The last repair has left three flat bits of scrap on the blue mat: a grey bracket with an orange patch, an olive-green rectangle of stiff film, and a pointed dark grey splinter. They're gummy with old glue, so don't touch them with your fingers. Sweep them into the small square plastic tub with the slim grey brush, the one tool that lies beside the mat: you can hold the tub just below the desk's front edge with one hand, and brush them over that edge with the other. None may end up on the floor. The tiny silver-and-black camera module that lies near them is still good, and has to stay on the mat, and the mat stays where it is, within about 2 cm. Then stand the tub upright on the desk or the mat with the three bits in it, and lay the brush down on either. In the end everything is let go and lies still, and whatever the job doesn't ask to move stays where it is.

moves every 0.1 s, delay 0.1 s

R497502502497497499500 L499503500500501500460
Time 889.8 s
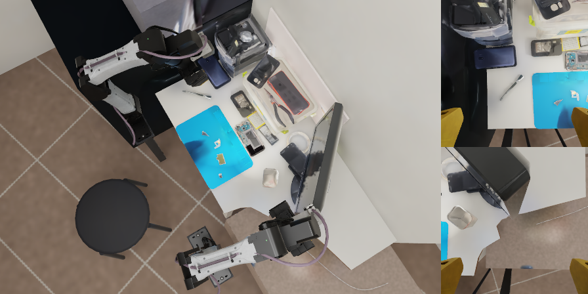C576 R555788260542588522551497414094 L480790392540589523548502412094

R493505504495493499500 L499506501500502499460
R487509507490488498500 L498509501500504499460
R483510508487483497500 L496507500500505498477
R481509508485481495500 L494506500500506497489
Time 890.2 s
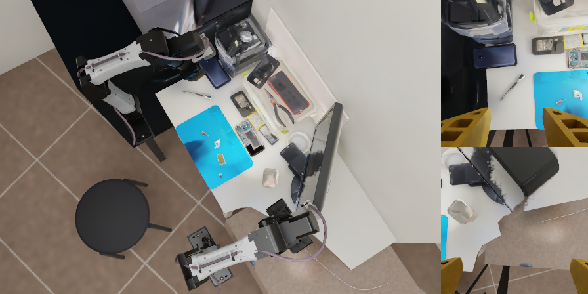C576 R552791264538590521560494420094 L480794393538589523547503412034

R480508506484480493500 L494508500500507496500
R480509505483480493500 L494511500500508496500
R482508505483480493500 L494513500500509497500
R484509505483480493500 L494515499500511497500
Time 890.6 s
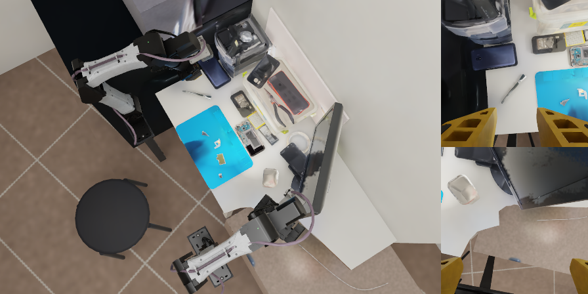C576 R545795268537591516575481437094 L478799394542588521542502409033

R485510504483481493500 L494516499500511496500
R486510504483481493500 L494516498500512496500
R488510505483481492500 L494515498500512496500
R490511506483480492500 L495515498500512496500
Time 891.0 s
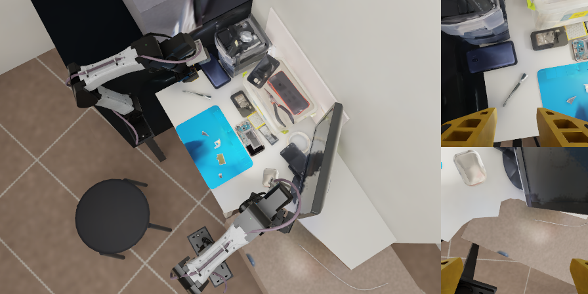C576 R540800272537592509586470459094 L476806395545587518535501406033

R491511506483480492500 L496516498500512496500
R494511507484480492500 L496516498500512496500
R495512508484480493500 L496516498499513496500
R497513509484480493500 L496516497499513496500
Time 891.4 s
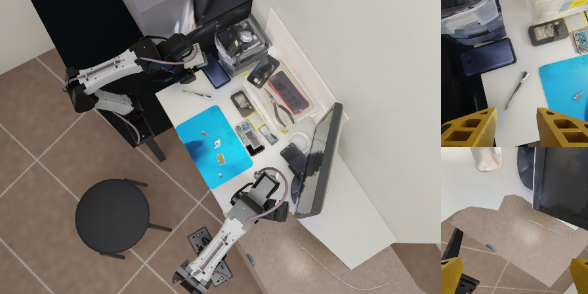C576 R536805275539592503591462484094 L475813396548587513527500404033

R498515511483480493500 L496515497500513496500
R499517512482480493500 L496515496500513495500
R499517512482479494500 L497515497500513495500
R500517512483479493500 L497515497500513495500
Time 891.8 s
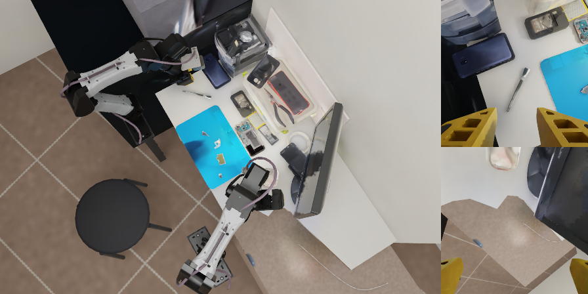C576 R534811280543590498590458510094 L473820397550586508518499402033

R501516512483479493500 L497515497500513495500
R501517512482479494500 L497515497500513495500
R502517512482479494500 L498514497500513494500
R502518513482478494500 L498515497500513494500
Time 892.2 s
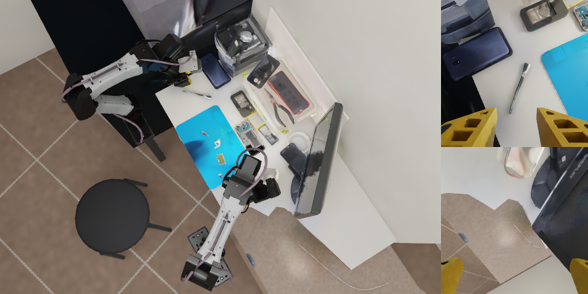C576 R533817285546588493584458535094 L471827398552585503509499400033

R502517513482478493500 L498515496500513494500
R502518513482478494500 L498515496500513494500
R502518513482478494500 L499514497500513494500
R503518513482478494500 L499515497500513494500
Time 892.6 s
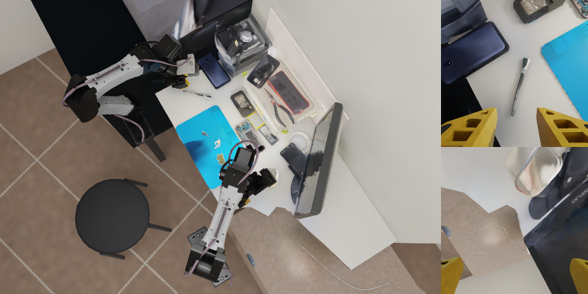C576 R533824290551585490573463558094 L469834398555584499500499400033

R503518513482477494500 L499517497500513495500
R503518513481477494500 L498518497499513495500
R502518513481477494500 L498517498499513495500
R502518513481477493500 L499516497500513494500
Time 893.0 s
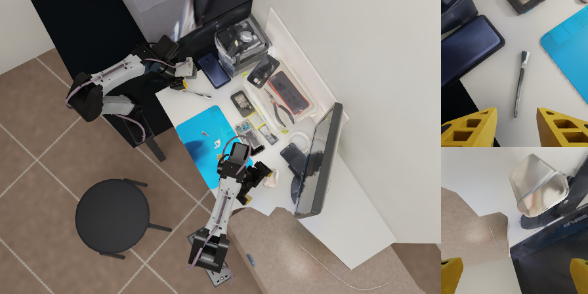C576 R533831296556582489557471577094 L467841399556583493491498400033

R502518513481477493500 L500515497500512494500
R502517513480477494500 L499514497500511494500
R503516512481478494500 L500511497499510495500
R502511508485483495500 L501506497500509495500
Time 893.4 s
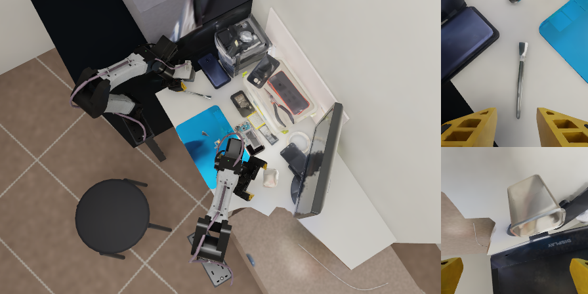C576 R533838301561579490538482591094 L466847399556582488482498402033

R502509506486485495500 L502503497500507495500
R502507506488486495500 L501503498499506495500
R501508506489487495500 L500504498498504496500
R501507504489488496500 L499505499498503496500
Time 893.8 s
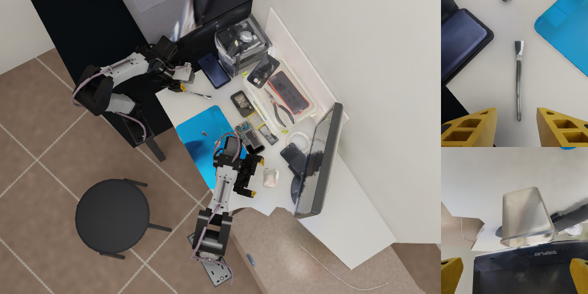C576 R533841304564577490526490596094 L466848399557581486476500403033

R501505503491491496500 L500503498498502497500
R501505503492492496500 L499504498498502497500
R500506504492491496500 L499504499498502497500
R500507504491491496500 L499505499497503497500
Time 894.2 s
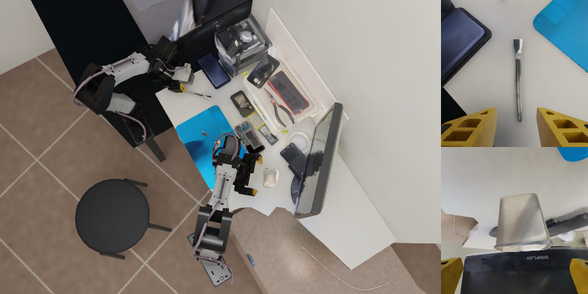C576 R533843305565576491519495598094 L466850399558580485474501404033

R500505502492492496500 L499504499497502497500
R501503501494494496500 L500502499498501497500
R501500500496496496500 L500500499498501497500
R501500499496497497500 L501499499498501497500
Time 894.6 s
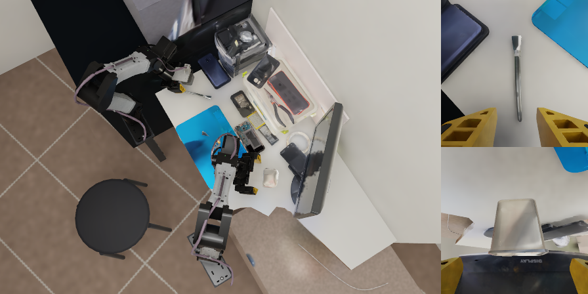C576 R533844306566575491514499599094 L465851399557580484473500404033

R500500499496497497500 L501499499498501497500
R500500499497497497500 L501498499498500497500
R500500499497498498500 L501499499498500497500
hold
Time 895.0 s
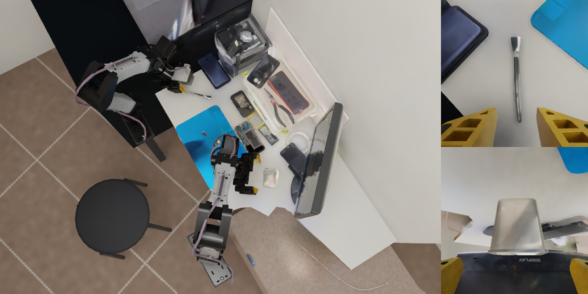C576 R533844306567573491512501599094 L465851399559579483472499404033

hold
hold
hold
hold
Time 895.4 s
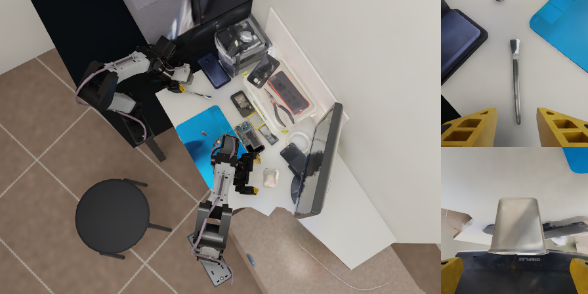C576 R534844306568573491512502599094 L466851399560578482472499404033

R507505501 L508508498
R514511501 L517517495500498501500
R518516498 L522523489498497502500
R519518492 L521524486497496504500
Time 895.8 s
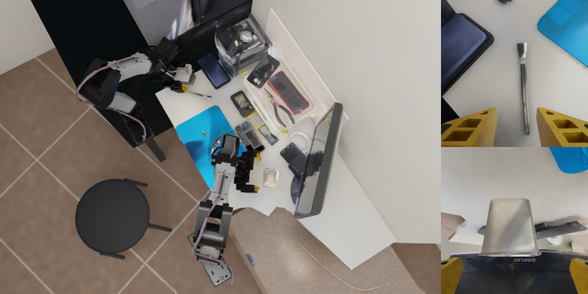C576 R536846308569572493511499599094 L471855399562576484472503404033

R515516492 L516519488497495504500
R514515493 L510515492497495505500
R514515493 L507511494498496504500
R513514493 L506509496499497503500
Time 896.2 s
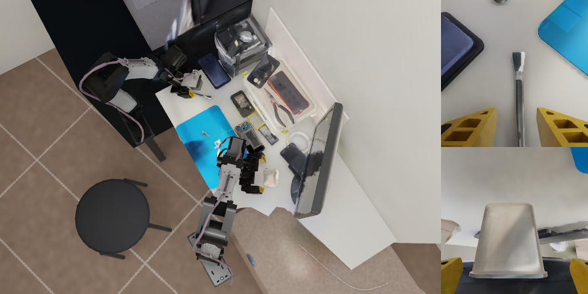C576 R540851307569572493511500599094 L475860397562577484475500403033

R510511493 L505507496500498503500
R508510494 L504506496
R508510494 L504506496
R508511494 L504506497
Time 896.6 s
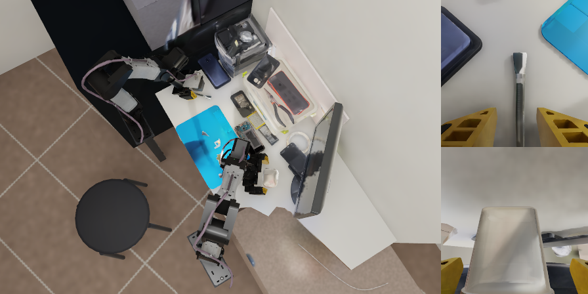C576 R543853307569572492510501599094 L476862397561577484476499403033

R508511494 L503506497
R508511494 L503506497
R506510494 L503504496
R504508495 L503503496
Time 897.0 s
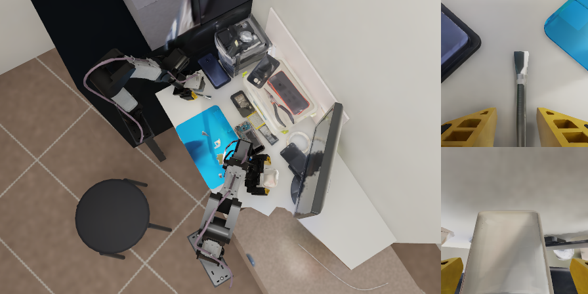C576 R545855306569571492510501599094 L476864396561578484477499403033

R502506496 L503501497
R502505496 L503501497
R502505496 L503501497
R502505496 L503501497
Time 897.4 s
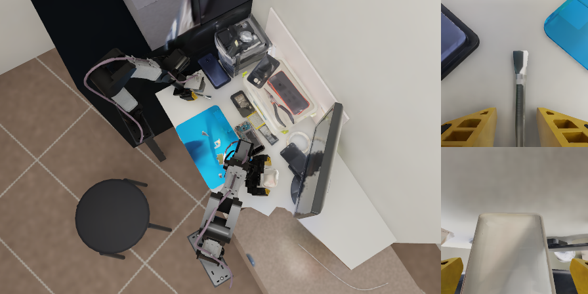C576 R545855306569572491510502599094 L476864396561578484476499403033

R501504497
R500503499
hold
hold
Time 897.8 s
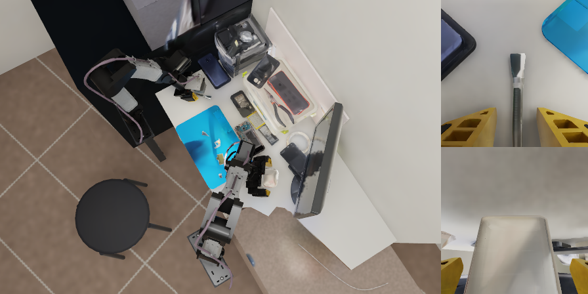C576 R545856305568573491511502599094 L477864396560578484476499403033

hold
hold
hold
R500500499500500499460 L499500501501500500467
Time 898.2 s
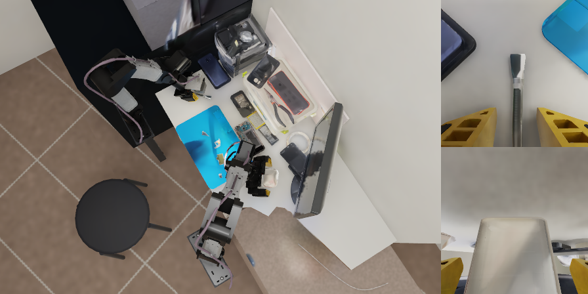C576 R545856305568573491511502599094 L477864396560578484476499403033

R500500500500500499460 L499500501501500500467
R500499499500500499478 L499500499500501501490
R500499500500500500487 L499500499500501500494
R500499500500500500487 L499500499500501500494
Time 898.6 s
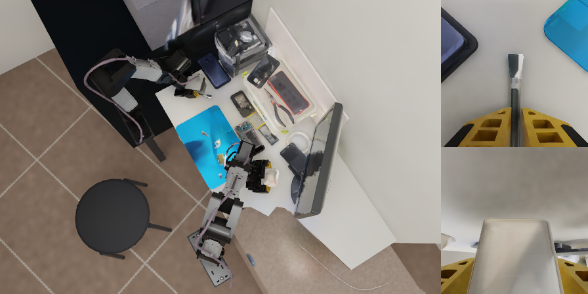C576 R545857305568573491511502599064 L477864396560578485477500403007

R500499500500500500487 L499500499500500500494
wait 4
R500492500 L500489499
R500485500 L500478499500501501494
R497479502 L504472500503505500494
R495475506503499499490 L513469505507509498494
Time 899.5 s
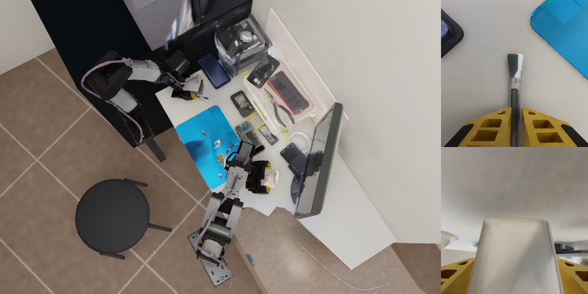C576 R545856303567574488511507599064 L473862392555581481476493403007

R488474511506497498490 L518470505511515498494
R481475514508495497490 L517474502513520500494
R468480515508493498490 L517477501514523501494
R460486511506492498490 L516480501514523501494
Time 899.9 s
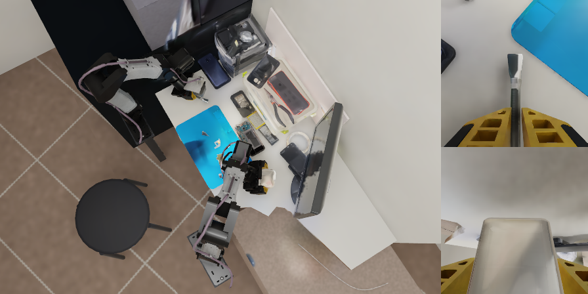C576 R540852305567573493506505600064 L475856390547585477459498409007

R470491505504495499490 L514486504511517499494
R470492505505496498490 L513489504510516500494
R467491505505495498490 L512489501510518502494
R470490504505495498490 L513489502509515501494
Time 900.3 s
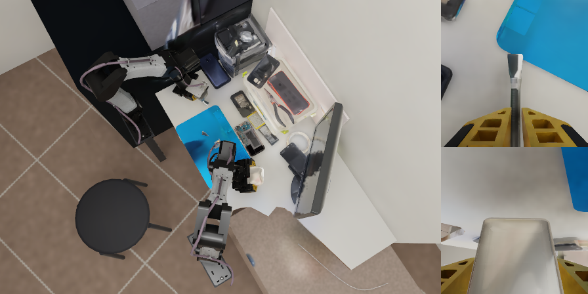C576 R528852306567574498497506600064 L476854388538589476443502418007

R469490505506495498490 L514489502510516500494
R466490504505495498490 L513489501510518502494
R471490504505496498490 L513490502508515501494
R470490505506496498490 L514489502509516501494
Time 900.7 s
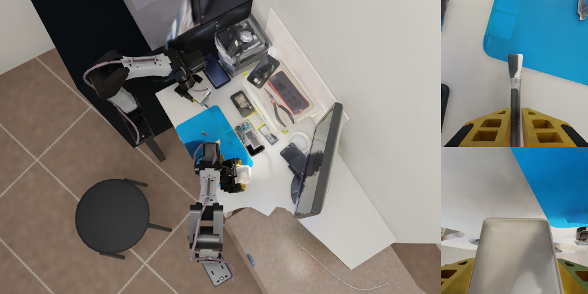C576 R517852307567574503488506599064 L477852386530593476430505429007

R466490505506495498490 L513489500509518502494
R471490505506496498490 L514490501508515500494
R469490506507496499490 L514491501509516500494
R466490507506495499490 L513490499510517502494
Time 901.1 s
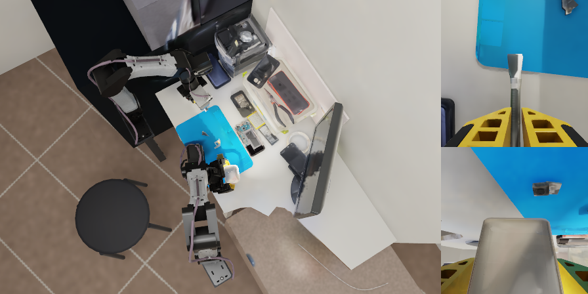C576 R508852307567574508482506598064 L478850384521595478419505442007

R470490508506495499490 L513491500508515501494
R468491511507495499490 L514491501509515500494
R463491511506495500490 L513491499509517501494
R468492511506496500490 L513492499508515500494
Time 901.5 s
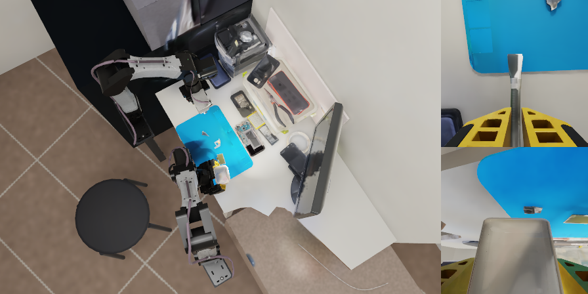C576 R497851307566574514474506596064 L479849381513598483410504457007

R466494511506496500490 L515492499509516500494
R462494510505495500490 L514492498510518501494
R467495510505495500490 L514492499508515500494
R465495510506495501490 L514493499508515500494
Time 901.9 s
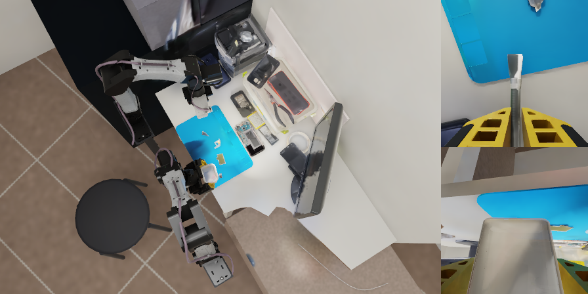C576 R486850309566573519466505594064 L480848379507599488404504474007

R462495509505494501490 L514492497510517500494
R466495509504495501490 L514493497508515499494
R467496509504495501490 L514493497509516499494
R467497509504496501490 L514493496510518499494
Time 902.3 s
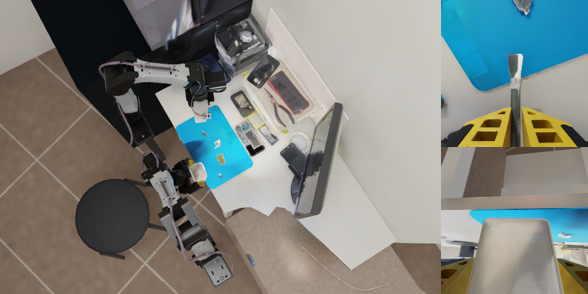C576 R477850310564573524460505592064 L481847377504600495401503489007

R467503511504495500490 L516494492512521499494
R470507513505496500490 L517494492512523498494
R479515517505497498490 L517495492513523497494
R482519522507497497490 L517494492513523496494
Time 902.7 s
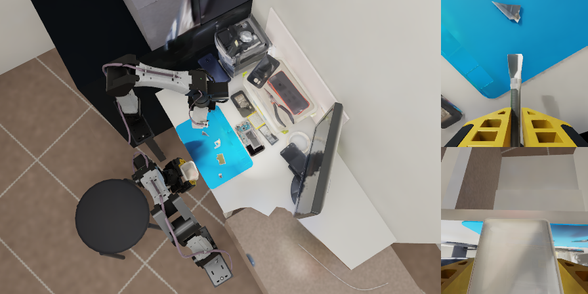C576 R469854312564572527455506589064 L483846372503600505401502513007

R486523525507497496490 L518495491513523496494
R488524525507497495490 L519495491513523495494
R488524526507496494490 L520495490513523494494
R489522526507496494490 L519496491513521494494
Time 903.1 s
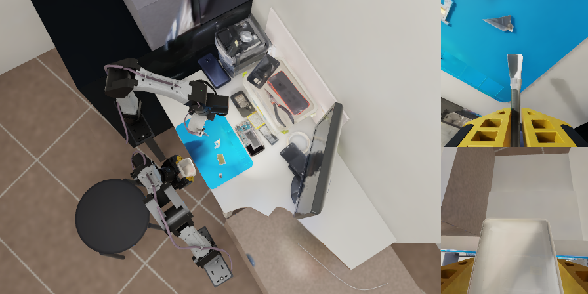C576 R467865318566569531454504589064 L485846367508598515408502538007

R491513520506496494490 L515497495510516496494
R492509518505497495490 L512499498508512497494
R491507519505497496490 L510501499507510498494
R490508519505497496490 L509503498506509498494
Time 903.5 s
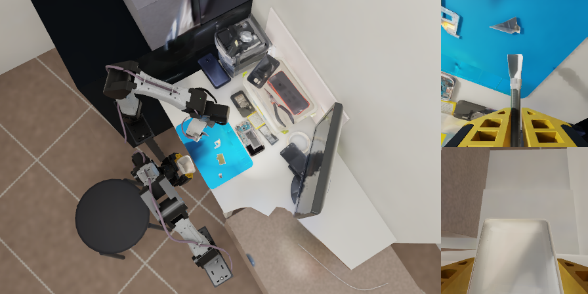C576 R465872323568565534453504588064 L488845364514597521414502552007

R492507516504497496490 L507504498505507499494
R493503513504497497490 L506505500504505499494
R493501512504497498490 L505507501503503499494
R493501513504498498490 L505509501503502499494
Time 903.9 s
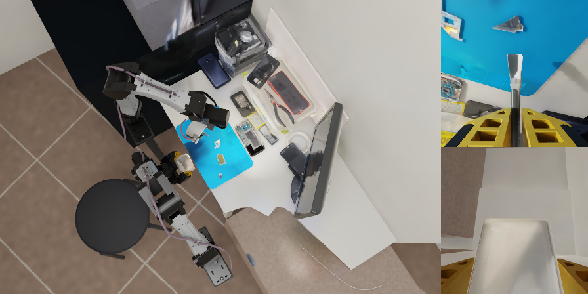C576 R465875325569563535452504588064 L489846364517596523418501557007

R493503513504498497490 L504511500503502500494
R494503512504498497490 L504511500502502500494
R494503512504498497490 L504511501
R494500511504498498490 L504508501
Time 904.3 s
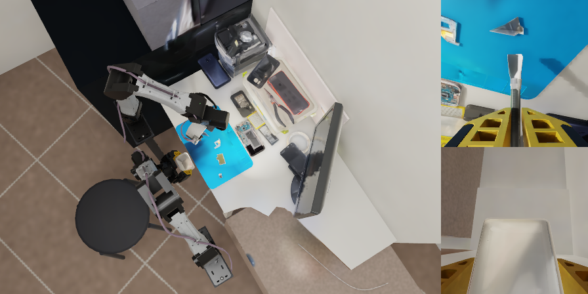C576 R464878326570562536451505587064 L489848363517596524418501558007

R494498510504498499490 L504506501
R495496509504498499490 L504504501
R495496508504499499490 L505504501
R496496507503499498490 L505504501
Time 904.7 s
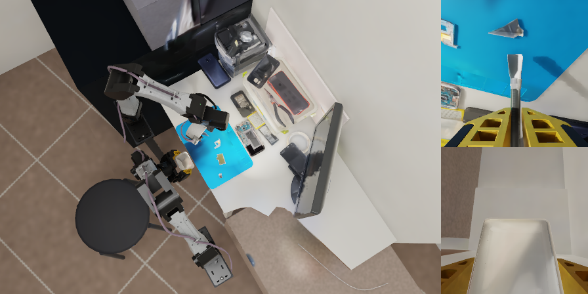C576 R464878327570561537451504587064 L489849363517596524419500558007

R496496507503499499490 L504503501
R496497506503499499490 L503502501
R497498503 L502501501
R497499502
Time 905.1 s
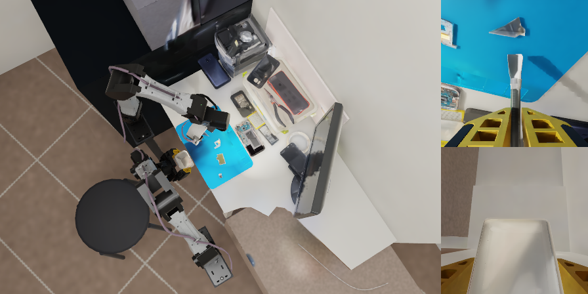C576 R463878329570560539450502587064 L490850364517595524419500558007

R498500500
R498500500
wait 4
L501503500
L501506499
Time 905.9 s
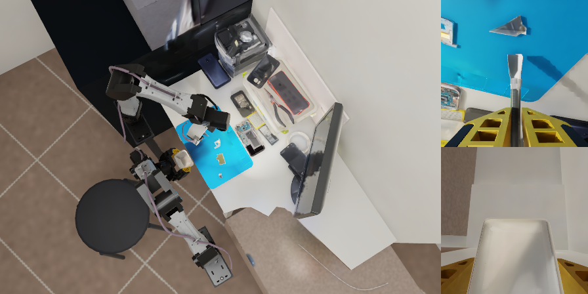C576 R463877329570559539450502587064 L490850364518595524419500558007

L500507499
L499507500
L499506500
L499506500
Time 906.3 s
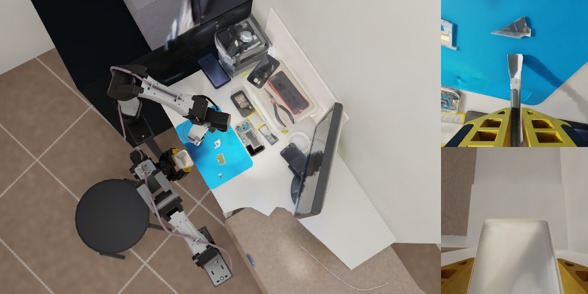C576 R463877329570559539450502587064 L491852363518595524419500558007

L498506500
L498506500
L498507500
L500500500
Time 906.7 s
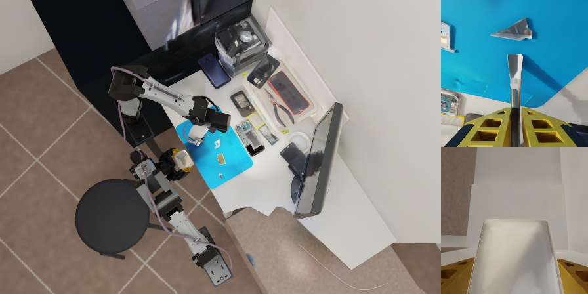C576 R463877329570559539450502587064 L491853363518595525419500559007

hold
L500499500
hold
R501500503 L498500497
R502500506 L496501495
R503500506 L493501492
R505501506 L490501489
R507501504 L487501487
R507501504 L485501484
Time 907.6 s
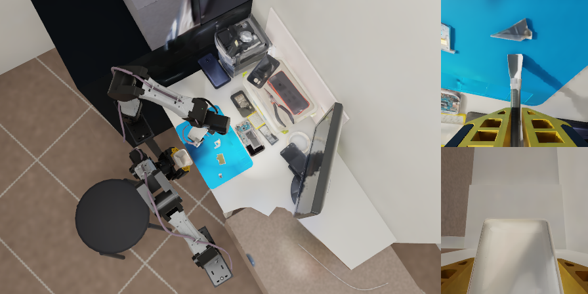C576 R462877330569559541449501586064 L491853363520594529419499559007

R508501503 L484502481496500501494
R508501502 L483502480495500502494
R508501501 L482502479494499502494
R507501501 L482502479494499503494
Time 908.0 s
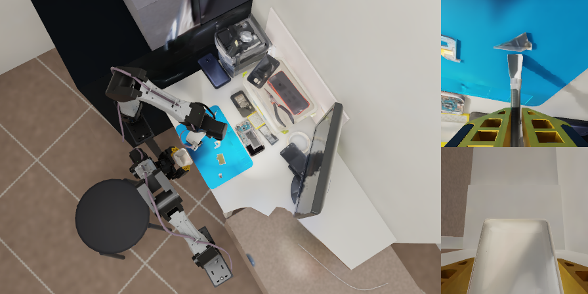C576 R462877331569560541449501586064 L489853360522593530420499559007

R507501501 L481502479494499503494
R506501501 L480502479493499503494
R504501500 L480502479493499503494
R502500500 L480502479493499504494
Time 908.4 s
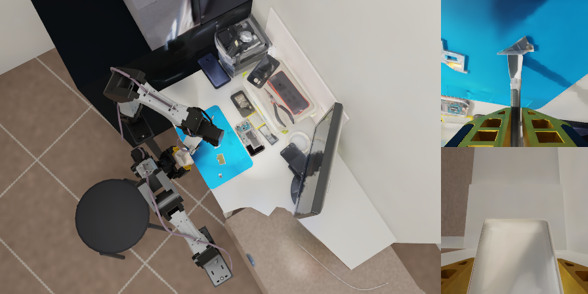C576 R464877331570560540449502586064 L486853356522593530420500560007

L480502479493499504494
L480502479493499503494
L480502479493499503494
L480502479494498504494
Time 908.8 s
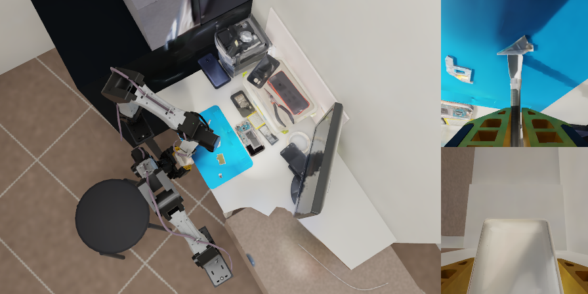C576 R464877331570560540449502586064 L483853352523593530420500560007

L480502480494498504494
L480502480494498504494
L481502480494498504494
L481502480493498504494
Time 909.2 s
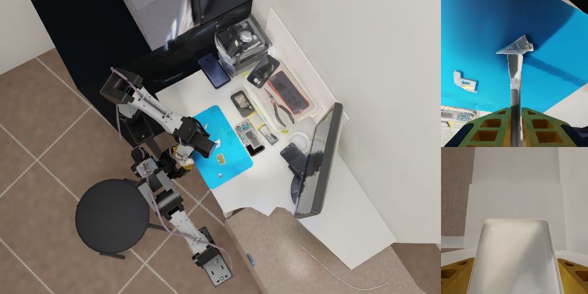C576 R464877331570560540449502586064 L480853348522593530420499560007

L482502480493498503494
L482502481494498503494
L480502480494498504494
L480502480494498504494
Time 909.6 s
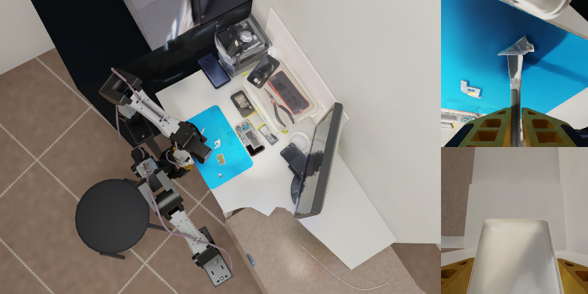C576 R464877331570560540449502586064 L477853344523593530420500560007

L481502480494498504494
L481502481494498504494
L482502481494498504494
L482502482494498504494
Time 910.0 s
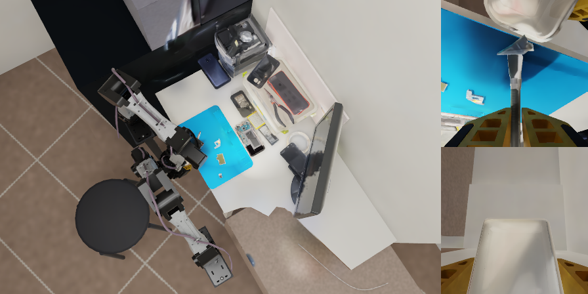C576 R464877331570560540449502586064 L474853340523593529420501560007

L482502482495498504494
L482502482495498504494
L485502485495498504494
L489499490495497504494
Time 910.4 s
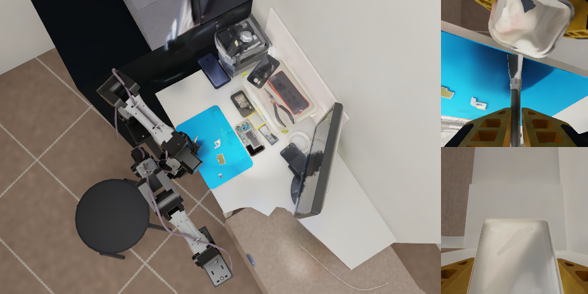C576 R464877331570560540449502586064 L471853336523593528421501561007

L492495493496497504494
L495491496497498503494
L499488495497498501494
L502485493496498500494
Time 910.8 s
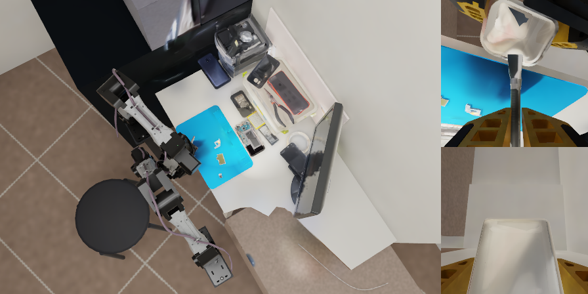C576 R464877331570560540449502586064 L468853337518594529420497560007

L503485492496498499494
L503487493495498498494
L503489493495498498494
L503490493496498498494
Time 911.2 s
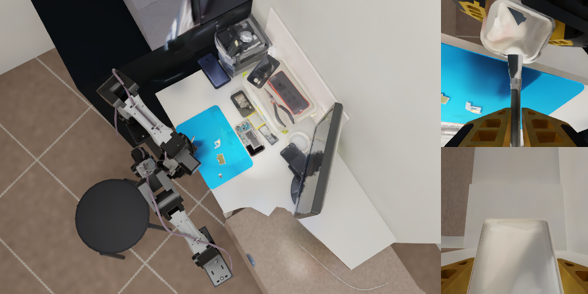C576 R464877331570560540449502586064 L468852337518594529420497560007

L503490493496498498494
L503490493496498498494
L502491494496499499494
L501493496497499499494
L500496498
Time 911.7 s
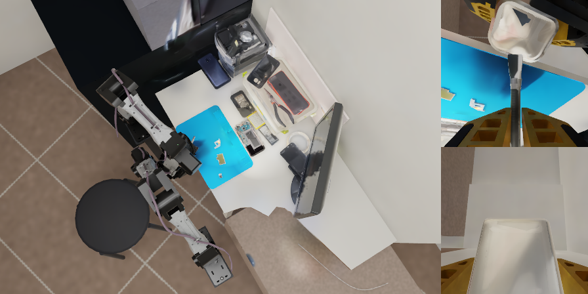C576 R464877331570560540449502586064 L469849335519595526419500559007

hold
hold
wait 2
R499500496 L511498506500501500494
R497500493 L522497511500503500494
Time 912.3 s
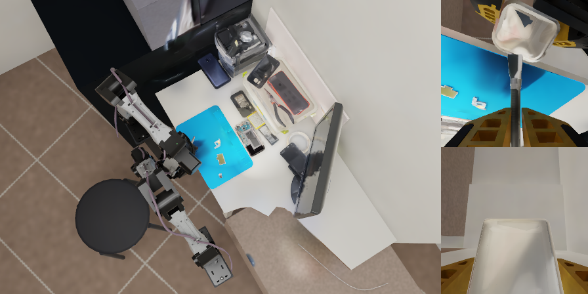C576 R464877331570560540449502586064 L469849335519595525419501559007

R496500491 L533496516500504500494
R496500491 L538497520501506501494
R495499490 L538500518502508501494
R497498489 L538503519503509503494
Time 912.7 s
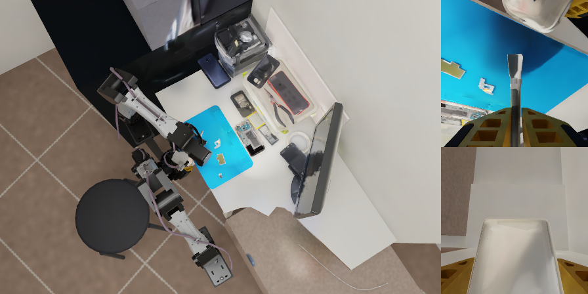C576 R465878329571559539450503587064 L480845341521595523419503559007

R498497488 L538505520503509503494
R498496488 L539505521502508503494
R497493490503499503490 L539505521502508503494
R496490491504499504490 L537506520502507503494
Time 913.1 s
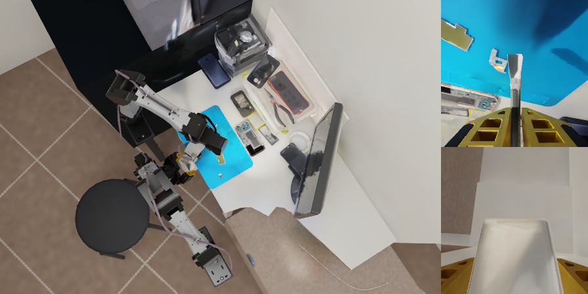C576 R468881324573558537450507587064 L493844347521595524421502562007

R495487492504499505490 L532507518501507503494
R494487495504499505490 L523508513501506503494
R494488495504500505490 L519510511501506503494
R495490494504500504490 L518511509501505502494
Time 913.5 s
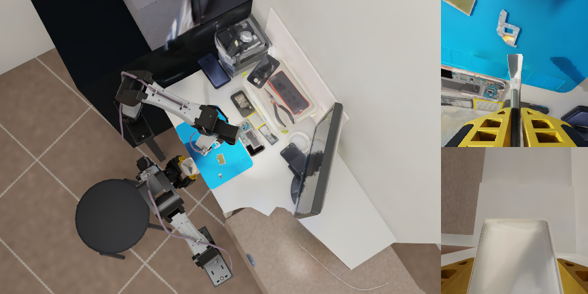C576 R470880321572558537450506586064 L501843351522595523424502565007

R495490494504500504490 L517512510501504502494
R494490496504499504490 L514512509501503502494
R493489498504499504490 L510514506501502502494
R492489499504499504490 L507517504501502503494
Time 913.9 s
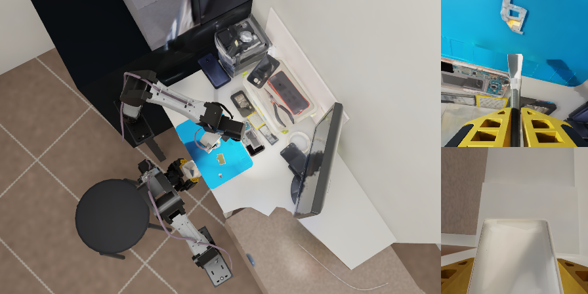C576 R471880318572558537450506587064 L505844354523595523425502566007

R492489499504499504490 L505519503501502503494
R493490499504499504490 L504519504501501503494
R493490499504499504490 L503520504
R492490501504499504490 L501519505501501503494
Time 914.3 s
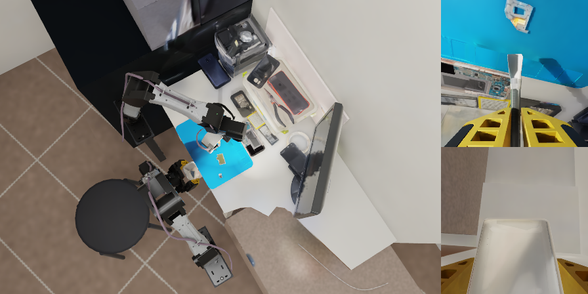C576 R472880317572558537450506587064 L506846353523595522426503567007

R491490502503499504490 L499518505501501503494
R490490503503499504490 L497517506502501504494
R490490503503499504490 L496517506502501505494
R490490503503499504490 L495517506502501505494
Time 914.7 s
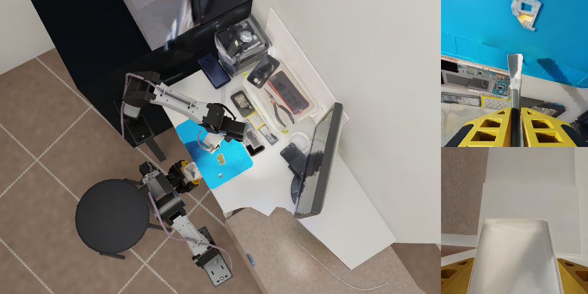C576 R472880317572558538450506587064 L507846353525594522426504567007

R491491502503500504490 L495517506502501505494
R493496500 L495515505502500504494
R495500499 L497510504501500503494
R497501499 L499505502
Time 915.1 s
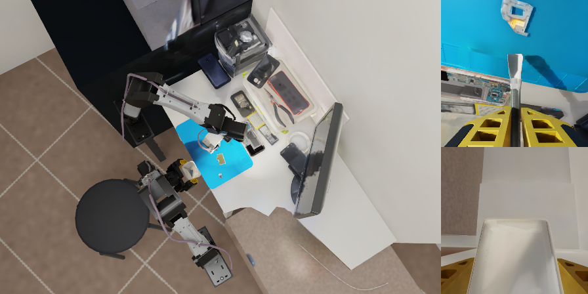C576 R470877318570559540450501587064 L506850354521595523426500567007

R498501499
R498501499
R498501500
R498501500
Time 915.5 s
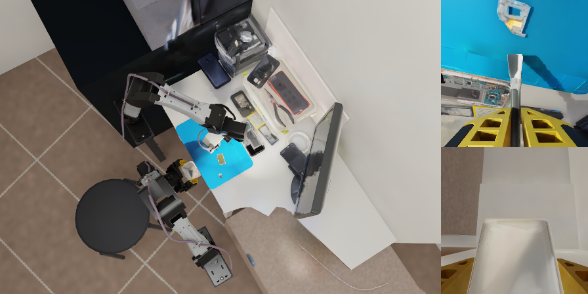C576 R470877317570559540450502587064 L506850354521595523426500567007

hold
hold
hold
hold
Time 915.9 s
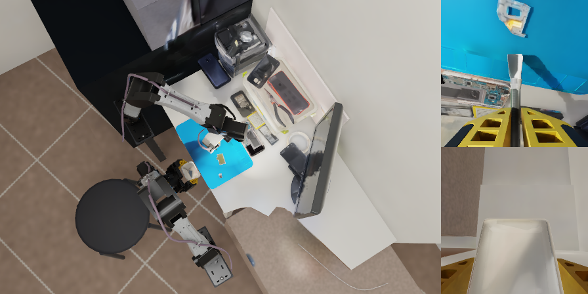C576 R470877317570560539450502587064 L506851354520595523426500567007

L499502501500498500494
L499505503500496500494
L499504502500496500494
L499504502500497500494
L500503502
L500504502
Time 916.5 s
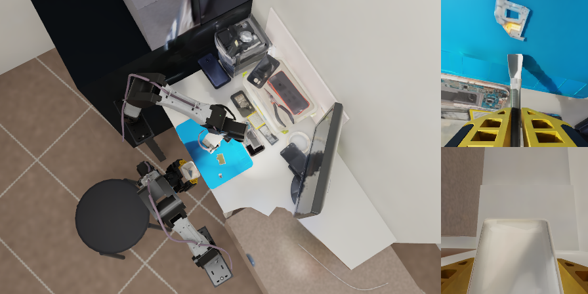C576 R470877317570560539450501587064 L506852355520595523425499566007

L500505502
L500505501
L500505501
L500500500500500500494
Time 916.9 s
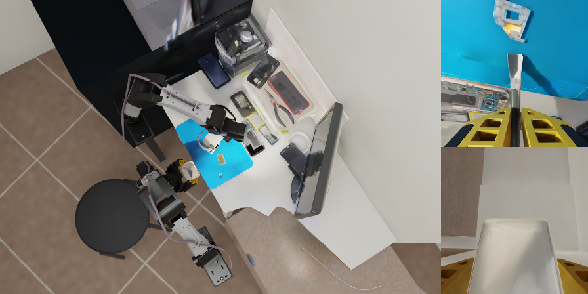C576 R470877317570560539450501587064 L506853355520595523425499566007

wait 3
L498501499500499500494
L496502498500497500494
L493502495
L490502491
L488501490
L485502487
L483502484
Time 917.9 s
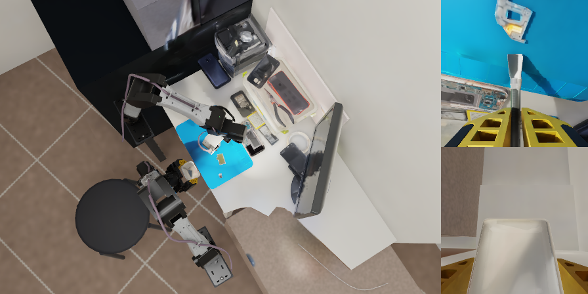C576 R470877317570560539450501587064 L505853355521594526423500564007

L481502481
L480502478497501503494
L479502476496502503494
L478503476495502504494
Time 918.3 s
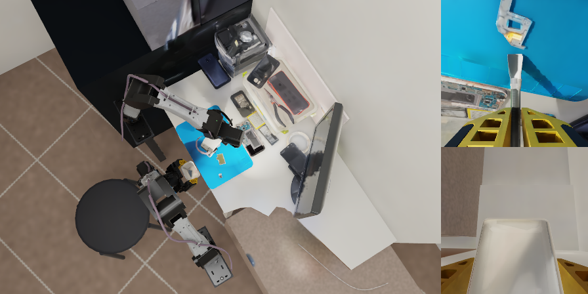C576 R470877317570560539450501587064 L504853353523593529422500563007

L477503475494502504494
L477503475494502504494
L477503474494502505494
L477503474494502505494
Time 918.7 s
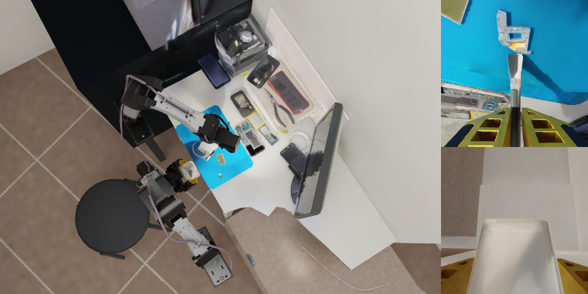C576 R470877317570560539450501587064 L501853349524592530422500563007

L476503474494501505494
L480502479493501505494
L484500484493501505494
L480493492493502505494
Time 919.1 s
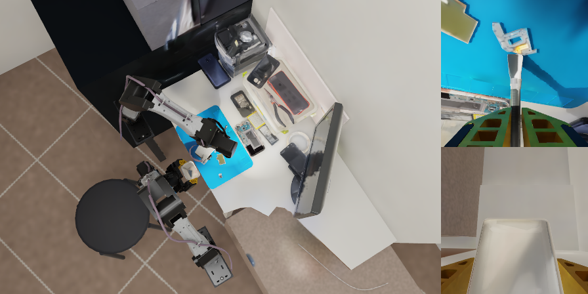C576 R470877317570560539450501587064 L499853347524592530422500563007

L474486497493502505494
L475480502494502504494
L484475505496501500494
L502478504497502498494
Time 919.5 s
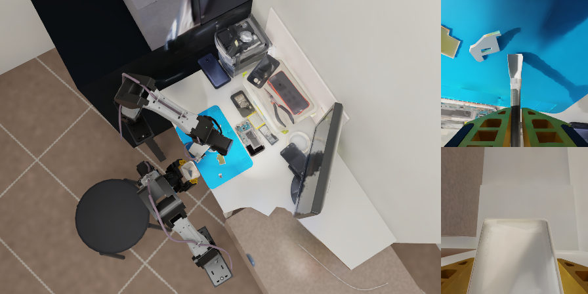C576 R470877317570560539450501587064 L492850347518595526423498564007

L513483504498501498494
L521488503
L524490499498501498494
L521494499
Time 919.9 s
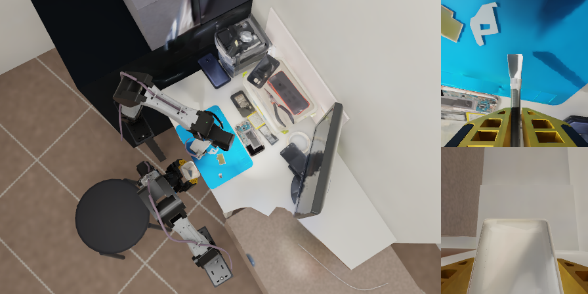C576 R470877317570560539450501587064 L496848349519595525423499563007

L515494498
L511496497
L509497497
L508499497
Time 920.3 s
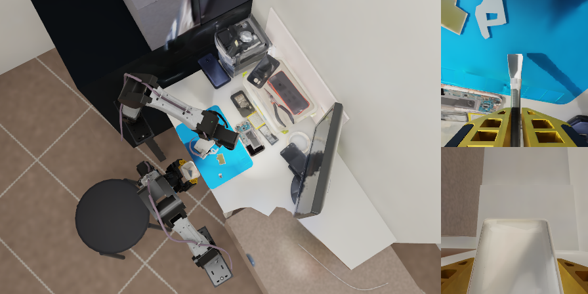C576 R470877317570560539450501587064 L498849350518595525423497564007

L508501497
L507502497
L505502498
L503501499
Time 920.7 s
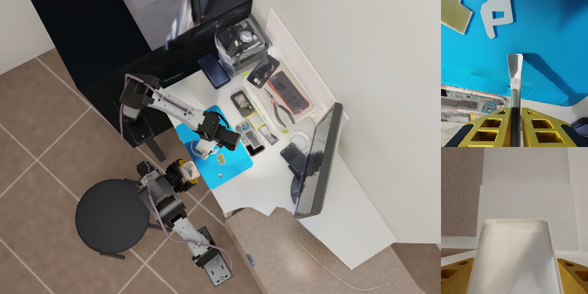C576 R470877317570560539450501587064 L499851349519595524423499564007

hold
hold
hold
hold
hold
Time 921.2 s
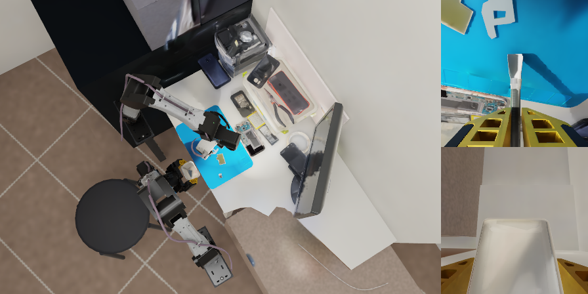C576 R470877317570560539450501587064 L500851349519595524423499564007

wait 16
L503500498
L505501496500498499494
L506502495
L505505495
L505506494501497500494
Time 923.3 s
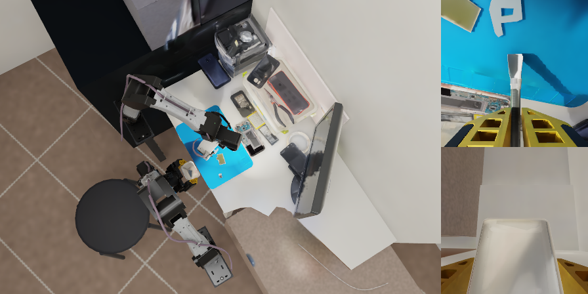C576 R470877317570560539450501587064 L501851348519595524423500564007

L503506495
L501506497
L500506498
L499507499
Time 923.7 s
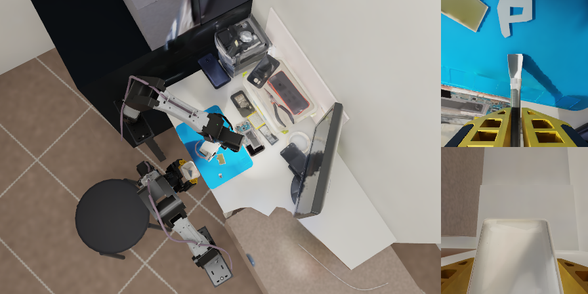C576 R470877317570560539450501587064 L503853348519595524422500562007

L498509499
L496510500
L495512500
L494513501
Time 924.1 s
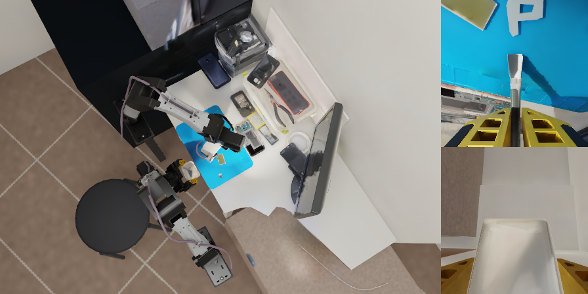C576 R470877317570560539450501587064 L504853347521595523422502562007

L500500500500500500494
hold
hold
L499501498
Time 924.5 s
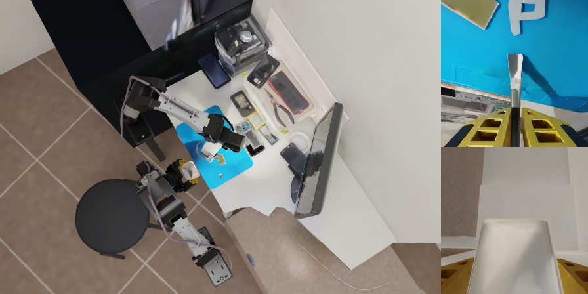C576 R470877317570560539450501587064 L504853347521595523422502562007

R505500495 L496502497
R510500489 L493503496501500502494
R512500489 L491504496
R511499492 L488505496502500503494
R509499498 L486505492502500503494
R509499499 L484505490502500502494
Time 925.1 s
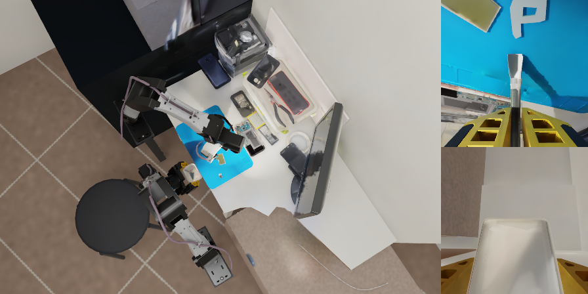C576 R472877315570560540450501587064 L504853346521595523422502562007

R508499499 L482505490502499502494
R508499498 L480505491502499503494
R508499498 L478505489501499503494
R508499498 L476506487500499504494
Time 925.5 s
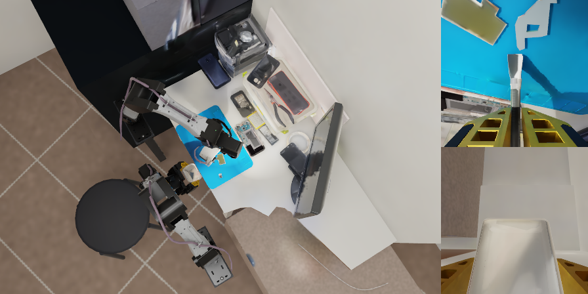C576 R471878315569560540449501586064 L502853343523594525422502562007

R508499498 L475506486499499504494
R506499499 L473506484498500505494
R504499500 L472506484498500505494
R502499500 L472506483498500505494
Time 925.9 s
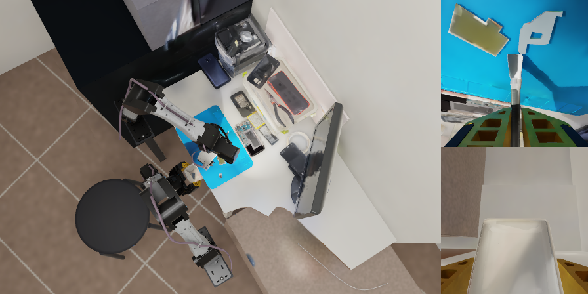C576 R473877315570560540449502586064 L500853340524593527422502562007

R502500500 L472506484498500505494
R502500500 L472506484497499505494
L472506484497499505494
L472506484497499506494
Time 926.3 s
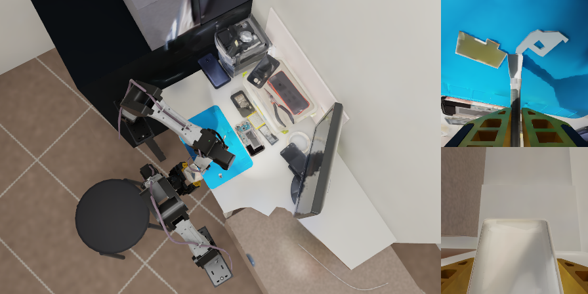C576 R473877315569560540449502586064 L497853336524593527422502562007

L472506484497500506494
L472506484497500506494
L473506484498500505494
L472506484498500505494
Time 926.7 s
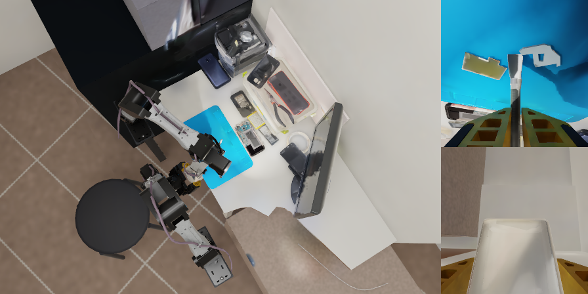C576 R473877315569560540449502586064 L493853332524593527422502562007

L473506485498499505494
L474506486498499505494
L474506486498499505494
L474506486498499505494
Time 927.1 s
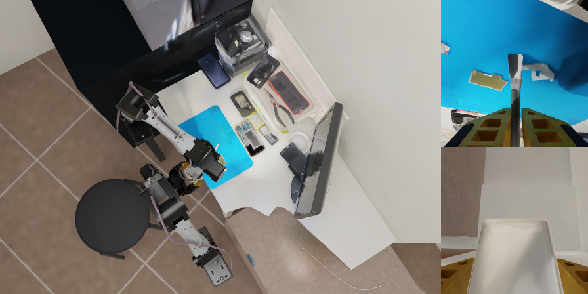C576 R473877315569560540449502586064 L490853328524594526422502563007

L475506486498499505494
L475506487498499505494
L476506487499499504494
L476506487499499504494
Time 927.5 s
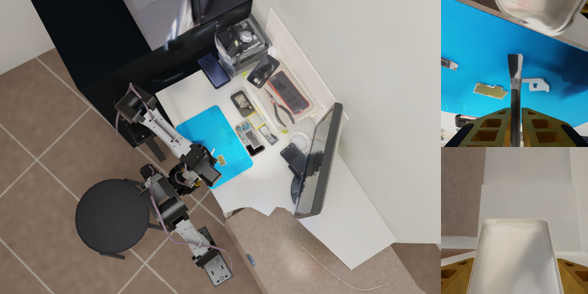C576 R473877315569560540449502586064 L486853324523594525422502562007

L476506487499499504494
L477505488499499505494
L478505488500499505494
L478505488500499504494
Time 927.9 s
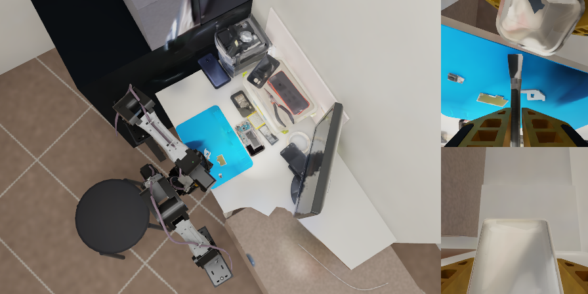C576 R473877315569560540449502586064 L482853320522594525422502563007

L484501491500499503494
L490497496
L495494499
L497492499
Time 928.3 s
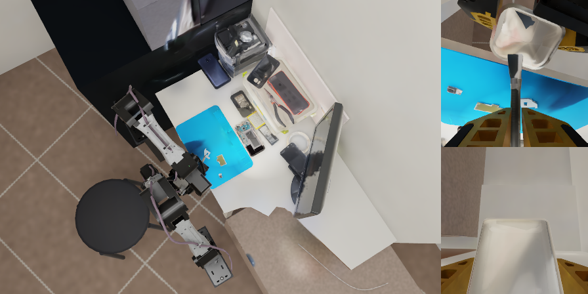C576 R473877315569560540449502586064 L479852318520595525422500563007

L497491499
L497490500
L498490499
L498492499
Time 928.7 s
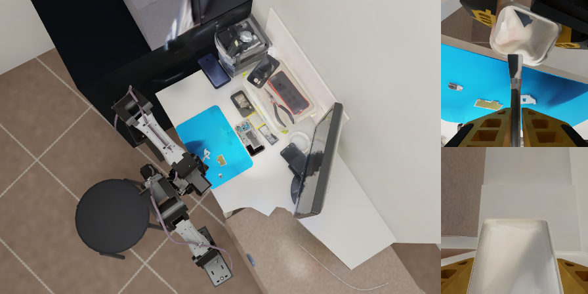C576 R473877315569560540449502586064 L479851318519595526422499562007

L498494499
L498494499
L498494499
L498494499
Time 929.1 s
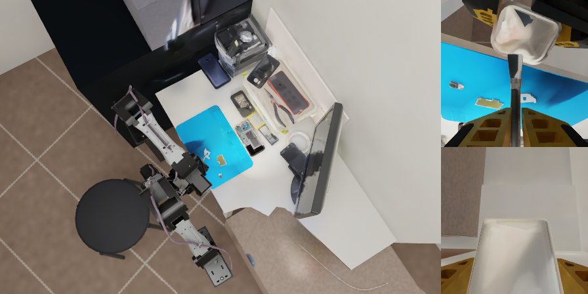C576 R473877315569560540449502586064 L479850318519595526422499562007

L498495499
L499496499
L499496499
L499496499
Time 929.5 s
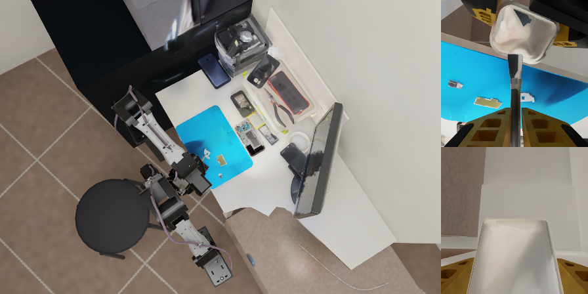C576 R473877315569560540449502586064 L478850318519595526421499562007

L499497499
hold
hold
hold
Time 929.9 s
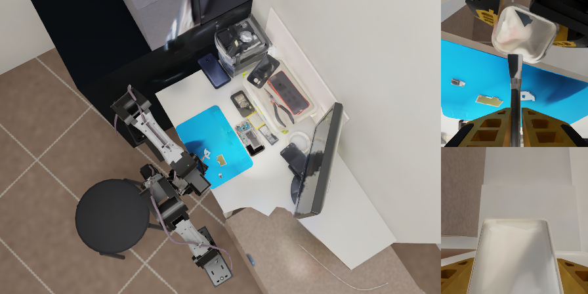C576 R473877315569560540449502586064 L478849318520595525422500562007

hold
R498500499 L507499508500502500494
R495500498 L514497517500503500494
R493500499 L522495527500505500494
R491499499 L527496536501506501494
R490500500 L524499535502507501494
R488500503 L519502535503508502494
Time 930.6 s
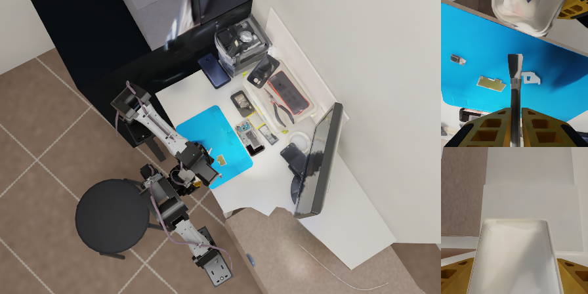C576 R473877314570560538451502587064 L487846326522595523423502563007

R487501504 L515504534503508503494
R486501505 L513504534503507503494
R487502504 L509506526502506503494
R487504505 L506508522502506503494
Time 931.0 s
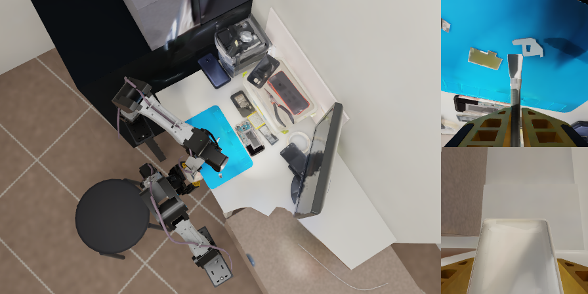C576 R473876315570560538451501587064 L492844335522595523426502567007

R486504506 L504510519502505503494
R486505507499497499490 L503510519502504502494
R487507504499497499490 L501510516501503502494
R488507503498497499490 L499511512501502502494
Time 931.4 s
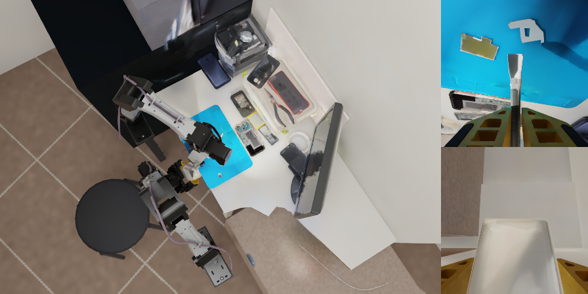C576 R471876317570559539451500587064 L494845338523595522428501569007

R488507503498497499490 L498513510501501502494
R488507504498497499490 L497516508501501503494
R488507503498497499490 L497517509502501503494
R489507503498497499490 L497518509502501503494
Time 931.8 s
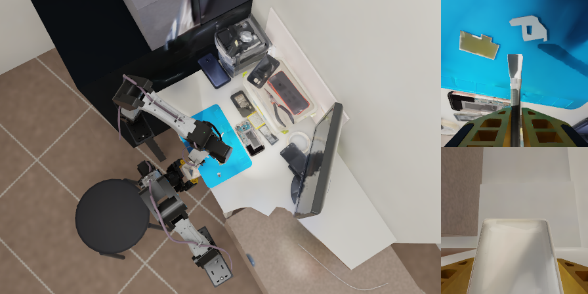C576 R471876318570559540451499587064 L495847338524595521429502570007

R489507502497498499490 L497517509502500503494
R490506502497498499490 L496515509502500503494
R490507501498497500490 L496514509502500503494
R490507500498497500490 L496513509502500504494
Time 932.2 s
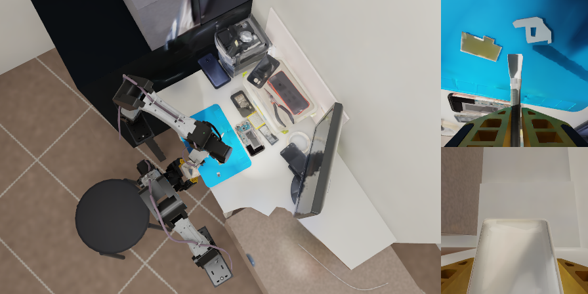C576 R470875318570559539451500587064 L495848339524595521429503570007

R491507500498497500490 L497512509502500504494
R491507500498497499490 L497512509502500503494
R491507500498498500490 L497511507502500503494
R493505500 L497509504502500503494
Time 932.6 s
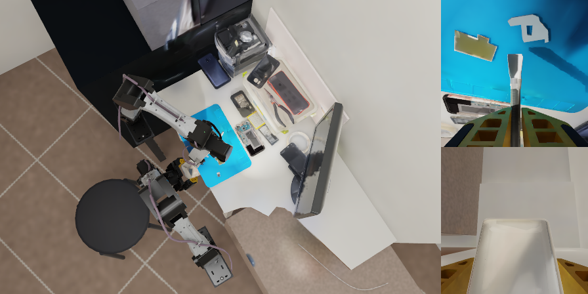C576 R470877319571559539451500587064 L494849340523595522429501570007

R494503499 L499506502
R495502498 L499505501
R497502498 L500502501
R499502498
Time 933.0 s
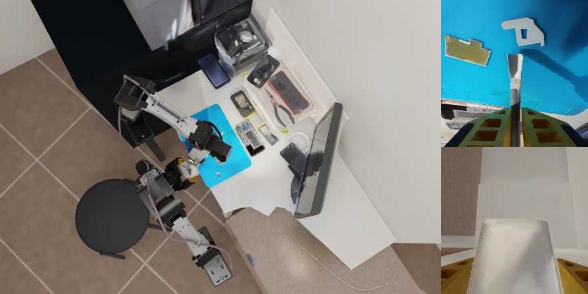C576 R469877319570559540450500587064 L494851341521595522429499570007

R500502498
R500501498
R500501499
hold
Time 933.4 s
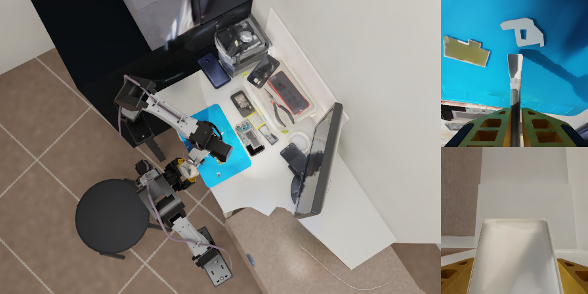C576 R469877319570559540450501587064 L494851341521595523429499570007

hold
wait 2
L501501503
L500502506
L499502507
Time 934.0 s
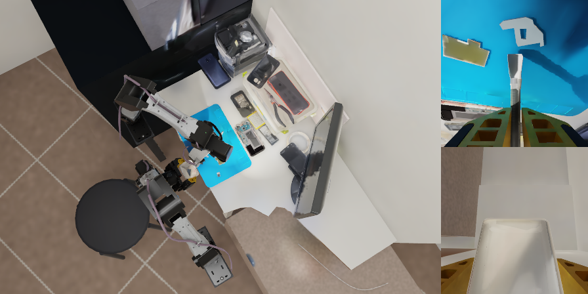C576 R469877319570560539450501587064 L494851341521595523428499570007

L498504507
L499504506
L499504505
L499503503
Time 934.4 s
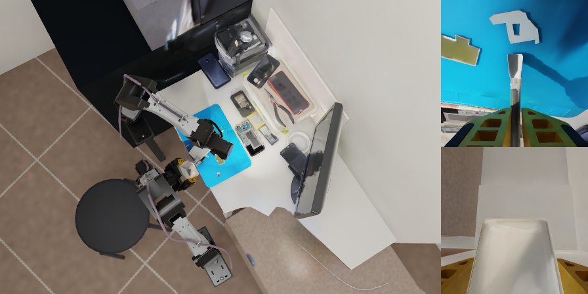C576 R469877319570560539450501587064 L494853344520595523428498569007

L499504501
L499505500
L500500500
hold
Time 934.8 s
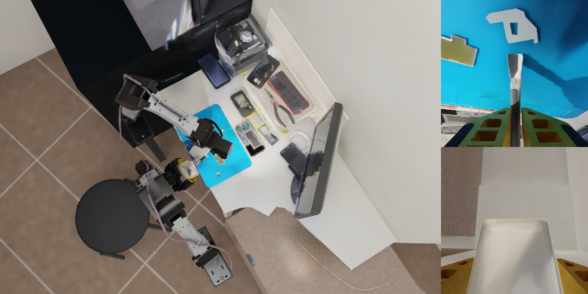C576 R469877319570560539450501587064 L494853344520595523428498570007

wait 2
R498502503 L498501499
R497504505 L495502498
R498504506 L492502495
R500504505 L489501492
R503502505 L486501491
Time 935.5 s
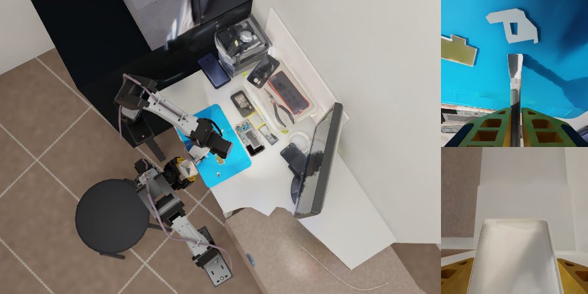C576 R467878320570560540450501586064 L494853344521595523428499570007

R504501504 L484502487
R505501504 L481502485
R507501504 L480502482497501502494
R507500503 L478502480496501502494
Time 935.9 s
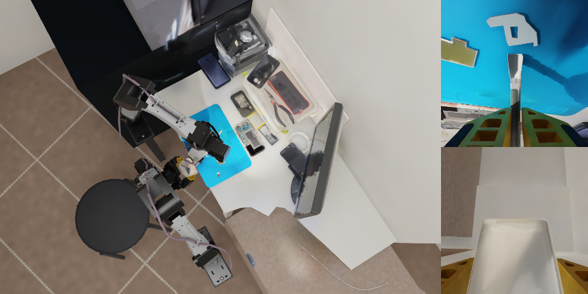C576 R467878321569560540449502586064 L492853342524593527428499569007

R506500501 L477502479495501503494
R505500500 L477503479495500503494
R505500500 L477503479495500504494
R505500500 L476503479495500504494
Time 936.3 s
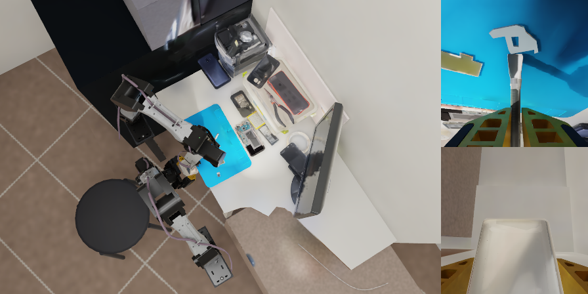C576 R468879321569560540449502586064 L490853339526593527428500569007

R505500499 L475503478494501505494
R504500499 L475503478494501505494
R502499499 L474503479494501505494
L474503479494500505494
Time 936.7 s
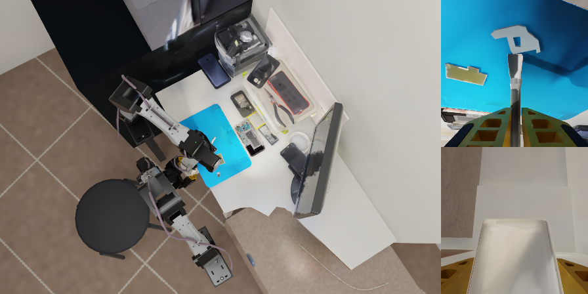C576 R469879321570560539450502586064 L487853336526593527428500569007

L474503479495500505494
L474502479495500505494
R500498501 L475502480495500505494
R500498501 L476502480495500505494
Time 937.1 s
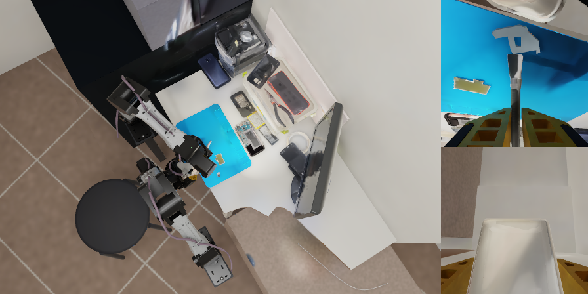C576 R469879321570560539450502586064 L483853332526593527428500569007

R500498501 L476502481495500504494
R500498501 L477502481495500504494
L477502482495500504494
L479502484495500505494
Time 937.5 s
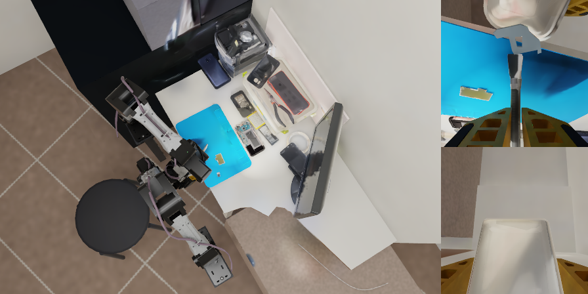C576 R469879321570560539450502586064 L480853329526593526428501569007

L482499488496500505494
L485496490496500505494
L487493491496501505494
L489490491495501504494
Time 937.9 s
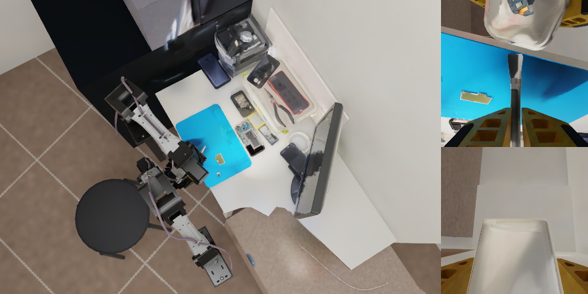C576 R469879321570560539450502586064 L477853328524593526427499569007

L492487490495501502494
L496485490495501500494
L499485489495501499494
L501485489495501498494
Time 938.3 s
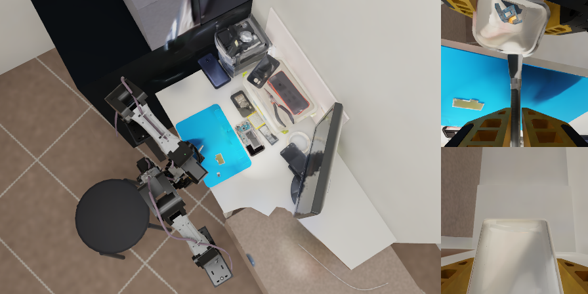C576 R469879321570560539450502586064 L475853328520594526427496569007

L501485489495501497494
L501486490496501497494
L501486490496501497494
L501486490496501497494
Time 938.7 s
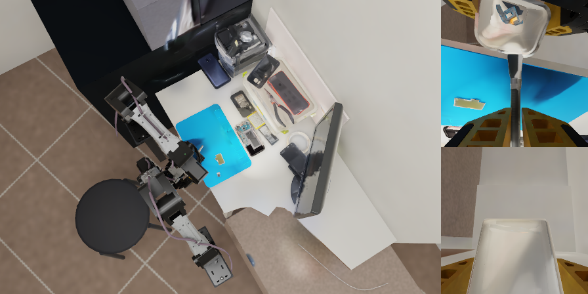C576 R469879321570560539450502586064 L475852328520595526428496569007

L501489491496501498494
L500493495
L499498498
hold
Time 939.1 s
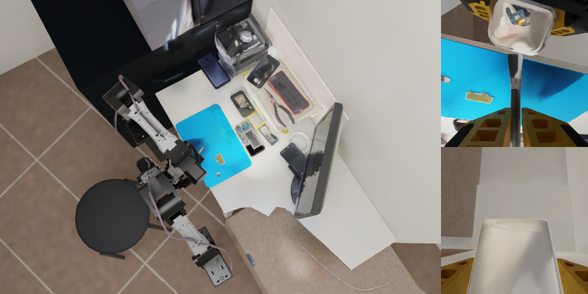C576 R469879321570560539450502586064 L475849326522595523428500570007

hold
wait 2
R498500497 L510499504
R496500495 L520497508500501500494
R496500493 L532497513501503500494
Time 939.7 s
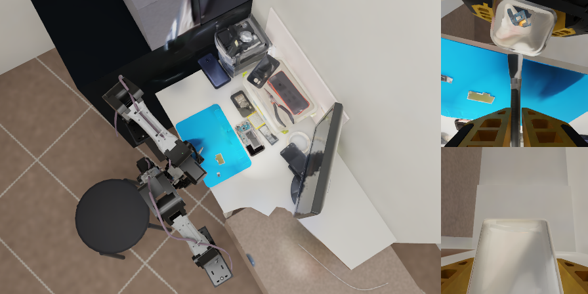C576 R469879321570560539450502586064 L477848325523595521428502570007

R498501491 L539499519502504501494
R497501491 L535504518503505502494
R498500490 L534507519504506503494
R498500488 L537507518503506503494
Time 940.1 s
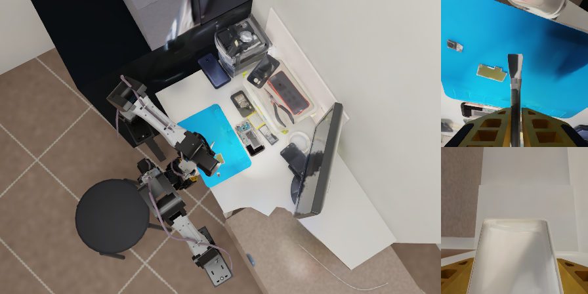C576 R470879319570559539451502587064 L488845330524595520429503570007

R499500488 L537507518503505503494
R500501488 L536508517502505503494
R501501488 L533509516502505503494
R501501488 L529510515502505504494
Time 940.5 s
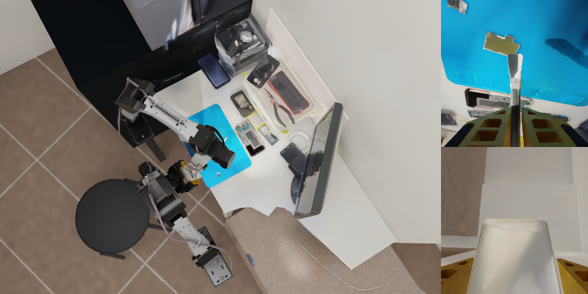C576 R472878315571559538451503587064 L500843335525595520430503572007

R498501491 L521511512502504504494
R498501491 L517514511502504504494
R499501490 L514515510502503504494
R500501490 L513516511503502504494
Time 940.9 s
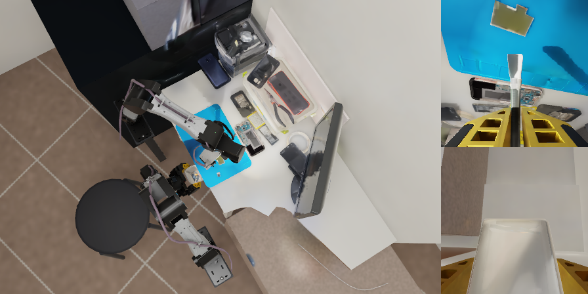C576 R474878313571559538451503587064 L507843337525595519432503574007

R498501492 L510515509502502503494
R497501494 L507517508502502503494
R496502495 L505519507502501503494
R496502495 L504522506502501503494
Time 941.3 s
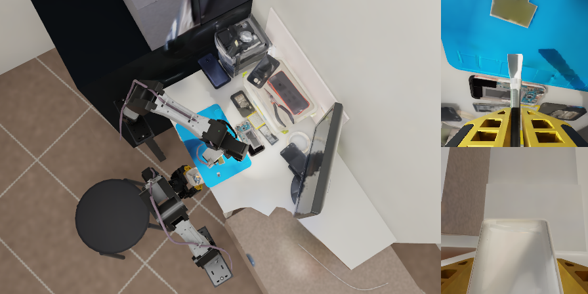C576 R475878311571559538451503587064 L509844337526595519433503574007

R497502494 L503524507502500504494
R497502494 L501525508502500504494
R496501496 L499524508502500505494
R495502497 L498522509503500505494
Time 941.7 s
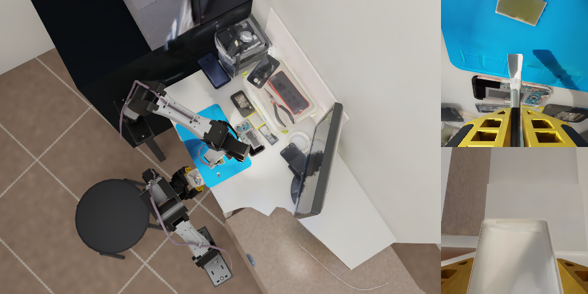C576 R476878310571559538451503587064 L511845337527594518433505574007

R495502498 L496522509503500505494
R495502498 L496522510503500505494
R495502498 L496521510503500505494
R496502498 L496521510503500506494
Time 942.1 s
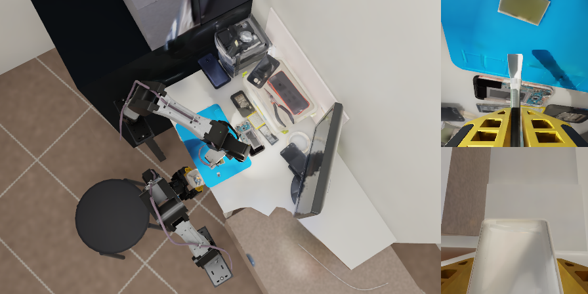C576 R475878310571559539450502587064 L511846337527595519433504574007

R497502498 L496518508503500505494
R499502498 L497511505502501503494
R499502499 L499504502
hold
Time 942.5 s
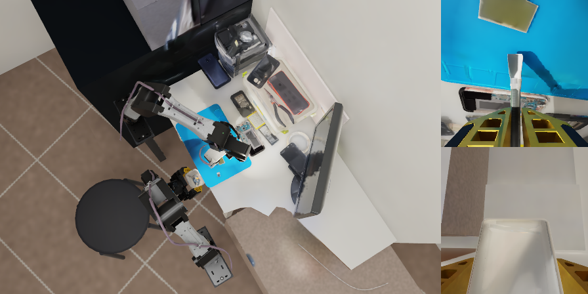C576 R474878309570559540450501587064 L509851339523595521434499575007

hold
hold
L500502498
L500503496
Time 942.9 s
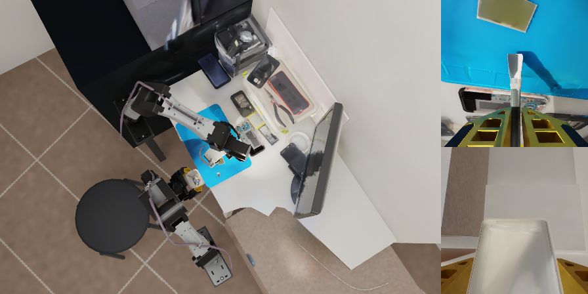C576 R474878309570559539450501587064 L510851339523595521434499575007

L500504495
L499505495
L500505495
L499505496
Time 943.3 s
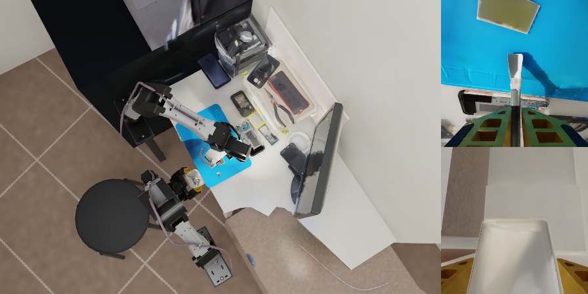C576 R474878309570560539450501587064 L510852339523595521434499575007

L498506497
L498507498
L498507498
L498507498
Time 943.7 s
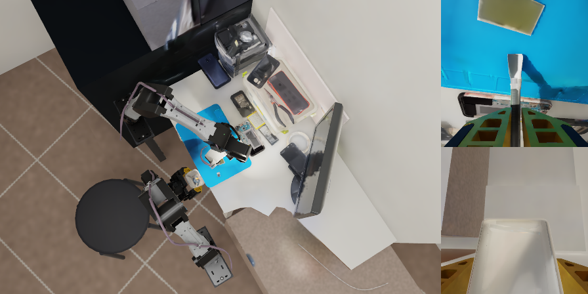C576 R474878309570560539450501587064 L510853339523595521434499575007

L500500500
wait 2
L500500497
R502500501 L498501495
R503500502 L496501494
R504500502 L495502494
R507500501 L493502492
R508500501 L490503489
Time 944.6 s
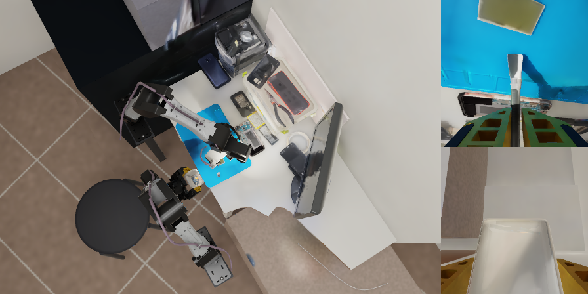C576 R474878310569560540450499586064 L510853338523595521434499575007

R509499500 L486503487
R510499499498500498490 L483503485
R510499498498500498490 L480503482497500502494
R509498498498500498490 L477504480496501503494
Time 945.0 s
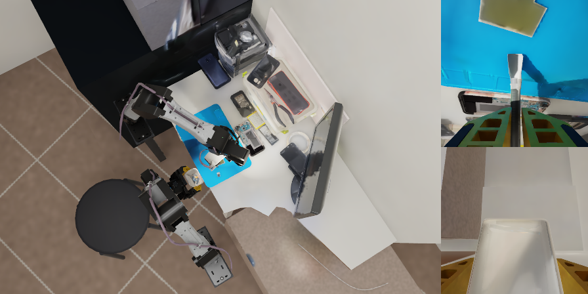C576 R474879311569560541449499586064 L510853338526593526432498574007

R509498498498501498490 L475504477495502503494
R508498499 L474504475494502504494
R506498499 L473504475493502505494
R504498499 L473504475493502505494
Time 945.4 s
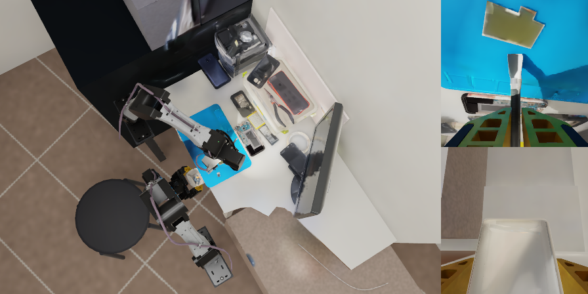C576 R475879310569560540450501586064 L507853335528592527432499573007

R502498500 L472504474493502506494
R501497501 L472504475493502506494
R500497501 L471504475493501506494
R500497501 L470505475492502506494
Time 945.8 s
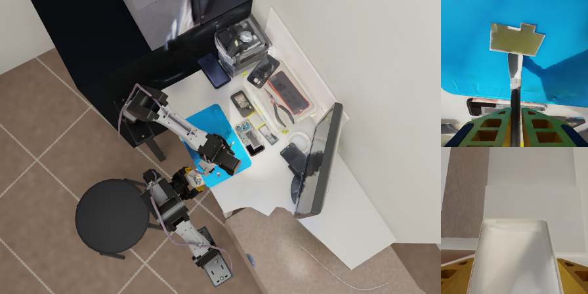C576 R476879310570560539450502586064 L504853332529592527432499574007

R500497501 L470505475492502506494
R500497501 L470505476493502507494
R500498501 L471504476493501507494
L470504476493501507494
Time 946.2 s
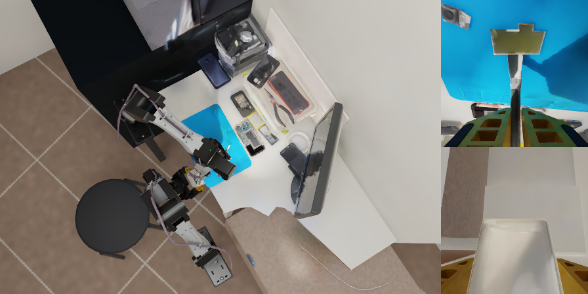C576 R475879310569560540450501586064 L500852329529592527432500574007

L470504476493501506494
L469504476493502507494
L469504476493502507494
L469504477493502507494
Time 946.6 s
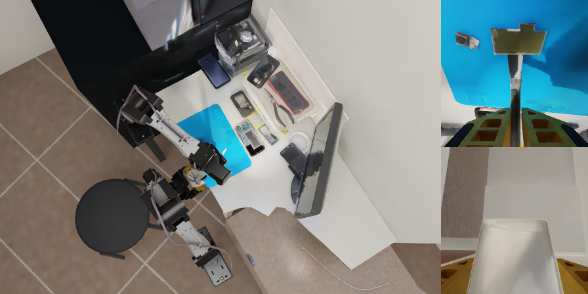C576 R475879310569560539450501586064 L497852325529592527433500574007

L469504477493501507494
L468505477493501507494
L468504478493501507494
L468504478493501508494
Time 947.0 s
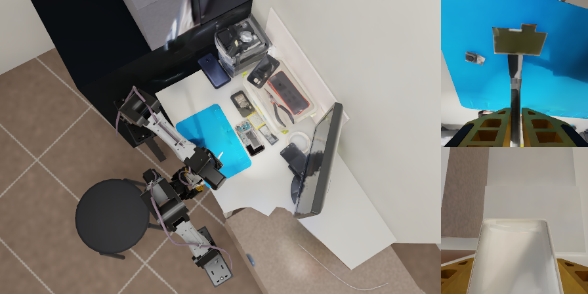C576 R476879310569560539450502586064 L493852322530591527432501574007

L468505477493501508494
L469504478493501508494
L469504478493501508494
L469504478493501508494
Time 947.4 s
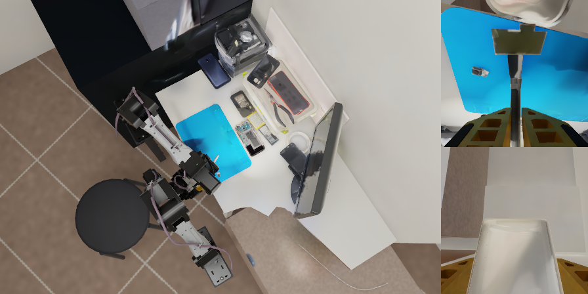C576 R476879310569560539450502586064 L489852319530592527433501574007

L469504478494501507494
L473504482494501507494
L477501486494501507494
L481498489494501507494
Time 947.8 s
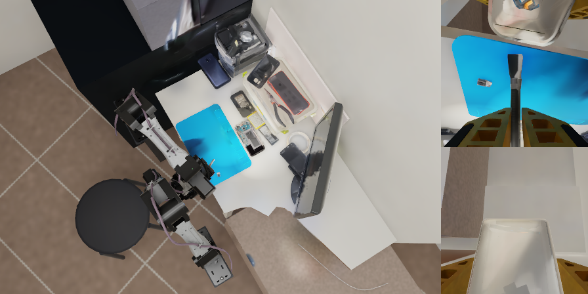C576 R476879310570560539450502586064 L486852316530592526433501574007

L481495489494501507494
L482492489494501507494
L484489490494502506494
L488487490494502505494
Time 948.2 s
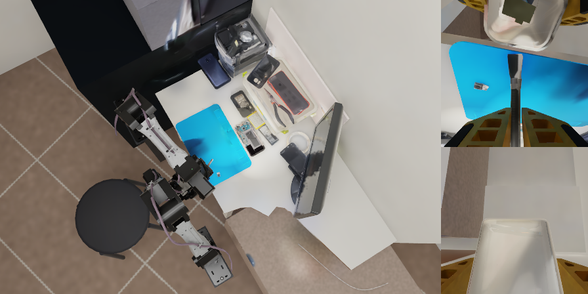C576 R476879310570560539450502586064 L484853316526593526432498574007

L491487490494501503494
L494487489494501501494
L498485489495501499494
L499485490495501498494
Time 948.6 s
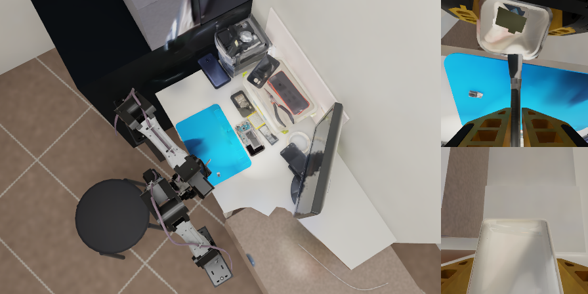C576 R476879310570560539450502586064 L482853316522594525433496574007

L500485490495501498494
L501485490495501498494
L501486491496501497494
L501489495497501498494
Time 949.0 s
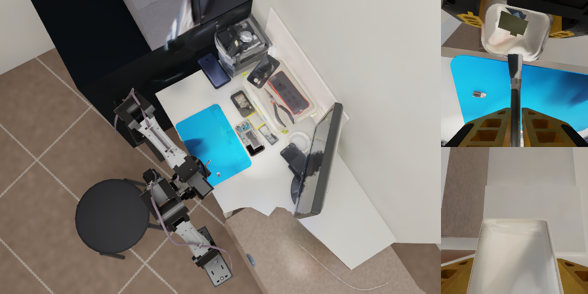C576 R476879310570560539450502586064 L482851314523595522433498574007

L500494498
hold
hold
hold
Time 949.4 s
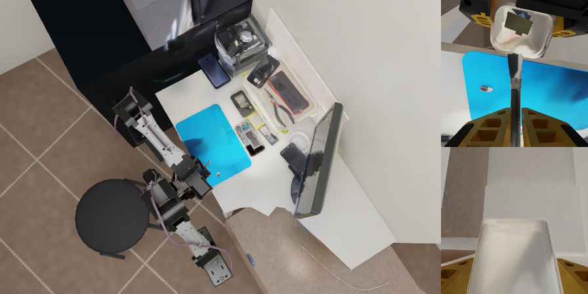C576 R476879310570560539450502586064 L481849313524595521433500575007

R495499498 L505498508499499500494
R490498495 L510496516
R486498493 L509497522494496502494
R483500491 L506501528491492505494
R483495492499499505490 L498508530488490508494
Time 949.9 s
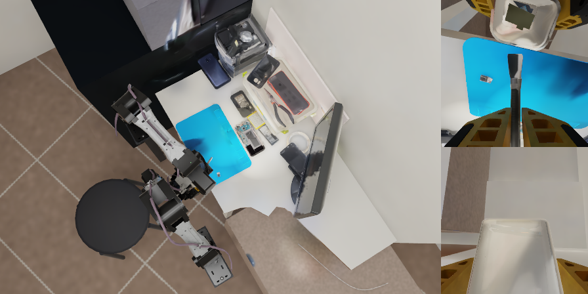C576 R474876310572557540450503587064 L485846318523596516430505571007

R486488493497500507490 L492513529485489510494
R489476495496500509490 L489514526484489511494
R487469497495500512490 L489513524484489511494
R487476498494500512490 L489512517487491509494
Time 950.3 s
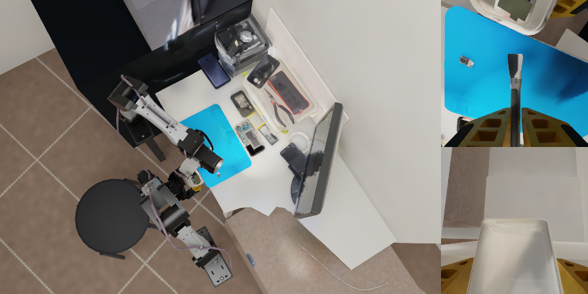C576 R473866309571558540450501587064 L484847327514599503420509560007

R487477497492499512490 L489513516487492509494
R489476495490499512490 L489513517485491509494
R491479495490499511490 L490512517487492509494
R491481500492499512490 L490511518485491509494
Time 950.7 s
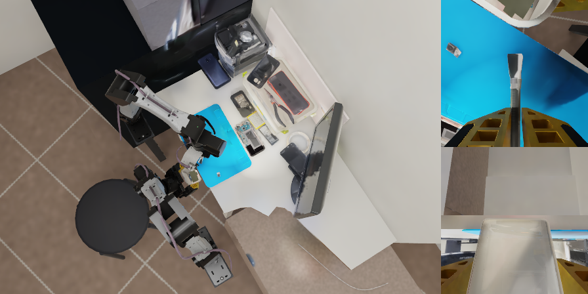C576 R472853310567563539450499587064 L483849333508599491413511549007

R495485501491499511490 L489512519483489509494
R504493507491499510490 L488512523481487510494
R511500514492498509490 L488512522479487511494
R516508518492497507490 L488511520478488510494
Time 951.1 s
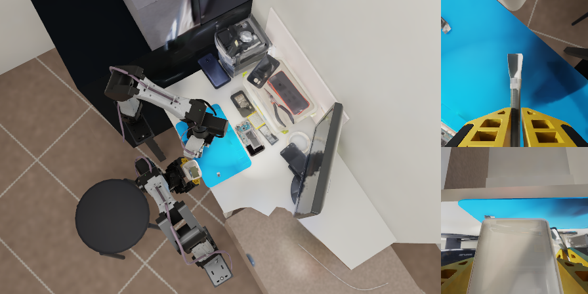C576 R476846314565567536453498588064 L482851342502597476406510532007

R518511520492495505490 L488511519478488510494
R519512520491494505490 L488510518477488509494
R518513518491494504490 L488510517478489509494
R508513510491493504490 L488510509483493508494
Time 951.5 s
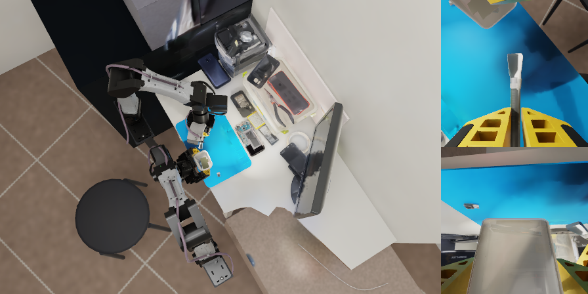C576 R486846322565567535455497589064 L481851350502590457402510514007

R501516506491493505490 L487514508483494509494
R497520505492493506490 L485517509482492511494
R495520503493494506490 L485517509485493510494
R493523500492495506490 L487518504488495508494
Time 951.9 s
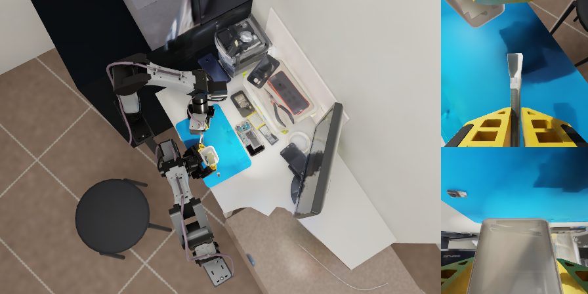C576 R490846326565567536453498588064 L481853355502584446400505504007

R491526497492495505490 L488519500489497506494
R491528497493496506490 L488521501491497507494
R491530495492496505490 L488521500493498506494
R492531492491496505490 L491520498494499504494
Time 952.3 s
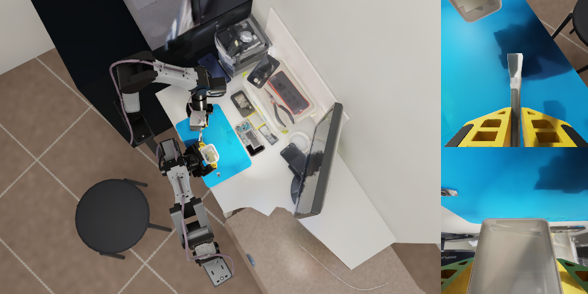C576 R490847327564567537452497588064 L480856356501581441400503502007

R491530492491496505490 L490520498495499504494
R491529493491496505490 L490520498496499505494
R491529493492496505490 L489520498496499505494
R491528493492496505490 L490518498496499505494
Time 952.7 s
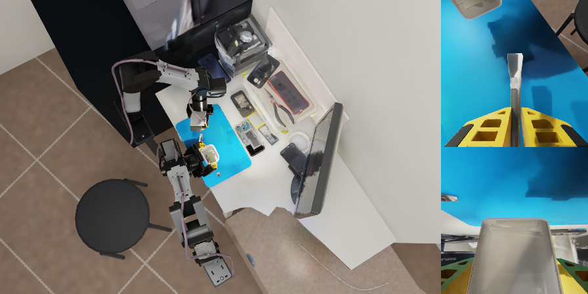C576 R490849327564567537452497588064 L480858356502580440400503502007

R492527492492496505490 L489515498496499505494
R491526493491496505490 L490513498496499504494
R492525492491496505490 L490512498496499504494
R491524493492496505490 L489512498497499504494
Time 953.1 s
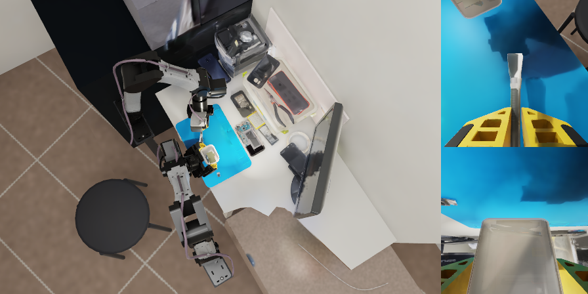C576 R490849327564567537452498588064 L480859356501580440400503502007

R491524493492496505490 L489512498497499505494
R492521494493497505490 L491509499497499504494
R493514496495498504490 L496505499
R494507498498499503490 L499502500
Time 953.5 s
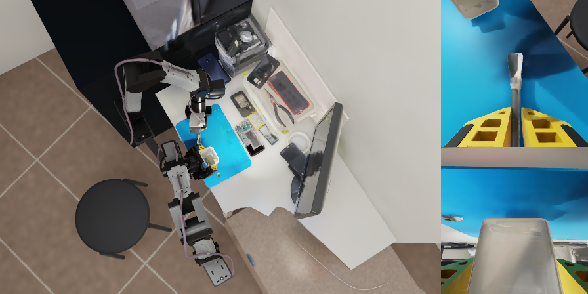C576 R489855325561571534450502587064 L477862356499578438400499501007

R497503499
hold
hold
hold
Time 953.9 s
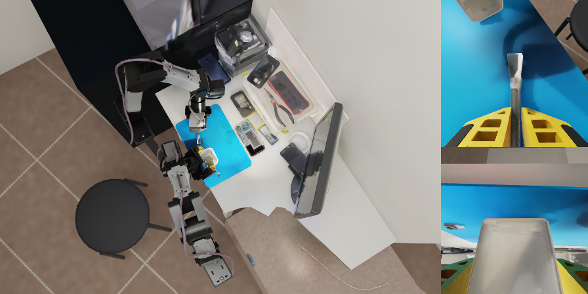C576 R488855325560573533450502586064 L477862356499578437400499501007

hold
R500499500500500500531 L500500500500500500524
R500499500500500500531 L500500500500500500524
R500499500500500500519 L500500500500500500516
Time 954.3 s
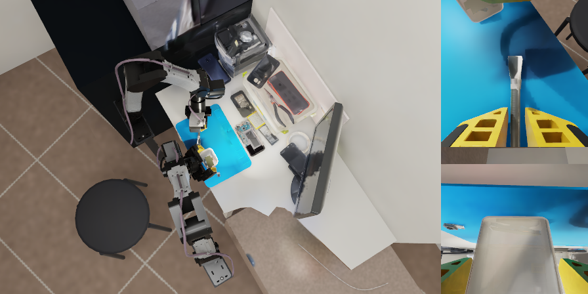C576 R488855325560573533450502586093 L477862356499578437400499501029

hold
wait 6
R495491497 L500492500
R489482494 L500485500
R481471494 L501475500
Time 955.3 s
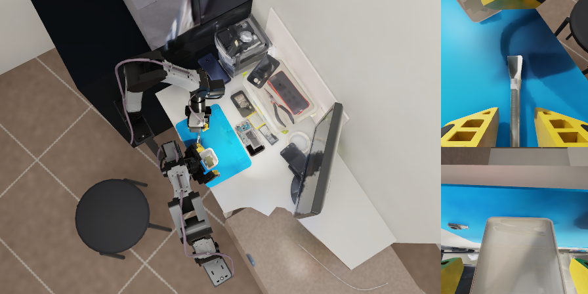C576 R488856322561574529450508586094 L476862356497577437400497501029

R474460499507500502500 L506466501501500497500
R474456502510501503500 L512463503502500493500
R476458502510502504500 L512465503502501493500
R484470504510502503500 L509475502502501495500
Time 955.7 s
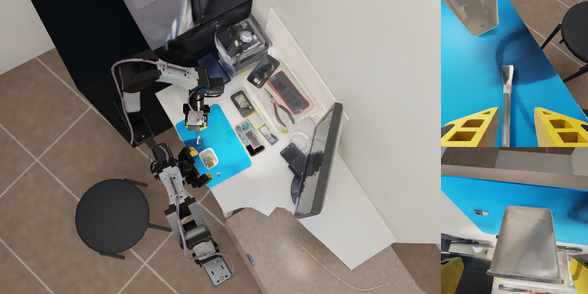C576 R481847318561574529448510585094 L475854355496577436400495501029

R490479506509502503500 L509483502502500495500
R495485506507502502500 L508487502502500495500
R496486506506501502500 L507488502502500495500
R495486506506500501500 L507488502502500495500
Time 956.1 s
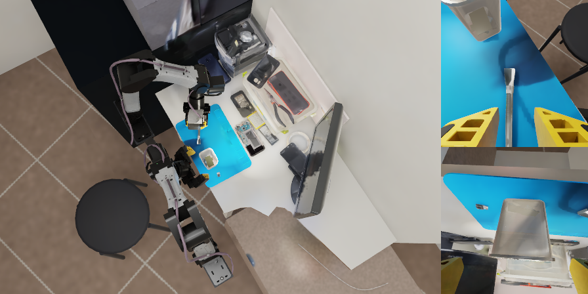C576 R480845319561574530450506586094 L476853355496577437400496501029

R496487506506500501500 L507489502501500496500
R496488505505500501500 L506491502501500497500
R498491504504500500500 L504495501
R499495502 L501497500
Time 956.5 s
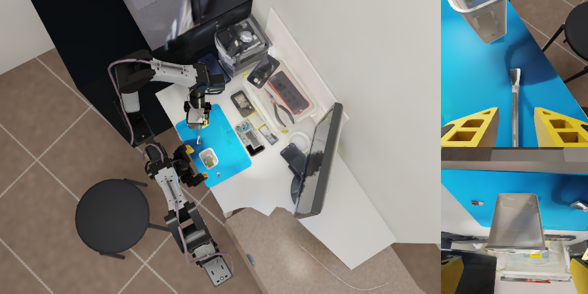C576 R479842320560573533450502586094 L477850356499578437400499501029

hold
hold
hold
hold
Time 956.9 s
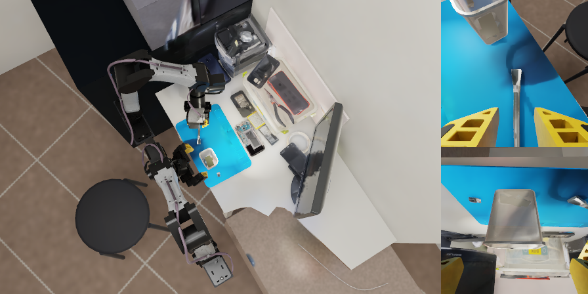C576 R479841320560572534450501586094 L478850356499578437400500501029

hold
hold
hold
hold
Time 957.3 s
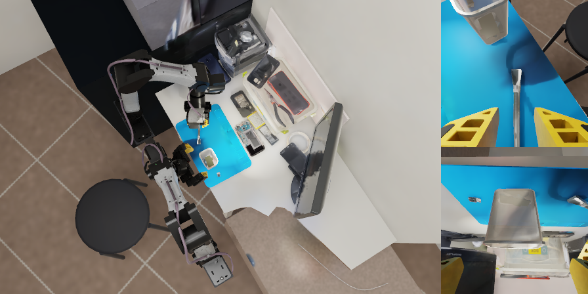C576 R479841320560572534450501586094 L478850356499578437400500501029

hold
hold
hold
hold
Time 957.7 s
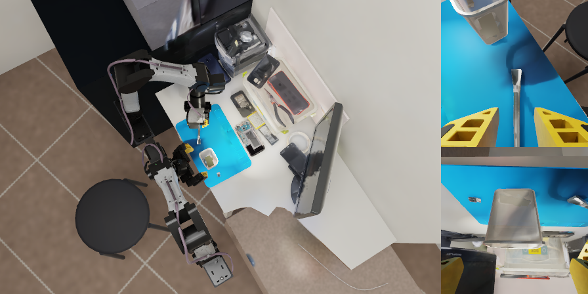C576 R479841320560572534450501586094 L478850356499578437400500501029

hold
hold
hold
hold
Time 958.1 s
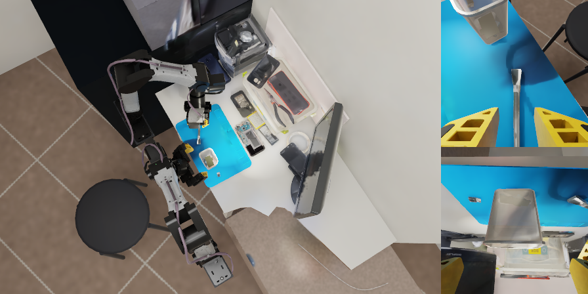C576 R479841320560572534450501586094 L478850356499578437400500501029

done
